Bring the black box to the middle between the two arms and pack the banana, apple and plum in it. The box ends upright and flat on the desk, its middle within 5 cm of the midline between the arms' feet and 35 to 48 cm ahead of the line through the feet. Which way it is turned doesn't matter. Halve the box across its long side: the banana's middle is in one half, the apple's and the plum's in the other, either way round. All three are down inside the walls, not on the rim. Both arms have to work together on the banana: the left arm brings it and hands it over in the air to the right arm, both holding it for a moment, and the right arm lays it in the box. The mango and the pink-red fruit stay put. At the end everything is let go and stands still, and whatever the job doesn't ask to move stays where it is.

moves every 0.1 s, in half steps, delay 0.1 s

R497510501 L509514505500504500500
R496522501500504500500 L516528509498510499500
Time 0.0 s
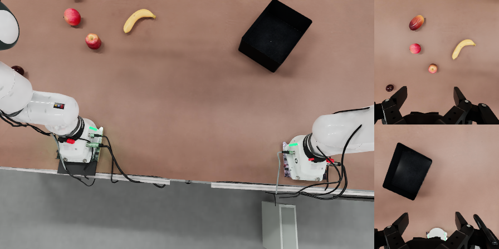C574 R661652425501599490599497484090e643606318 L393654456496600500600504498089e380606341

R491542501502508501500 L529550520496518499500
R484560503504512501500 L542566528496526499500
R479572502504514501493 L548578534496530499500
R474574496505514504493 L553582533496530499500
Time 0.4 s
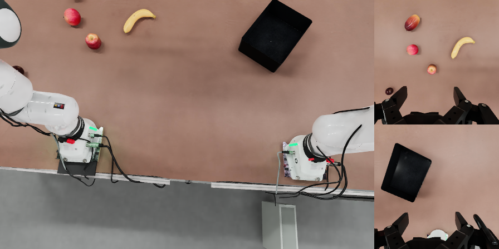C574 R662658426501599490598497481090e643606318 L396661458496600498599504491089e381607343

R469572490505514504490 L553580533496532499495
R466568487507516504500 L551576531496532499495
R463566484507516504494 L549574532496532499494
R463564484507516504500 L549574532496532501500
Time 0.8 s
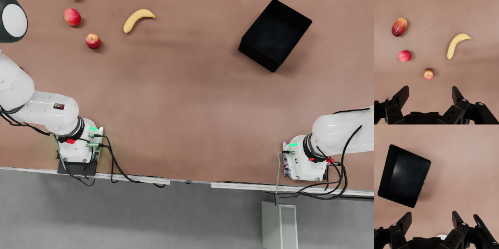C574 R660672428501600490597497475080e643606316 L405675463496600496597503475084e383609349

R463564484507516504494 L549574532496532501500
R464566487507516504500 L548574534497532501500
R464566489509518505494 L546574535497532503500
R464566489509518505500 L545572537497532503500
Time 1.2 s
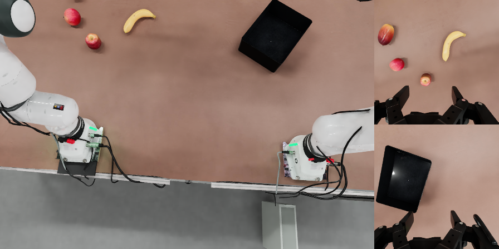C574 R657681428500600492595497469074e642606315 L411685466496600493593501463083e385612355

R464564487507516504494 L543572538498532506495
R464564487506516506500 L543570543498532506495
R466562489506516506494 L542570547498534506494
R468562490507516504500 L544568547498534506500
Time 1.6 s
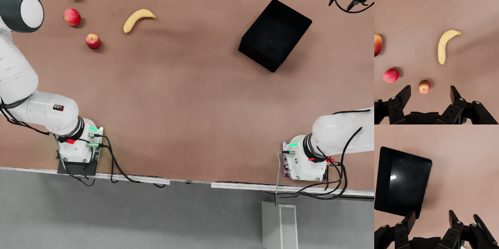C574 R654693428499600493593498463068e642606314 L418698470495599491587500450078e387615361

R467564492507518504494 L543570549498534506500
R464564493507518504500 L543570549498532506500
R464566493507516504494 L545570550498532506500
R466566496507516504500 L545570550501532504500
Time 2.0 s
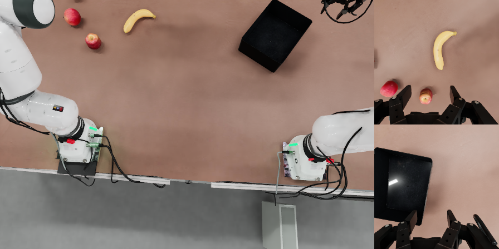C574 R651705427498600496590500456062e642606314 L425711474492599489577499436076e391622370

R467568498507516504493 L545570550501534504500
R468570501507518504500 L545570550500534506500
R468572503505518506494 L546570548500534506495
R469572505505516506500 L547570550500532506495
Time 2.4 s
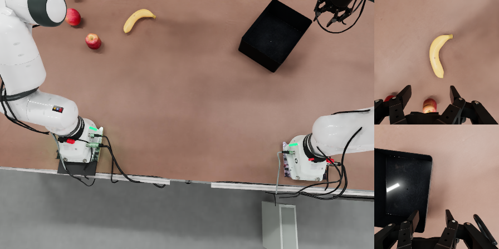C574 R649714427498600498587501451056e641606315 L431721478489599489568499427076e394629376

R469572505505516506495 L547572550500532506494
R469572507505516504500 L547574552500532506500
R469574505505516504495 L543576549500530506500
R469574505505516504500 L540578548501530504500
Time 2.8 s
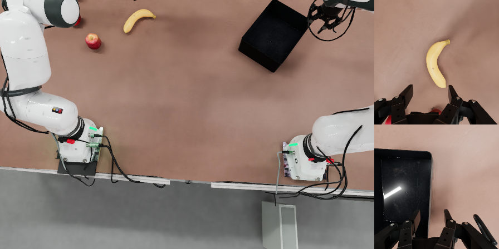C574 R647725427497600500584502446051e641607319 L437733482486598489557499418070e399638383

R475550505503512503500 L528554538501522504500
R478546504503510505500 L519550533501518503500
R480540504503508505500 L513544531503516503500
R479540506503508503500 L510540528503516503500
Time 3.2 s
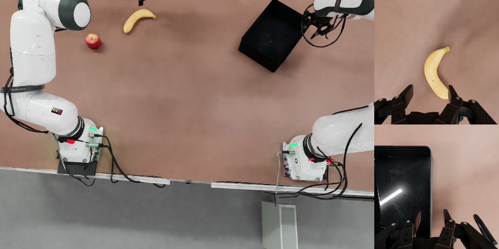C574 R645735428497600501582503442048e641608323 L441745485483598488549498413070e403648388

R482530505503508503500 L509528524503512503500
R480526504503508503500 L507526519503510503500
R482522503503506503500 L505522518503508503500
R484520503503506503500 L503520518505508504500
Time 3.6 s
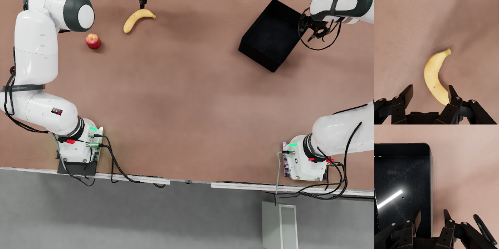C574 R644739428497600502581503441048e641609326 L442750486483598488546498412070e403651389

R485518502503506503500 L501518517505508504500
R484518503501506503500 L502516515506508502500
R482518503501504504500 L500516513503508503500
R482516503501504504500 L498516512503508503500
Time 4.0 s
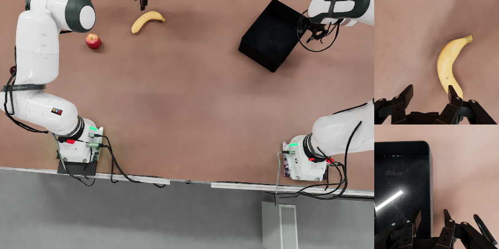C574 R644742428497600502580503441048e641609327 L442753487483598489546498411070e404653390

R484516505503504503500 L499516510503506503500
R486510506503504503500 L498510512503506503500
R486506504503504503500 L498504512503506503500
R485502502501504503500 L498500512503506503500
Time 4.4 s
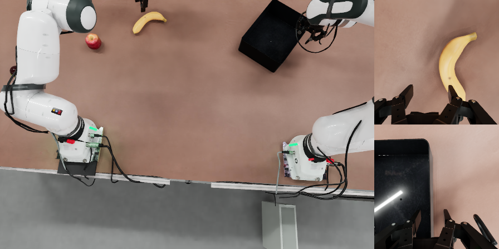C574 R644744428497600502580503441048e641610329 L442756487482598488545498411070e404654391

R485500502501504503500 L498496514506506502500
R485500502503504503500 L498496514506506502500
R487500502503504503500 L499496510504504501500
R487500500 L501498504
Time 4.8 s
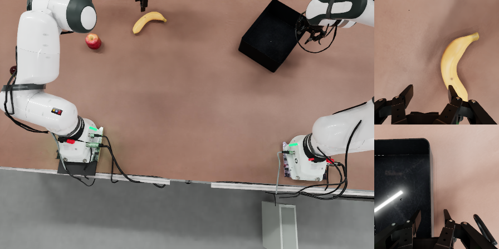C574 R643744428497600503580504440048e641610329 L442756488482598491544499410070e404654391

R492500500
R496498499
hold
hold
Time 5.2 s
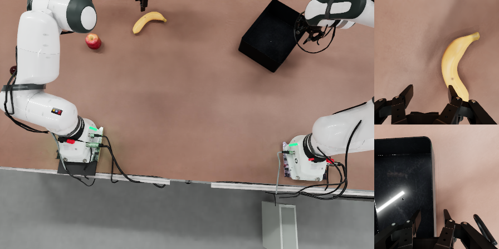C574 R642745428496600503579505439048e641610329 L442755488481598491543500410070e404654391

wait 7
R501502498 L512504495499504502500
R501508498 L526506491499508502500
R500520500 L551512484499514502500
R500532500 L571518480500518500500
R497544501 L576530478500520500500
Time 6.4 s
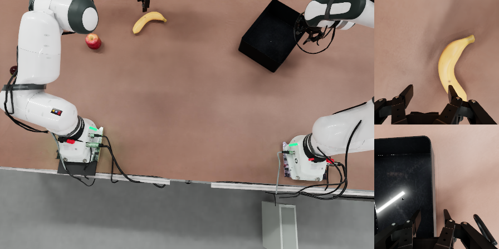C574 R642745428496600504579505439048e641610329 L446756487481598492539500408070e406654390

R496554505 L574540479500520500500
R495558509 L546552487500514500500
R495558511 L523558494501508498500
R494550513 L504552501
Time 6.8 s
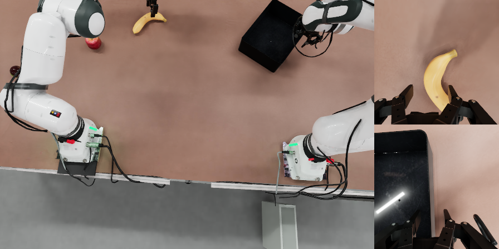C574 R642750427496600504579505439048e641611331 L456761483479598493531500405070e410657389

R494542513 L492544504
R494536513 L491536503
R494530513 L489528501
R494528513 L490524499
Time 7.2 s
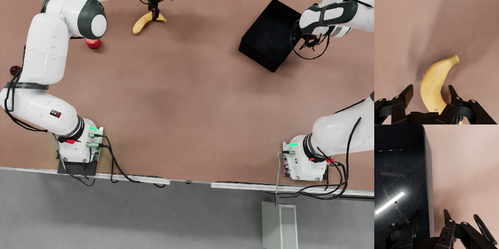C574 R642755427496600504579505439048e641613335 L456768483480598494530500405070e411661390

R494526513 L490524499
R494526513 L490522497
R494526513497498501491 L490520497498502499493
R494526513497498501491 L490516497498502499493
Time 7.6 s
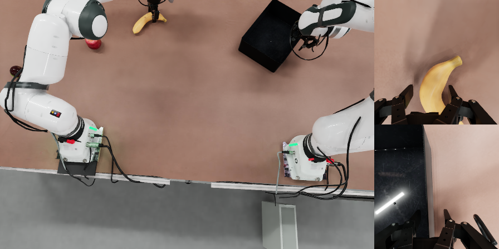C574 R642756427496600504579505439048e641613336 L456771483480598494530500405070e411662391

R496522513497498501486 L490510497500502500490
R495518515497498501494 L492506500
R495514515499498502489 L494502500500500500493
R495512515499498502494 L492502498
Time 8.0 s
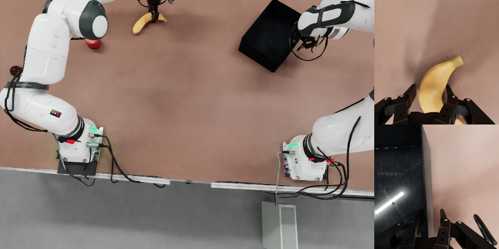C574 R642758427496600503579505438034e641614336 L456772483480598494530500405059e411662391

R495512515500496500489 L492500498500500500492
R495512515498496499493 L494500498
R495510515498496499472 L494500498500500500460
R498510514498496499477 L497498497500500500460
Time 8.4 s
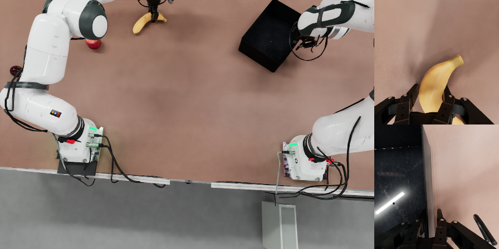C574 R641757427496600504578505438022e641614336 L455772483480598494530500405049e411662391

R498510512498496499478 L497498497500500500460
R501510509498498499488 L497498497500500500460
R503508505 L497498497498500499460
R503508505 L497498497498500499460
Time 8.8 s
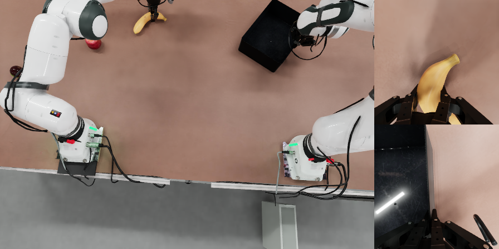C574 R641758428496600504579506438005e641614337 L455772483480598494530500405039e411662391

R503508505 L497498497
R503508505 L497498497
R503508505 L497498497
R503508505 L497498497
R503508505 L499498496
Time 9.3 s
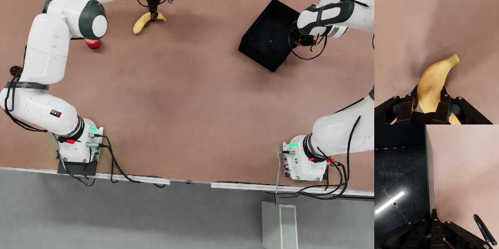C574 R641758428496600503579505439005e641614337 L455772484480598494530500404039e411662391

R503508505 L502498494
R503508505 L502498494
R503508505 L502498494
R503508505 L504498495
R503508505 L504498495
R503508505 L503498497
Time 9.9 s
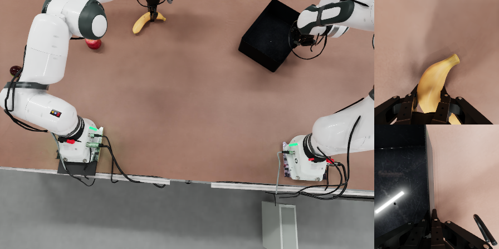C574 R641758428496600503579505439005e641614337 L455772483480598494529500404039e410662391

R503508505 L503498497
R503508505 L503498497
R503508505
R503496505 L503482499
R503482505 L500466500
R499458504 L500440500
R496432501 L500418500
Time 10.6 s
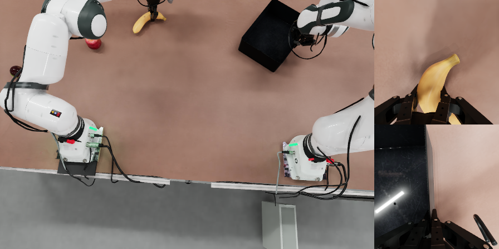C574 R641757429496600503579505439005e641614337 L455769483480598493529500404039e410660390

R480418492 L500406500
R464408480 L501402498
R445416468 L499404497
R431428458 L499408497
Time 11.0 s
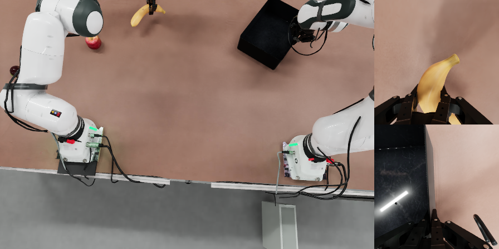C574 R638753430495600502580505440005e640613336 L455756483479598494530500404039e409655389

R426444450 L501410496501498498490
R426456443 L506412495501496498490
R430462443 L514414490499486497490
R434464444 L521416481499478497490
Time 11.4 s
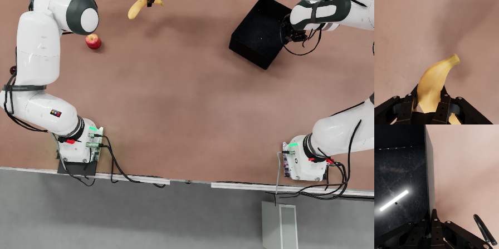C574 R625749427494600501580505440005e638612332 L455742482479598494530500405039e408649386

R436464449505504497496 L533428475501464498490
R436462451505504497496 L546438468502454501490
R437462453508504496496 L554458462502446501490
R435462454508504496496 L559472460502444501490
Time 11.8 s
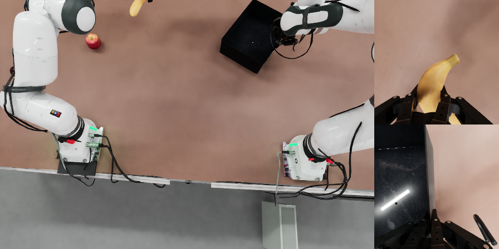C574 R613749422494600499580504441005e635611330 L458731477482598489545499411039e408645384

R435462454508504496496 L556484461504442501490
R436464455508504496496 L554492462503442503490
R438464456509504497496 L550496461503440503490
R440464458509504497496 L547498458501440503490
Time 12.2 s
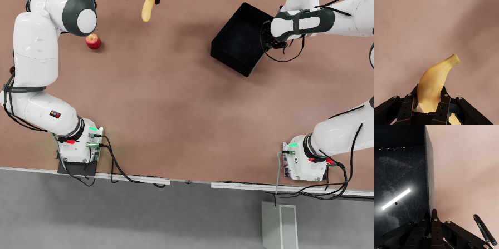C574 R599749417494600499580504441005e632610329 L467728469486598484570498428039e411643382

R440464458509504497496 L545498457501442503490
R442464459509504497496 L543498457503442503490
R441464461510506495496 L542498459503442503490
R440464463510506495496 L544500459505440504490
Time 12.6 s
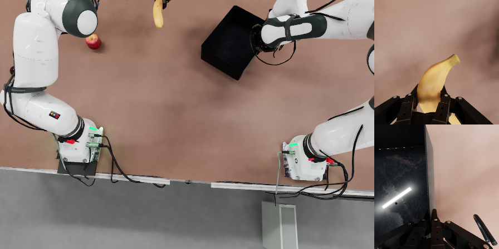C574 R588749413494600499580504441005e630610328 L474728462490597480585498447039e412642380

R440464463509504497496 L545500462505440504490
R439466466509504497496 L545502464506440502490
R439466468509504497496 L545502464506442502490
R437466472509504497496 L545502464506442502490
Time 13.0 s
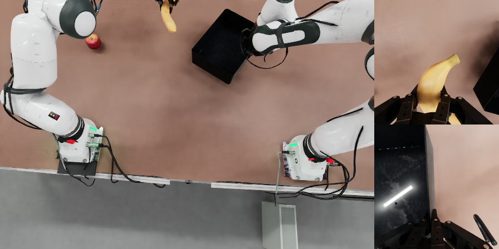C574 R577749407495600499580503441005e628610327 L481728455495597477596499473039e412638377

R434468475509504499496 L543502463506440502490
R434470477509504499496 L545500464506440502490
R433474479509504499496 L545500464506440502490
R431478479507504498496 L545500464506440502490
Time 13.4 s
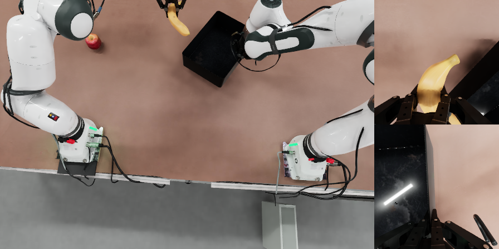C574 R564747402495600500580504441005e625611326 L489728447501597476600500504039e413634373

R429480480507504498496 L545500464506440502490
R428482482507504498496 L545500464506440502490
R432480483505504497496 L542500467506444502490
R442480486505504497496 L538498472506448502490
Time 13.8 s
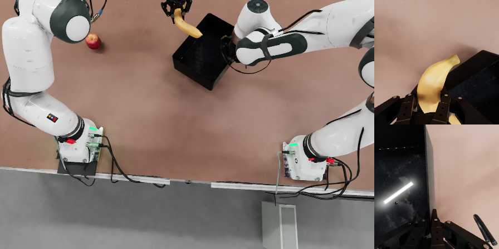C574 R552747398495600501580505441005e622612327 L495728439506597478595501531039e413630368

R454478488505504497496 L532498478506456500490
R475478494505504497496 L521498492504468499490
R482478497505504497496 L518498497504472499490
R488476498505504497496 L516498501504474499490
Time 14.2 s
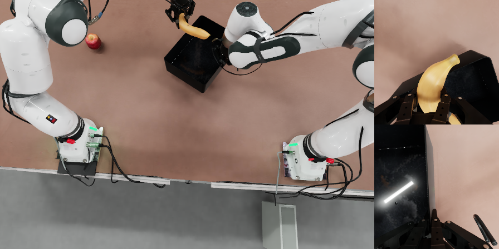C574 R545748396494600501580505441005e619613329 L499728435509597479590502544039e413627365

R488476498505504497496 L520498502504476499490
R487474496505504497496 L521498500504478499490
R487476496506504495496 L521498500504480499490
R487476496506504495496 L520498502507480498490
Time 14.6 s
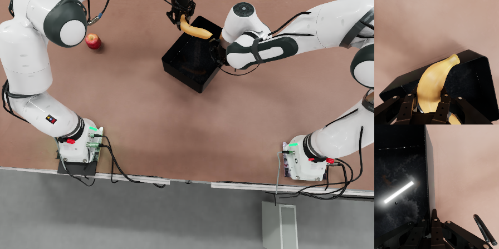C574 R542748395494600500580505440005e618614329 L500728433510597480585502553039e413626364

R487476496505504497496 L520498502507480498490
R492476498505504497496 L518496503505482497490
R500476500505504497496 L515496507504486499490
R504476501505504497496 L511496512504488499490
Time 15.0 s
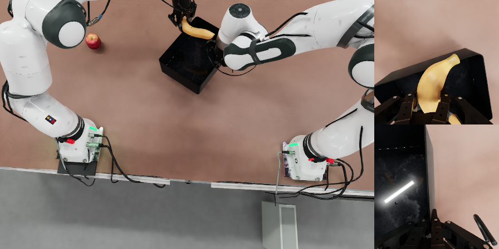C574 R539748394494600500580505440005e617614330 L502728431511598481582502557039e413625363

R508474502505504497496 L510496514504490499490
R508474502508504496496 L510496514505492497490
R508474502508504496496 L510496514505492497490
R508476500505502497496 L509498511504494499490
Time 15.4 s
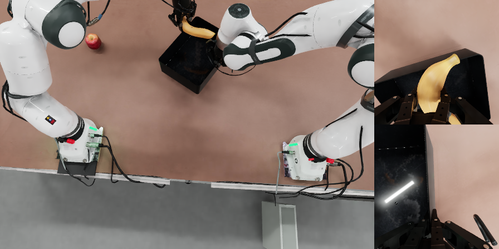C574 R539748395495600501580505440005e617614330 L502728432512598482581501559039e413625362

R509478497 L506498506
R509480497 L503500503
R509486497 L503500503
R508494496
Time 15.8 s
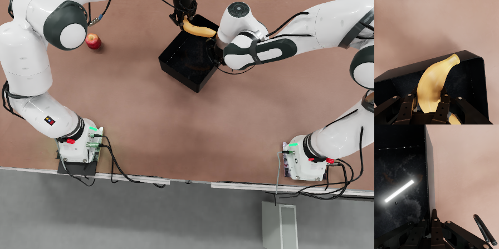C574 R539745395496600502579505439005e618613329 L503728433512598484580500561039e414625362

R508502494
R506506495
R503506497
hold
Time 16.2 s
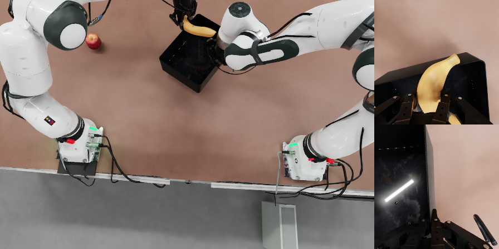C574 R541745394496600502579504439005e618613327 L503728433512598484579500561039e414625362

R497500503
R496500505
R496500505
R496500505
R497500503
hold
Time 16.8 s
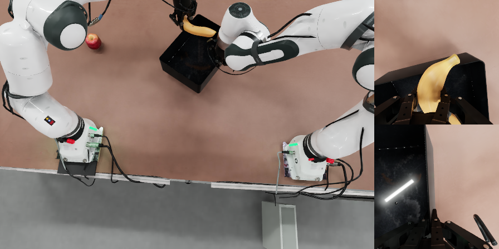C574 R540745394496600503579505439005e618613327 L503728433512598484579500561039e414625362

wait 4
R500510500
R500520500
R500534500
R497546501
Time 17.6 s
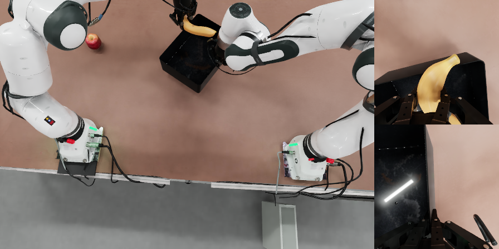C574 R540745394496600503579505439005e618613328 L503728433512598484579500561039e414625362

R497556501
R495562503
R496564505
R498562508
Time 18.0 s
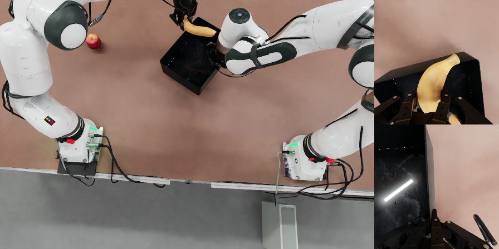C574 R540751394495600503580506440005e617615331 L503728433512598484579500561039e414625362

R498550508
R498540508
R496526505
R494516506
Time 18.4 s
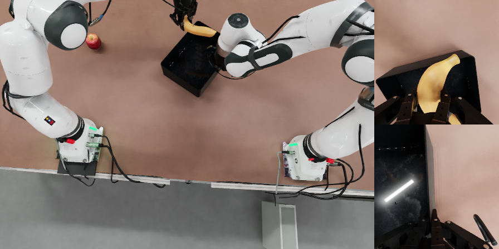C574 R541756394495600503580506440005e616616334 L503728433512598484579500561039e414625362

R496512505
R496510505
R496508505501502498536
R496506505501502498536
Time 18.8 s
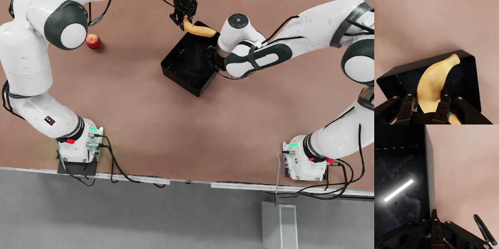C574 R541756394495600503580506440005e616617334 L503728433512598483579500561039e414625362

R496490505501502498536
R499474502499500497524
R503436499499500496514
R506402494
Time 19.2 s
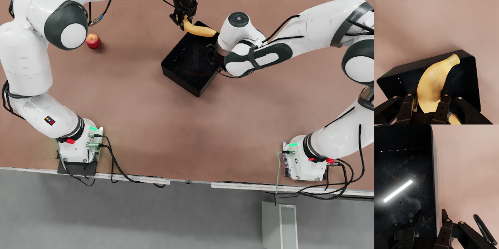C574 R539753396494600505579508439041e617615331 L503728433512598483579500561039e414625362

R505374489495502494500
R505360485493504496500
R503362490490510499506
R499370497487518502506
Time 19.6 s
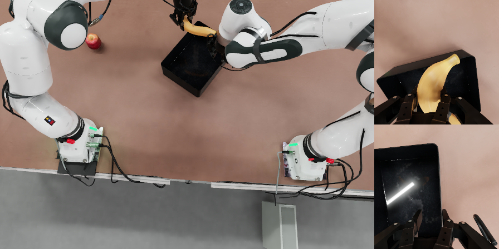C574 R539736397495600507578508438043e620611324 L503728433512598483579500561039e414625362

R490394512484528503510
R483414522481538507500
R474444530479548508507
R468464534478552510500
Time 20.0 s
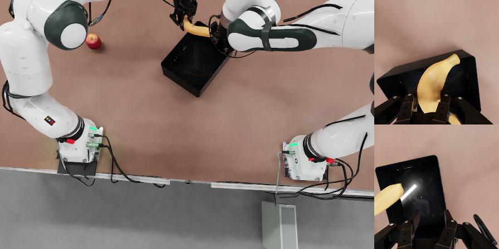C574 R538717400494600506568509427053e623608318 L503728433512598483580500561039e414625362

R465484537478554510507
R460500540477554512500
R460514542477552512507
R459520544477552514500
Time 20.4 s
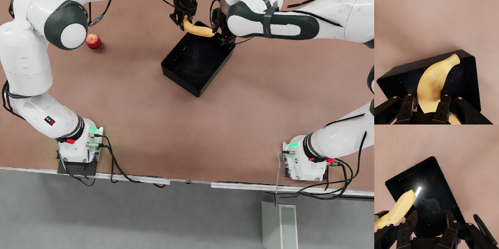C574 R535710406489599504545509411060e623609320 L503728433512598483580500561039e414625362

R459522546479552514506
R456522547481554515500
R455522549485554516506
R454524548486554517500
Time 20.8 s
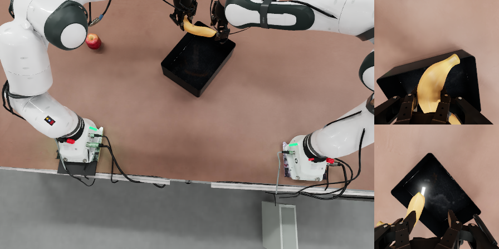C574 R531710414483598503515506401066e621611326 L503728433512598483580500561039e414625362

R452528548486554517507
R452532548488554517500
R449550543489546515505
R449568536490538513500
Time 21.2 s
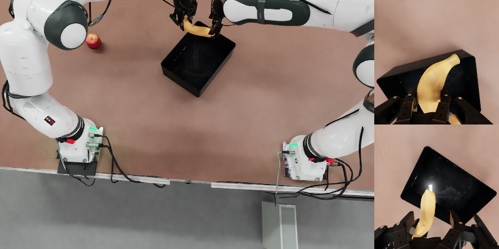C574 R527711421476597508488505401073e619613330 L503728433512598483580500561039e414625362

R457564522489524509500
R462570513490512505500
R466566508491506503500
R471562506493504502500
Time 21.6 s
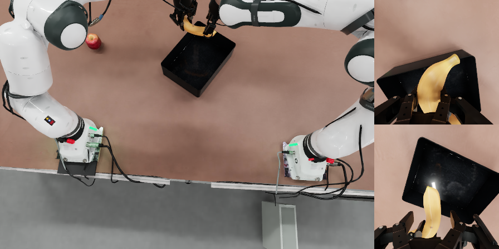C574 R524716424474596509479503402074e617616333 L503728433512598483580500561039e414625362

R474560504493502502500
R476556503494502500500
R478552504494502500500
R480550504494502500500
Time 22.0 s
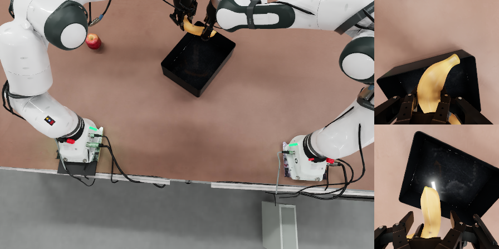C574 R522721424473596509478503402074e616617335 L503728433512598483580500561039e414625362

R480548504494500500500
R482542503494500500500
R484540503494500500492
R484538503494500498492
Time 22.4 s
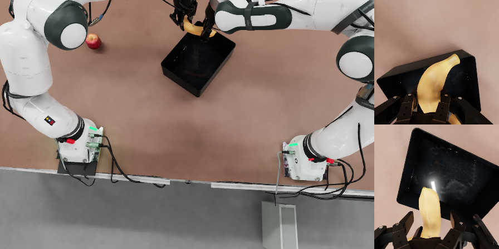C574 R521724424473596508478502402074e615618337 L503728433512598483580500561039e414625362

R485534502494500498488
R487532502494500498495
R487530502494500498492
R489528503
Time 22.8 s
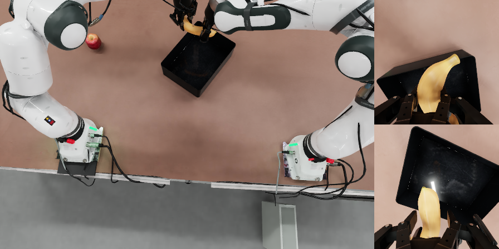C574 R520725424473596508478502402062e614619337 L503728433512598483580500561039e414625362

R491528503494500498492
R491526501
R492518500496500501460
R495506496496500501460
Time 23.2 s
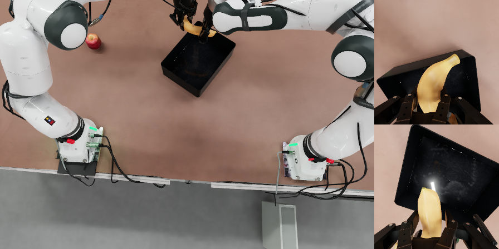C574 R519728425473596507478501402054e613620338 L503728433512598483580500561039e414625362

R499496496497500501460
R502492494498500499461
R504492493498500499463
R504492493498500499463
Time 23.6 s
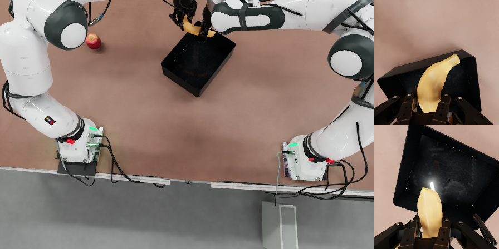C574 R519729426473596506478500402037e612621339 L503728433512598483580501560039e414625362

R502494492498500499463
R502494494
R502494494
R502494494
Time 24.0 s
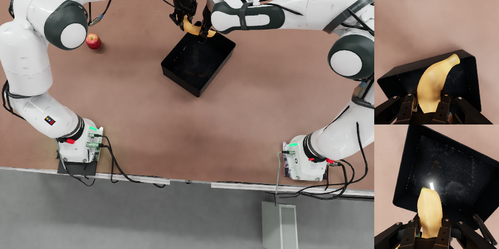C574 R519728425474596506478500402037e612621339 L503728433512598483580501560039e414625362

R502494494
R502494494
R501496496
R501496496
R501496496
R501498496
R501498496
R501498496
R501498496
R501500496
R501500496
R501500496
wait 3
L497502501
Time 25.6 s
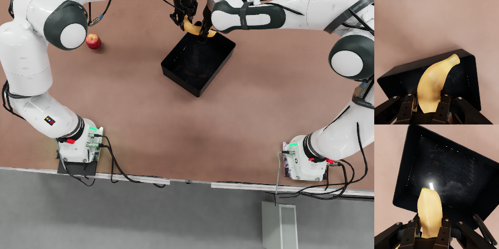C574 R519728425474596505478499403037e612621339 L503727433512598483580500560039e414625362

L497502503500498500526
L497502503500498500526
L497502503500498500526
L497502501500500500518
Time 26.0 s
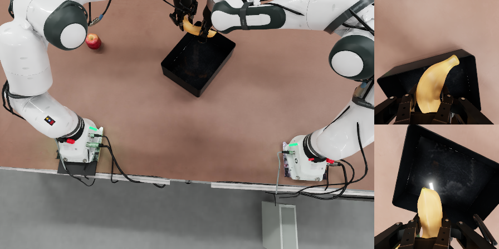C574 R519727424474596505478499402037e612621339 L503728434512598484579500561060e414625362

R504502508 L504500495498500499505
R507506513 L506498494
R506506514 L506498494
R504506514 L506498494
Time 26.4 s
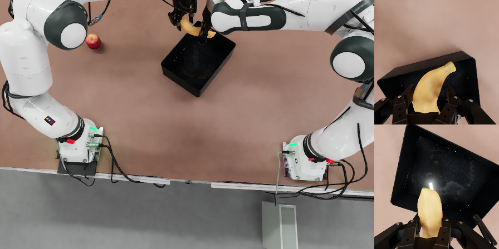C574 R519727423474596505478500402037e613620338 L502728434512598484579500561065e414625362

R503506511 L506498494
R498506508 L506498494
R494506505 L504498495
R494506505
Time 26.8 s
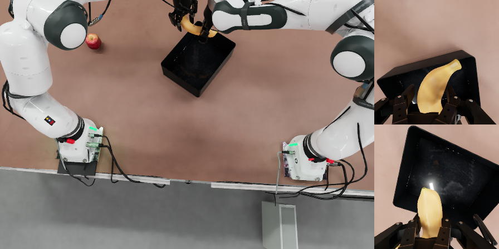C574 R520727424474596506478500403037e613620338 L503728433512598484580500561065e414625362

R494506505 L497482501
R492504504 L496464505
R492500504 L484440510
R494498505 L471418514500500500500
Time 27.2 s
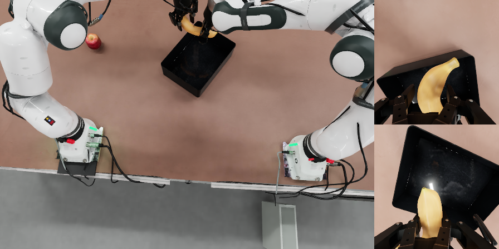C574 R520728424474596505478499403037e613620339 L503726434512598484580500560065e413624362

R506506500501502503490 L441426513501502503500
R518514495501504503490 L419442510
R540532485500510500490 L402474505503506503500
R562544475500514500490 L389502501503508505500
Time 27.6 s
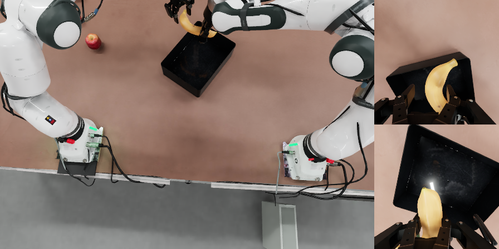C574 R520729425473596507477500403037e613621339 L498717436513598484579500561065e410622360

R572554470498516499490 L382520495505508506504
R579558468498518499490 L384526495507508504500
R573560466498516499490 L388528497508508502505
R565560468501514498490 L389526495510510503500
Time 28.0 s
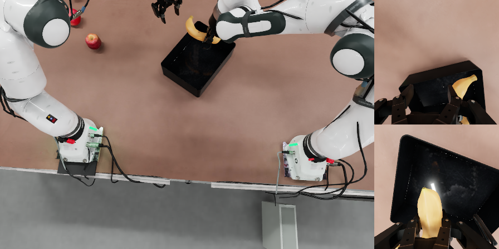C574 R528740423473596508471499404037e614621339 L482721437511598484580501560069e404617357

R551564472501512498490 L386524496509510505500
R536570478501508498490 L386522496509510505500
R524578484500508500490 L385522498509510505500
R514586490498506499490 L387522498509510505500
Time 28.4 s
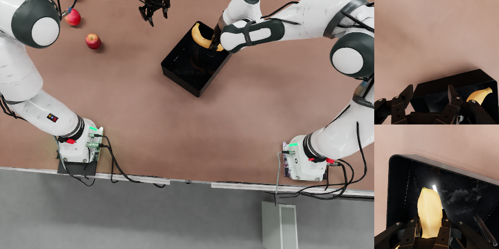C574 R533749421474596509469500405037e614622341 L470725437509598485581501559070e400614355

R509584492 L387522498511510505505
R506578495 L387522498511510505505
R505564497 L387522498511510504505
R502552501 L388522497510510503500
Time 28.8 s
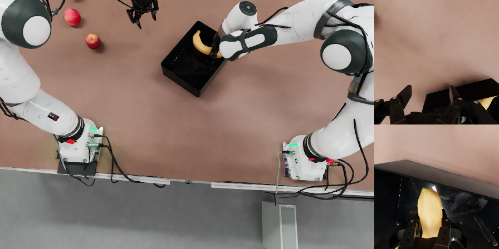C574 R534762420474596508467499406037e611626345 L456730438508599487582501557075e396612352

R501544503 L386522496509510505500
R499542502 L386522496509510505500
R499532502 L390520497511510505500
R500524500 L390520497511510505500
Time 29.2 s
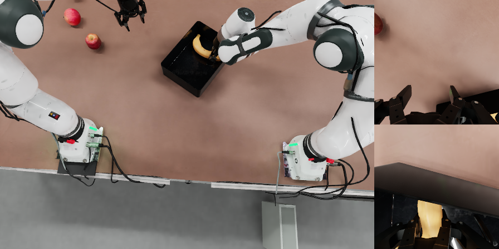C574 R534769419474596508466499406037e610630349 L442734438507599489583501556076e392610350

R500512500 L390520497509510505505
R502502501 L390520497509512505505
R502496501 L392520498509512505506
R502494501 L392520498509512505500
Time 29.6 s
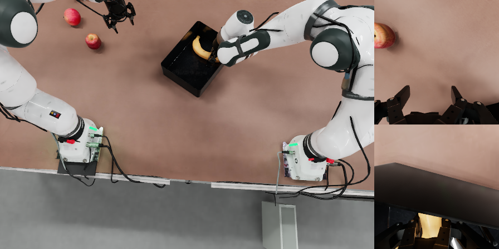C574 R534771420474596509466499406037e609632350 L426739439505600491584501554081e388609348

R503494499503500499520 L392520496509510505500
R503492497500500500520 L392520496509510505500
R503492497500500500520 L394520496509510505500
R505492497500500500515 L395520494509512505500
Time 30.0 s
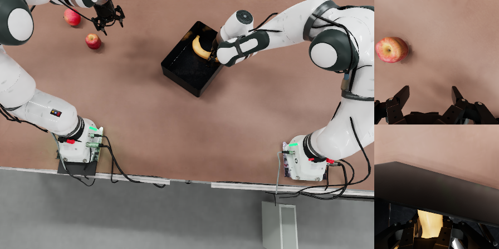C574 R534771420474596509467500406049e608632350 L414744440504600493585501552082e386609348

R505494497 L395518494509512505500
R506494495 L395518494509512505500
R506494495 L422508495507510504500
R506494495 L428508494507510504505
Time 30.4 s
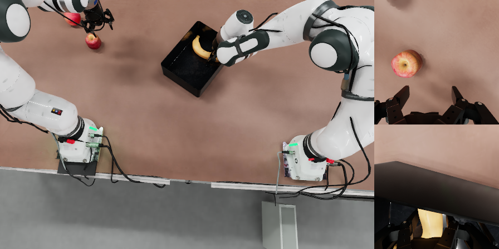C574 R534771420474596509467500406057e608632350 L400748440502600496586500551082e384609348

R506494495 L437506495505510504505
R506494495 L437508495506510502505
R506496495 L449504495505508504500
R506498494 L453504496505508504500
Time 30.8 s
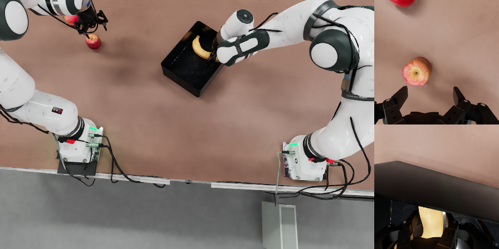C574 R534771420474596509466500406057e608631349 L392750440502600497587500550087e382609349

R504500493 L459504496505508504500
R504500495 L461504496505508504500
L461504498505508504500
L461504496503508503500
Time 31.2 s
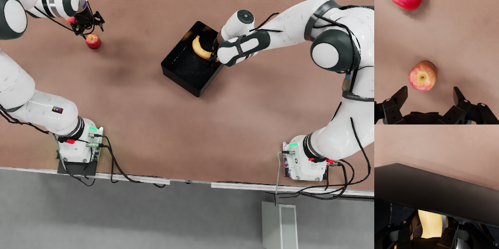C574 R534770419474596509467500406057e608631349 L387751440501600498587500549087e381609349

L463504497503508503500
L465504498503508503500
L465506499503508503500
L471504499503508503500
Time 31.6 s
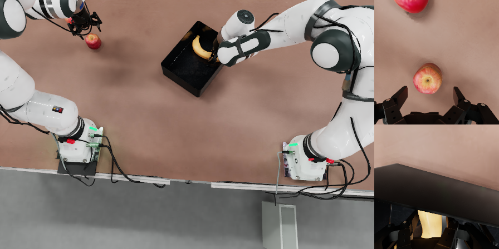C574 R534770419474596509467500406057e608631349 L384752440501600498587500549087e381609349

L477504499503508503500
L482504498503508503500
L485504500503508503500
L485502500503508503500
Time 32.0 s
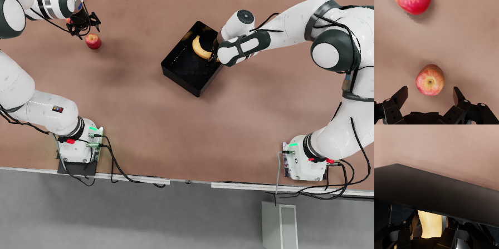C574 R534770419474596509467500406057e608631349 L383752440501600499587499549087e380609349

L485502500503506503500
L486502498501506503500
L490500497
L496500499
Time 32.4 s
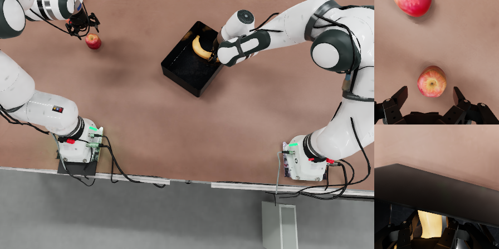C574 R534770419474596509467500406057e608631349 L382752440500600500589500546087e380609349

L500498500
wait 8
R497484501 L503508499
R497466501 L504520499
R499438502 L504540499
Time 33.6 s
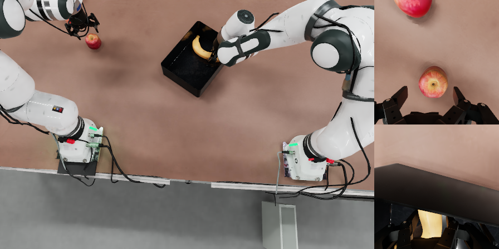C574 R534769420474596509466500406057e609630348 L381753440500600500589500545087e380609349

R501416498 L504560501
R503400497 L505576504
R506394494 L507584504
R516398490 L509584505
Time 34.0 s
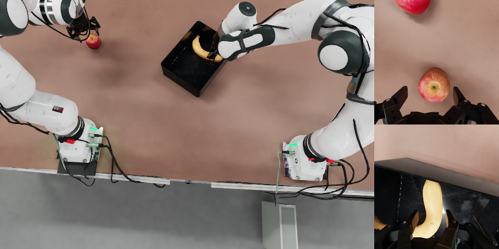C574 R533757421473596509467500406057e611625343 L381759439499600500589501545087e381611353

R524402489 L511582505
R545414485 L510564507
R562424484 L508546509
R583440484 L507526511
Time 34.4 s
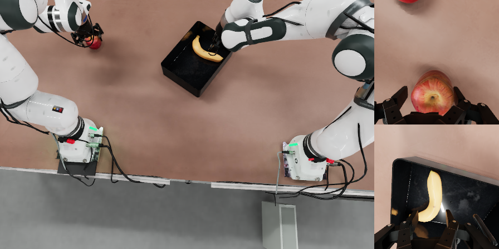C574 R535743421473596509467500406057e616618336 L381769438498600500590502544087e383614359

R597454484 L507514513
R608466483499500497507 L507508513
R610474482499500497507 L507508513
R608478481499500497509 L507508511499496496494
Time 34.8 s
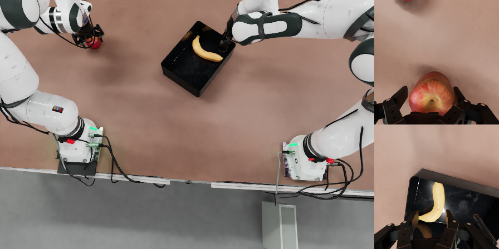C574 R546737420473596509467500406060e621613330 L381769438498600500590501544087e383614361

R608478481 L505508510499496497494
R600480481 L502508507499498497460
R591480482 L499506504498500499460
R576482484 L498502499498500499460
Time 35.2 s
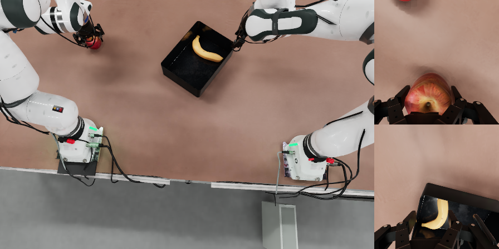C574 R560734419473596509467499406066e626610325 L382769440500600500589500546076e383615361

R555488486 L499498497500500500460
R544490486501500498505 L497498497500500500460
R539492489501500498505 L497498497500500500460
R538492491501500498505 L497498497
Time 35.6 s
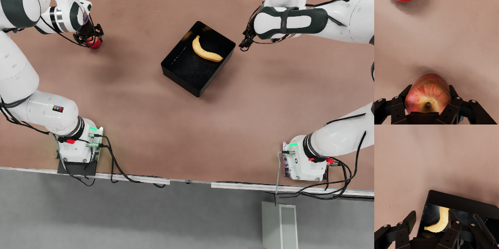C574 R568732418474596509467500406070e629608320 L382769440500600500589500546071e383615362

R538492493 L497498497
R536492492 L497498497
R534492492 L497498497
R534492492 L497498497
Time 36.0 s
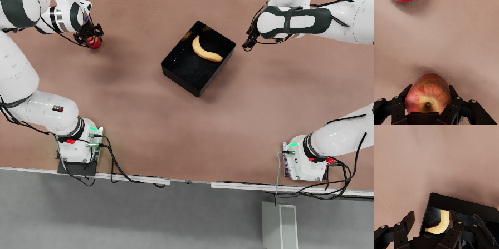C574 R571732418474596509467500406071e630607319 L382769440500600500589500546071e383615362

R534492492 L499498497
R527492494 L499498497
R521494494 L499498497
R516494495 L499498497
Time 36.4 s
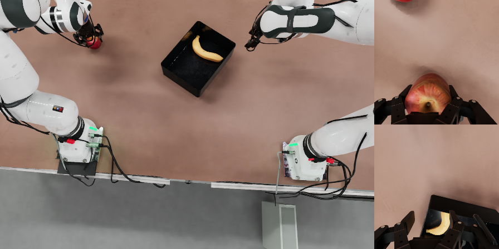C574 R574731417474596509467500406071e631607318 L382769440500600500589500546071e383615362

R514496494 L499498497
R513496493 L499498497
R513496493 L499498496
R512496495 L499498497
R508496496 L499498496
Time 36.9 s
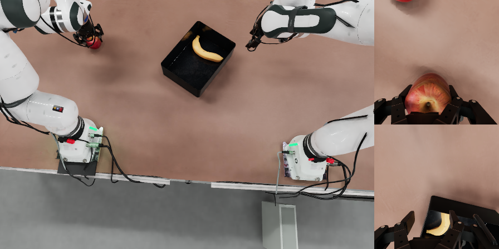C574 R575731417474596509466500406071e631607317 L382769440500600500589500546071e383615362

R503498497 L499498496
L499498496
R496502499 L499498496
R497502501 L499498496
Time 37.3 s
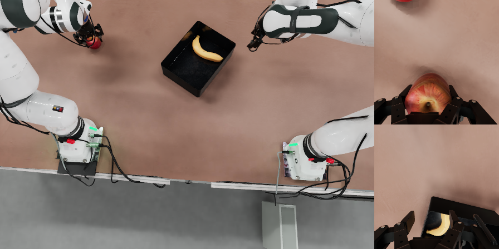C574 R576731416474596509466500406071e632606316 L382769440500600500589500546071e383615362

L499498496
R499502504 L499500496
R499502504
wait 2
R499502504
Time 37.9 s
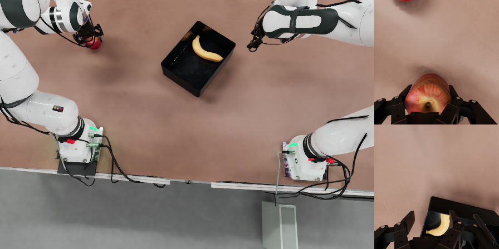C574 R576731416474596509467500406071e631606316 L382769439500600500589500546071e383615361

R499502504
R499502504
R499502504
R499502504 L501482503
R499502504 L501464503
R499502504 L501426503
L500392500
R499502504 L509370499
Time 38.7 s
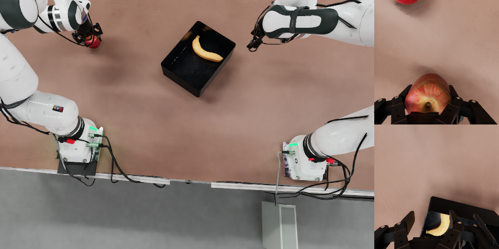C574 R576731416474596509467500406071e631606316 L381766440501600500589499545071e382613358

L518358495
R499502504 L542372488
L558390481
L577422476
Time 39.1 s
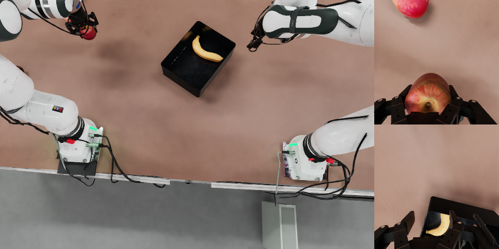C574 R576731416474596509467500406071e631606316 L385745439501600501590498544071e379607344

L590448474
L569472482
L570486482
L570492482
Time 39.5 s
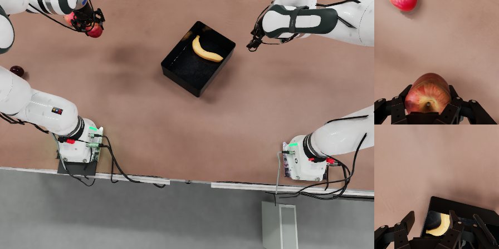C574 R576731417474596509467500406071e631607316 L395739435502600501590498544071e379605337

L581492481
L593490479
L596488480
L597488478
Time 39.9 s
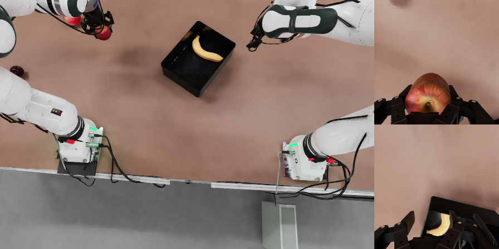C574 R575731417474596509467500406071e631607317 L407740432502600500590499544071e381605336

L594488479
L594488479
L594490479
L596490482499498504490
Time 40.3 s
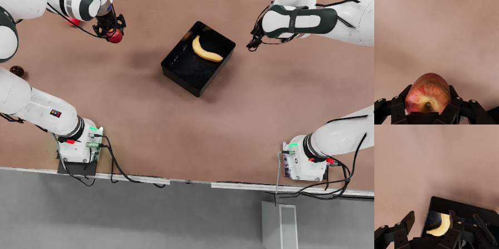C574 R576731417474596509466500406071e631607317 L422740427501600500590499544071e383605335

L599490485
L600490487
L602492488
L604496490
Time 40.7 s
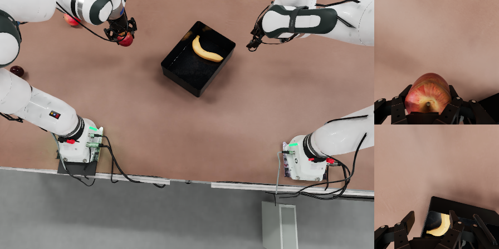C574 R576731417474596509466500406071e631607317 L435738422501600500590499544071e385605335

L605500491
L607502492
L609504492
L609506492
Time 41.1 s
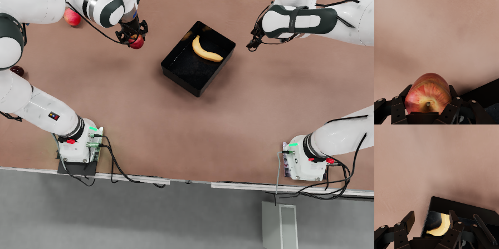C574 R576731417474596509466500406071e631607317 L446738418501600501590498544071e388605335

L611506493499498504490
L611506493
L612504491
L612504491
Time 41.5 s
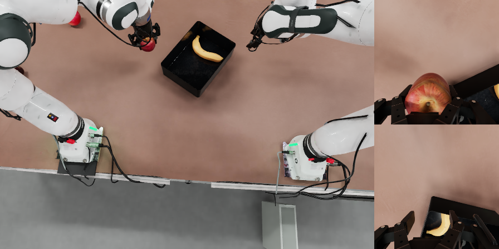C574 R576731417474596509466500406071e631607317 L460738415502600501590498543071e392607338

L612504491
L612506489
L612508489
L615510488
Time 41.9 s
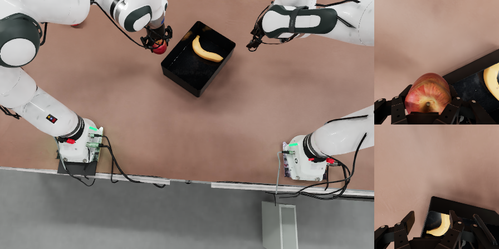C574 R576731417474596509466500406071e631607317 L475738411501600501590498543071e397609341

L612520489
L612528489
L604548490
L597562492
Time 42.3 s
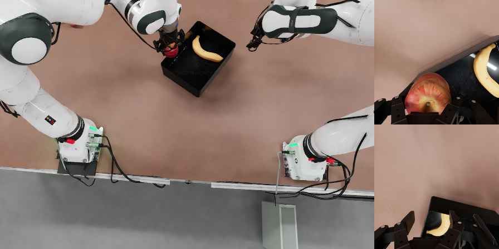C574 R576731417474596509466500406071e631607317 L486739408501600501590498543071e402611345

L583580496
L573590502
L559596506
L547592510
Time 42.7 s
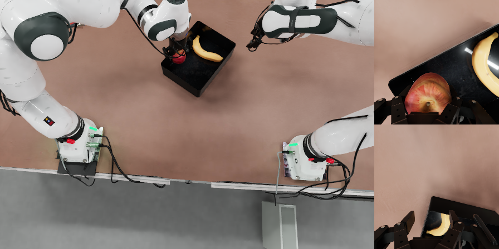C574 R576731417474596509466500406071e631607317 L494749405500600499590501543071e410616351

L538576512
L533564515
L531552516
L529544515
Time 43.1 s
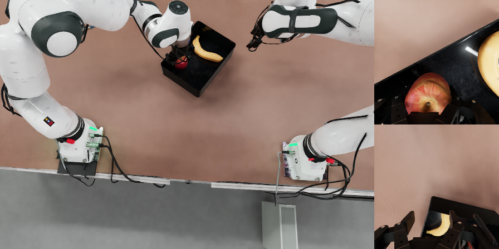C574 R576731417474596509466500406071e631607317 L496760405500600498590501543071e414621355

L529538513
L529534513
L529532513
L527528513
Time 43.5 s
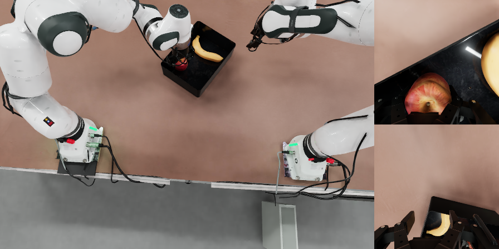C574 R576731417474596509466500406071e631607317 L496764405500600498590501543071e416623357

L527526513
L527526513
L527520513
L527516513
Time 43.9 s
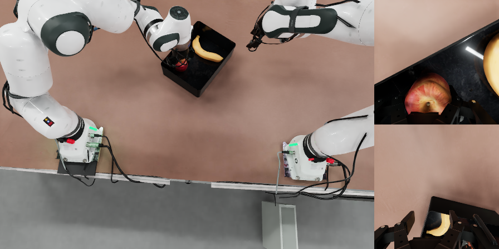C574 R576731417474596509466500406071e631607317 L496766405500600498590501543071e417624358

L527512513
L527510513
L526508512504498499519
L522508509502498501519
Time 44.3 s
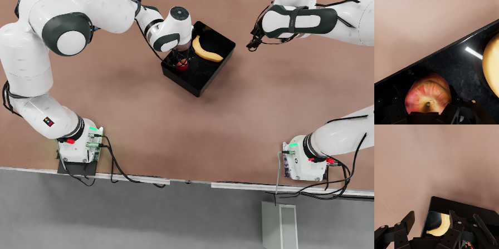C574 R576731417474596509466500406071e631607317 L497766405500600499590501543071e417625358

L517508505500498500519
L509506505500498500512
L505504504
L503504503
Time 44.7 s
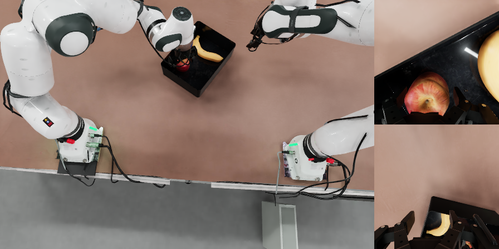C574 R576731417474596509467500406071e631607317 L499767406500600500590500543089e419626359

L504502501
hold
hold
hold
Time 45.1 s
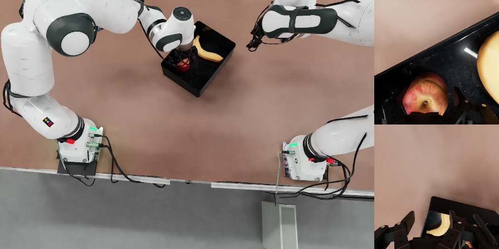C574 R575731417474596509467500406071e631607317 L500767406500600500590500544089e419626359

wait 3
L498482499
L498466499
L496424499
L495386496
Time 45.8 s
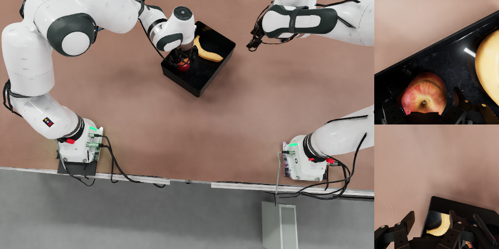C574 R575731417474596509467500406071e631607317 L500766407500600500590500544089e419626358

L478362491
L463354484
L434386477
L408424471494502498500
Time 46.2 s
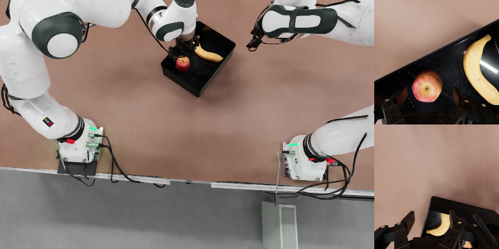C574 R575731417474596509467500406071e631607317 L499747410499600503589500545089e413619353

L417464470492504498500
L409488470492504498500
L406498471493504496500
L402500472494504494500
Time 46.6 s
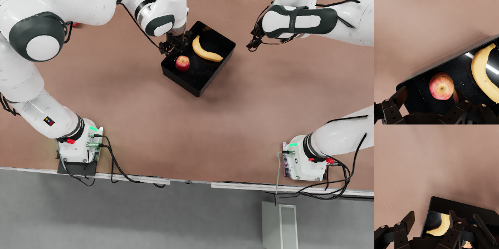C574 R576731417474596509467500406071e631607317 L487744408497600502589502545089e406613348

L395498474496504492500
L390496476498502493500
L390494476498502493500
L390492476498502493500
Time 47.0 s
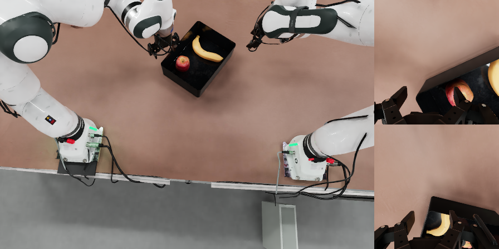C574 R576731417474596509467500406071e631607317 L474745408497600500589503545089e400610344

L392492477498504493500
L391494479500504492500
L391494479500502492500
L391496479500502492500
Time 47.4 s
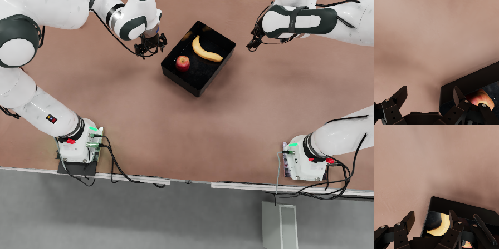C574 R576731417474596509467500406071e631607317 L459745407497600500590503544089e394607339

L392496477500502494500
L393496479500502494500
L393496479502502492500
L395496480502502492500
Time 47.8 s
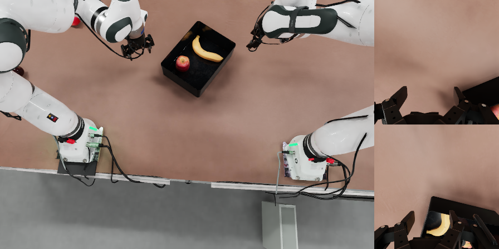C574 R576731417474596509467500406071e631607317 L445746406496600499589504544089e388605333

L396496478502502492500
L396496478502502492500
L396496478502502492500
L396496478502502492500
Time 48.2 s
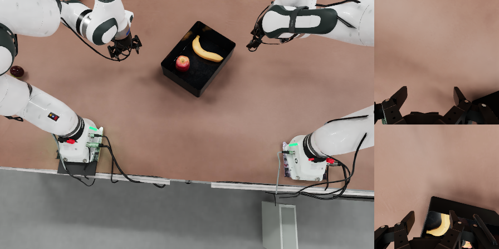C574 R576731417474596509467500406071e631607317 L432747406496600499589504544089e384604329

L395498480502502492500
L397498481502502492500
L397498481502502492500
L397498481504504493500
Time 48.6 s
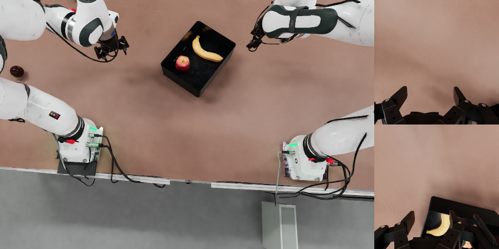C574 R576731417474596509467500406071e631607317 L416747405498600498589503545089e379603324

L397498481504504495500
L397498482506504495495
L397498482505504497495
L397500482505504497495
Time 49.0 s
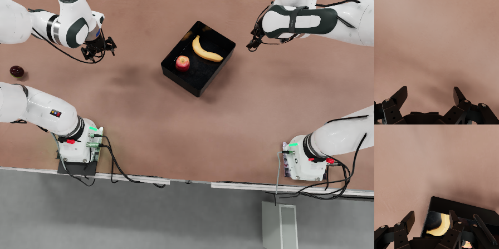C574 R576731417474596509467500406071e631607317 L401748404499600497589503545084e375603320

L397500482505504497500
L398500483508504496500
L399500481508504496500
L401500482508506496500
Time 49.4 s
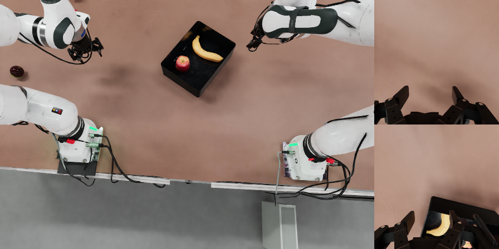C574 R576731417474596509467500406071e631607317 L387749403499600497589502546084e373604317

L403500480505506497500
L405500483505506497500
L405500483505504497500
L405502483505504497500
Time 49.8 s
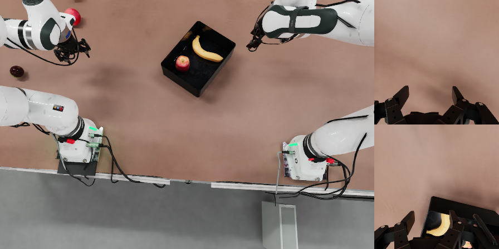C574 R576731417474596509467500406071e631607317 L372749403499600497589502545084e371604315

L407502483507504498500
L406502485507504498500
L408502486507506498500
L407504488505506497500
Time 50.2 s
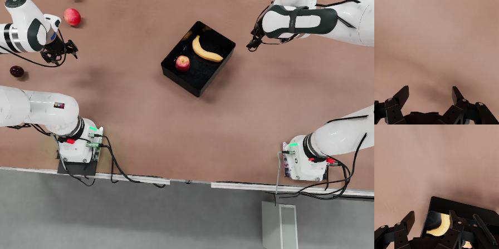C574 R576731417474596509467500406071e631607317 L358750401499600498589501546084e370604314

L405504489504506499500
L404506493
L401510494
L399512496
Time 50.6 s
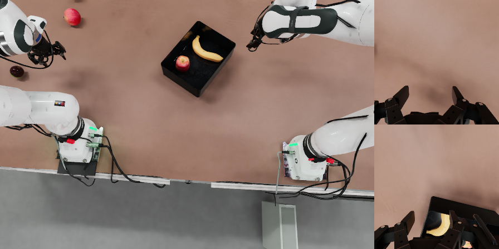C574 R576731417474596509467500406071e631607317 L344749400500600500589500546084e368604314

L397514495
L397516495
L397516495
L399516496
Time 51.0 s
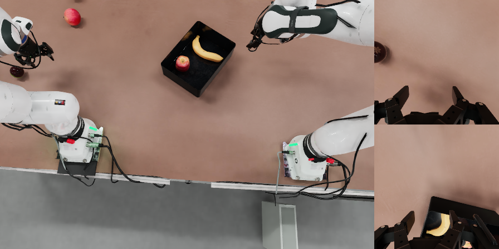C574 R576731417474596509467500406071e631607317 L332750399500600500589500545084e367604318

L403514497
L404514497
L404514497
L403516497
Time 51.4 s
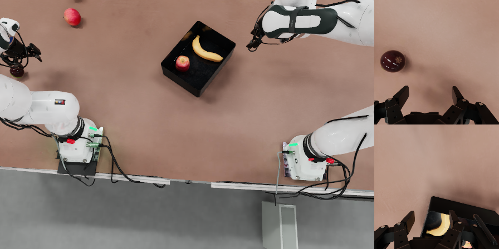C574 R576731417474596509467500406071e631607317 L317751398499600499590501544084e365605324

L403516497
L429514499
L435514499
L444514499
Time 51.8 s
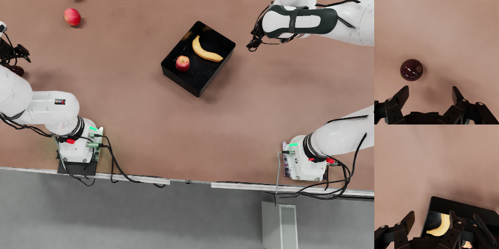C574 R576731417474596509467500406071e631607317 L303752398499600499590502544084e364606333

L444512497
L458512495
L462510494501502496495
L470510495501502496495
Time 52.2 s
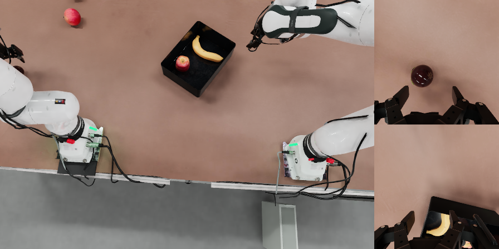C574 R576731417474596509467500406071e631607317 L296752398498600499590502544083e363607338

L472510495
L475510492
L480508492
L482508492
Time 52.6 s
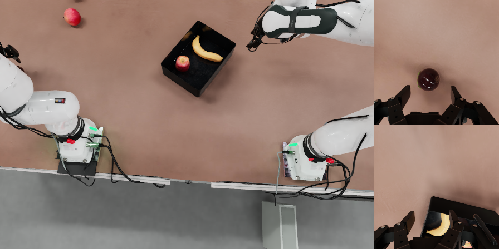C574 R576731417474596509467500406071e631607317 L292753398497600499590503544079e362608342

L483508493
L485508493502502494500
L492508493502502494500
L497508495502500494500
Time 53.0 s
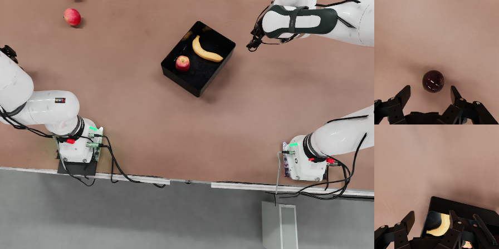C574 R576731417474596509467500406071e631607317 L289753398497600499590503544079e362608343

L502508494502500494500
L504508495504502495500
L506506495504502495500
L506506495504502495500
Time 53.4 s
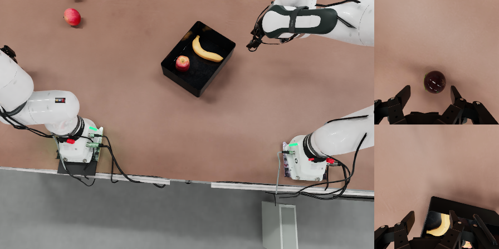C574 R576731417474596509467500406071e631607317 L288753398497600499590503544079e362609344

L504506495
L506506495
L504504499
L506502502
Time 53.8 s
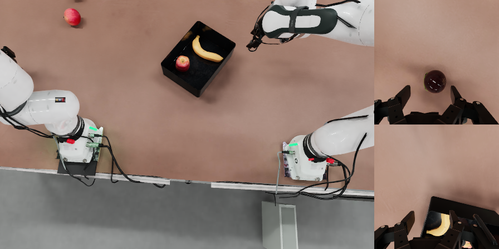C574 R576731417474596509467500406071e631607317 L288753397499600500590501544079e361609344

L506502502
hold
hold
hold
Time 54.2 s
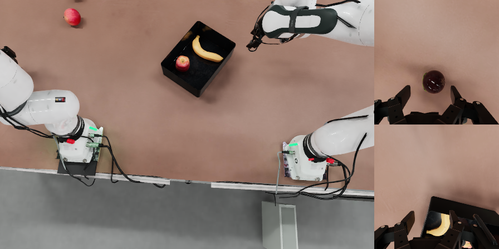C574 R576731417474596509467500406071e631607317 L289754398500600500590500543079e361609344

hold
L501510498
L501520498
L499540497
L495558496
L490568497
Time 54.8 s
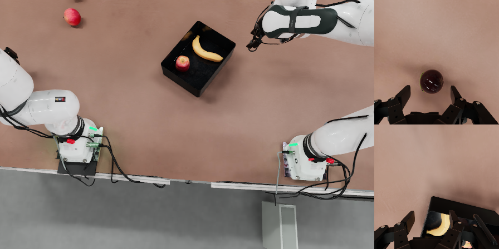C574 R576731417474596509467500406071e631607317 L290757397502600501590498544079e361610348

L489568496
L488554498
L487542502
L486530506
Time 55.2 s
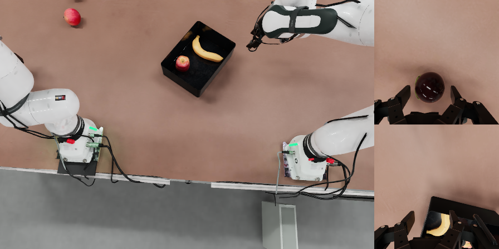C574 R576731417474596509467500406071e631607317 L291767396502600499590499544079e359614355

L482522509
L482518509
L482518509
L483514507
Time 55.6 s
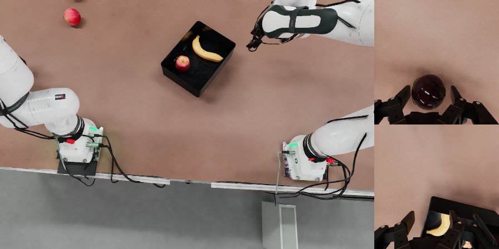C574 R576731417474596509467500406071e631607317 L291770396502600500590499544079e358615358

L483512507
L483510507
L484504510501500504494
L484500510501500504494
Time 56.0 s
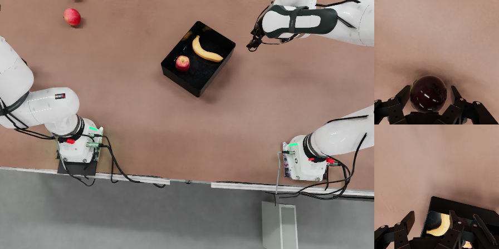C574 R576731417474596509467500406071e631607317 L291772396502600499590499544079e358616359

L484498510501500504490
L485496508
L487496508501500504493
L487496507
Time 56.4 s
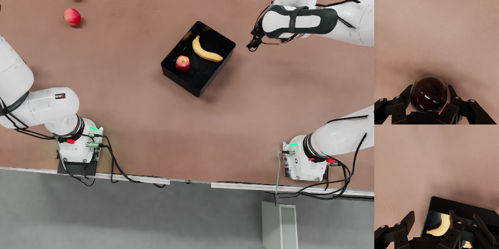C574 R576731417474596509467500406071e631607317 L290772396501600500590499544068e357617360

L487496507501500504460
L491496503499500502460
L494498500499500502460
L496498499500500500460
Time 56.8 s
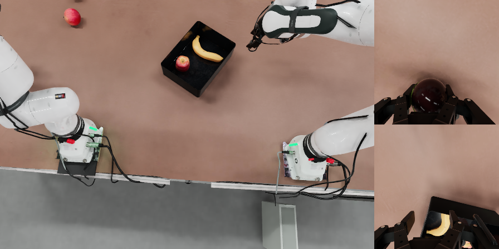C574 R576731417474596509467500406071e631607317 L289771397500600500590500544060e357617360

L499500497500500500460
L499500497500500500460
hold
L499480497
L499462497
L501424498
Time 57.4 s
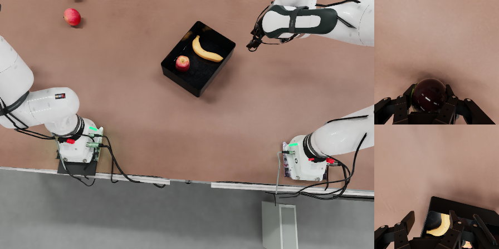C574 R576731417474596509467500406071e631607317 L288771397500600500590500544060e358616359

L510388501
L532362506
L548352507504498493490
L577366503506498494490
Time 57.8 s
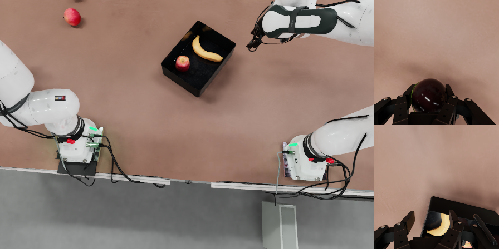C574 R576731417474596509467500406071e631607317 L285759397497600497590504543060e360612351

L599386497506498494490
L622420492506500494490
L633446491505500491490
L609468492504500493490
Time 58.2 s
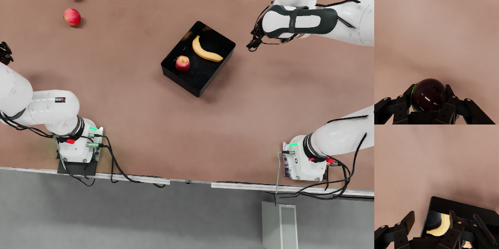C574 R576731417474596509467500406071e631607317 L293743398497600498590503544060e363606331

L607482493504500495490
L605488493
L614490491
L620488491
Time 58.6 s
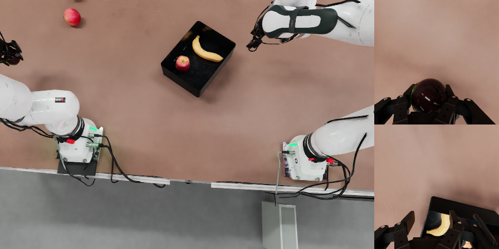C574 R576731417474596509466500406071e631607317 L306742398499600499590501544060e365604320

L621486489
L619484487
L616484484
L615484481
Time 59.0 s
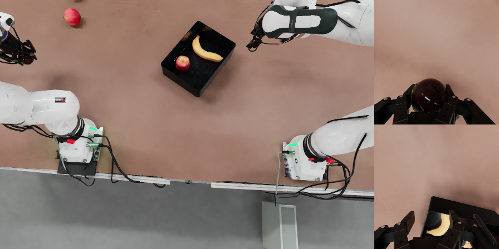C574 R576731417474596509466500406071e631607317 L322742398500600499590500544060e367604314

L613484481
L613484481
L612484483
L614486483
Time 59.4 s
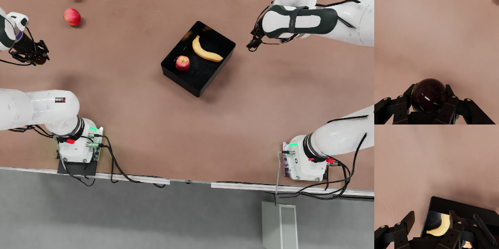C574 R576731417474596509466500406071e631607317 L338742398500600500590500544060e370605306

L614486483
L616488484
L616488484
L618488484
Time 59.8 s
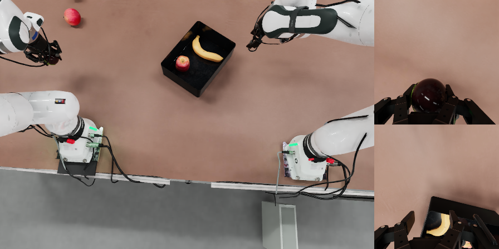C574 R576731417474596509466500406071e631607317 L353742397499600500590501544060e372606302

L616488484
L617488482
L615488481
L613488481
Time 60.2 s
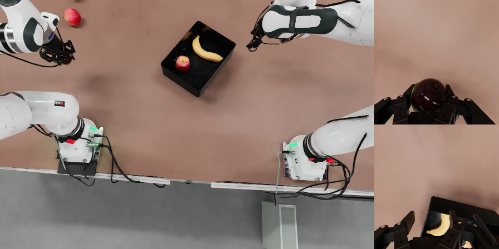C574 R576731417474596509466500406071e631607317 L366742398499600500590501543060e372606299

L611490480
L611490480
L609490480
L609490480
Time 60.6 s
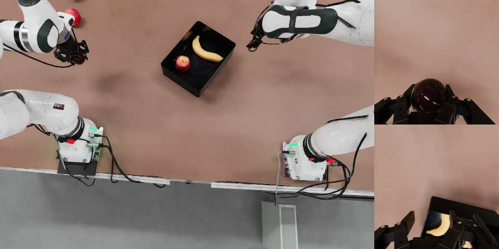C574 R576731417474596509466500406071e631607317 L383741397500600500590500543060e371606299

L607492481
L606492483
L605494487
L605494491
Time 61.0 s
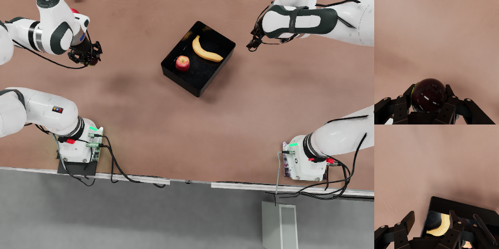C574 R576731417474596509466500406071e631607317 L398741395500600500590500543060e371606300

L607496493
L608500496
L609504498
L609506498
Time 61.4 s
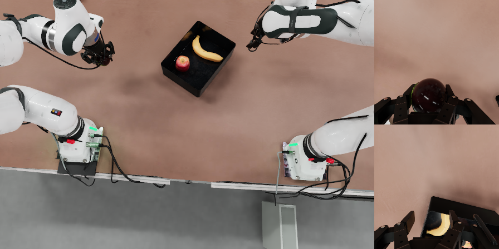C574 R576731417474596509466500406071e631607317 L411739395500600501590499543060e372606302

L609506498
L610506497
L612506497
L611506495
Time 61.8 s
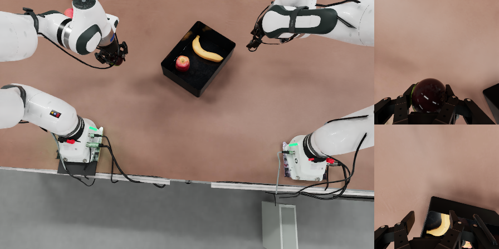C574 R576731417474596509466500406071e631607317 L427740395500600501590500543060e377604310

L611506495
L611506493
L611504495
L613504493
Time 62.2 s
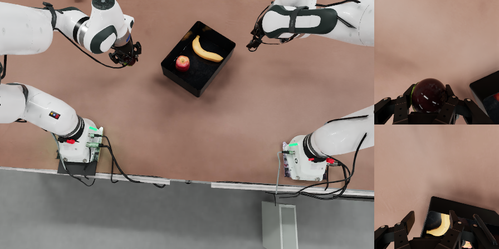C574 R576731417474596509466500406071e631607317 L442740394500600501590500543060e382604317

L613504495
L611504495
L608504496
L606504497
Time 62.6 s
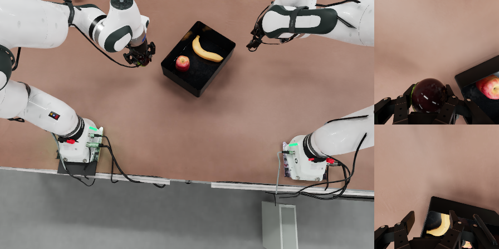C574 R576731417474596509466500406071e631607317 L455740394501600500590499544060e387604323

L603504499
L604504497
L604504497
L602502496
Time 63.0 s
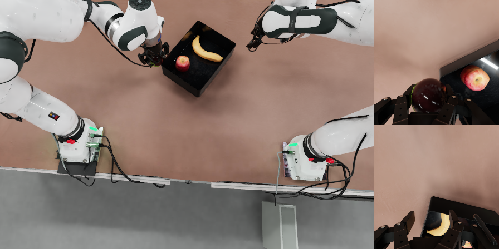C574 R576731417474596509466500406071e631607317 L472740394502600501590498544060e393606332

L600502495
L600502495498500506490
L600502495498500506490
L600502495498500506490
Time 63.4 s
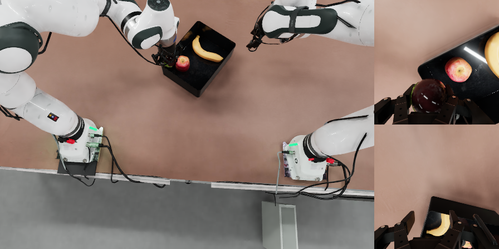C574 R576731417474596509466500406071e631607317 L487740393503600500590498544060e399609340

L602502496500500506490
L602500496500500506490
L602508496
L599516497
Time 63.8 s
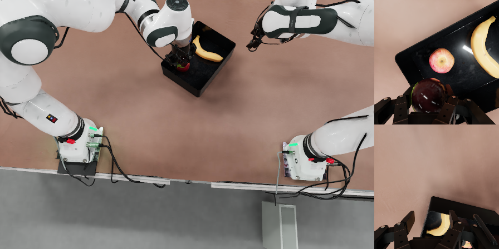C574 R576731417474596509466500406071e631607317 L500741393502600499590498544060e406613346

L590536499
L584550501
L566568502
L553580504503500505490
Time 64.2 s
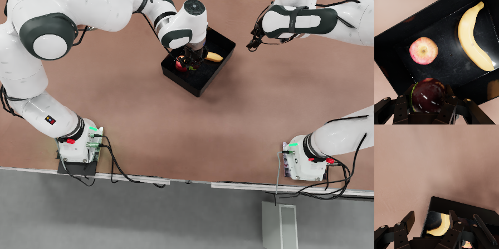C574 R576731417474596509466500406071e631607317 L512746392502600498590499544060e414620353

L538584506
L527580506
L521562507
L515548507506500502490
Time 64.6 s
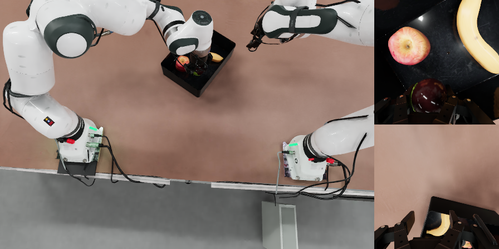C574 R576731417474596509466500406071e631607317 L517760391500600497590501543060e421628358

L512534508506500502490
L510526507508500500490
L511520505508498500490
L511516504506498500490
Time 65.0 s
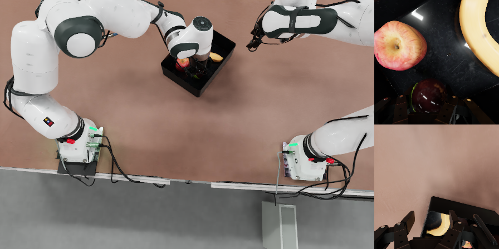C574 R576731417474596509466500406071e631607317 L517767392500600497590501543060e424632361

L510514503506500500490
L509510505506500500490
L509508505506500502490
L509506505506500502490
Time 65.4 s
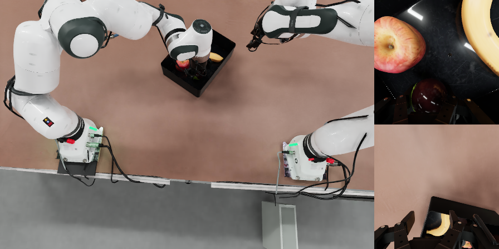C574 R576731417474596509466500406071e631607317 L517770392500600497590501544060e425633361

L511502504506500500490
L510498503506500500490
L510496503506500500490
L510494503506500500490
L510492503506500500521
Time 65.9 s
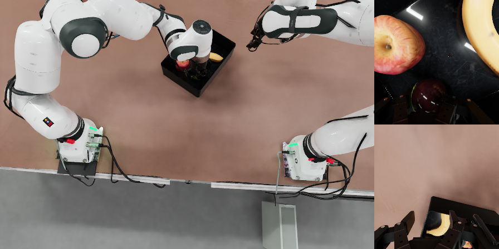C574 R576731417474596509466500406071e631607317 L517771392500600497590501544060e426634362

L510492503506500502521
L508492502506500502521
L508492502506500502513
L506492502506500502500
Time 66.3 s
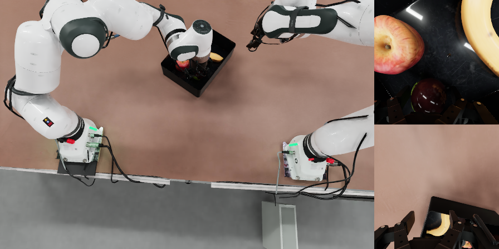C574 R576731417474596509466500406071e631607317 L518770392501600497590501544081e426634362

L506492502506500502500
L504494501506500502500
L502494501
L499496502
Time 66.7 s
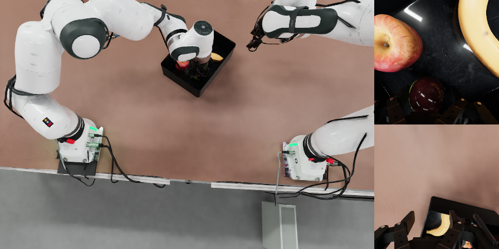C574 R576731417474596509466500406071e631607317 L519770392500600499590500544081e426634361

L497496503
L495498503
L493498502
L494498500
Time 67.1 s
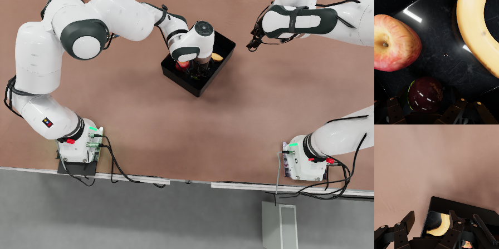C574 R576731417474596509466500406071e631607317 L519770392500600500590500544081e426634361

L496498499
L496496499
L498496499
L498496499
L499478497
L499462497
L499420497
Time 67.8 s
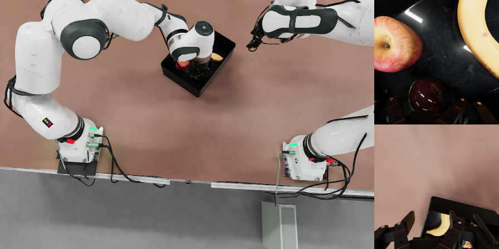C574 R576731417474596509466500406071e631607317 L519769393500600500590500544081e426633360

L499386496
L500360492
L497348489
L496350486494500498500
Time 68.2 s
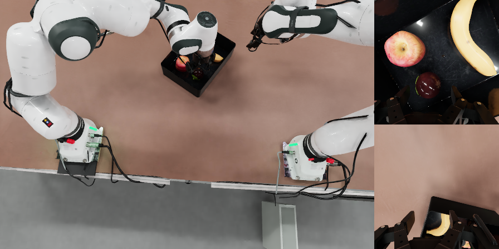C574 R576731417474596509466500406071e631607317 L519751394498600503589500545081e421626356

L496358486492502498500
L498380487490504497500
L500400485491504495500
L504432487491504495500
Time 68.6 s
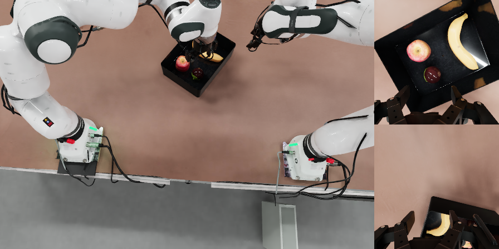C574 R576731417474596509466500406071e631607317 L518732394498600504589500545081e416619350

L504456487491504495500
L507480485490504497500
L507494485489504496500
L507502485489504496500
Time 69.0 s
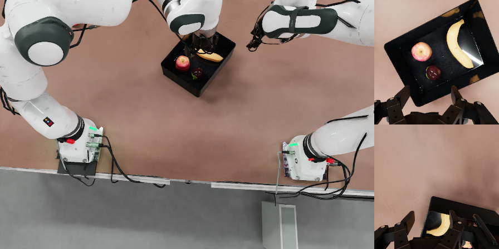C574 R576731417474596509466500406071e631607317 L518724394498600504589500546081e413617348

L509502486489506496500
L509502486491506495500
L510502487491506495500
L509502490493504496500
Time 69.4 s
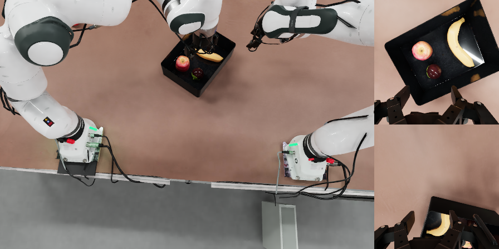C574 R576731417474596509466500406071e631607317 L518724393499600502590500544081e413617348

L506504495495502496500
L504504499
L504504499
L504504499
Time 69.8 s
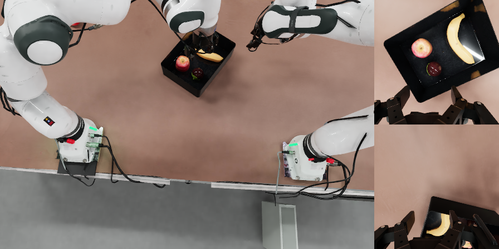C574 R576731417474596509466500406071e631607317 L518724392500600500590500544081e413617348

L504506499
L504504499
L504504501
L504504501
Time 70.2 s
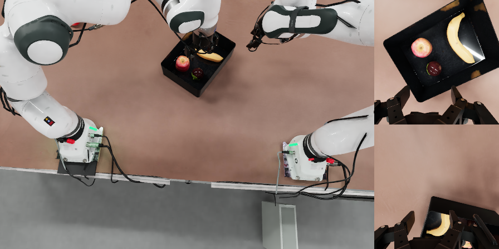C574 R576731417474596509466500406071e631607317 L518724392500600500590500543081e413617348

hold
hold
hold
hold
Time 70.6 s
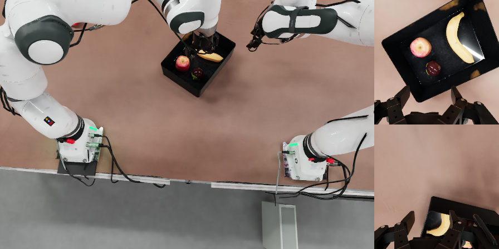C574 R576731417474596509466500406071e631607317 L519725392500600500590500543081e413617349

hold
hold
hold
hold
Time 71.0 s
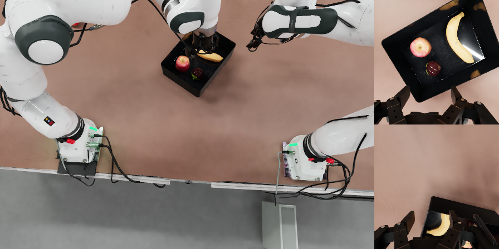C574 R576731417474596509466500406071e631607317 L519725392500600500590500543081e413617349

hold
hold
hold
hold
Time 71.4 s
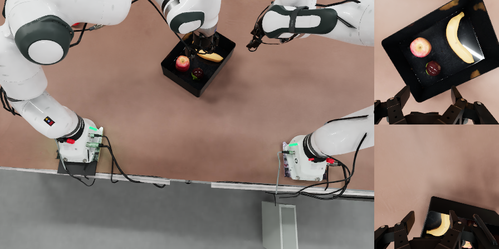C574 R576731417474596509466500406071e631607317 L519725392500600500590500543081e413617349

hold
hold
hold
hold
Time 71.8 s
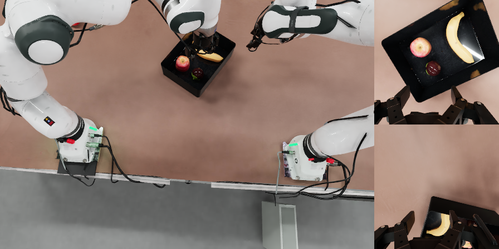C574 R576731417474596509466500406071e631607317 L519725392500600500590500543081e413617349

done
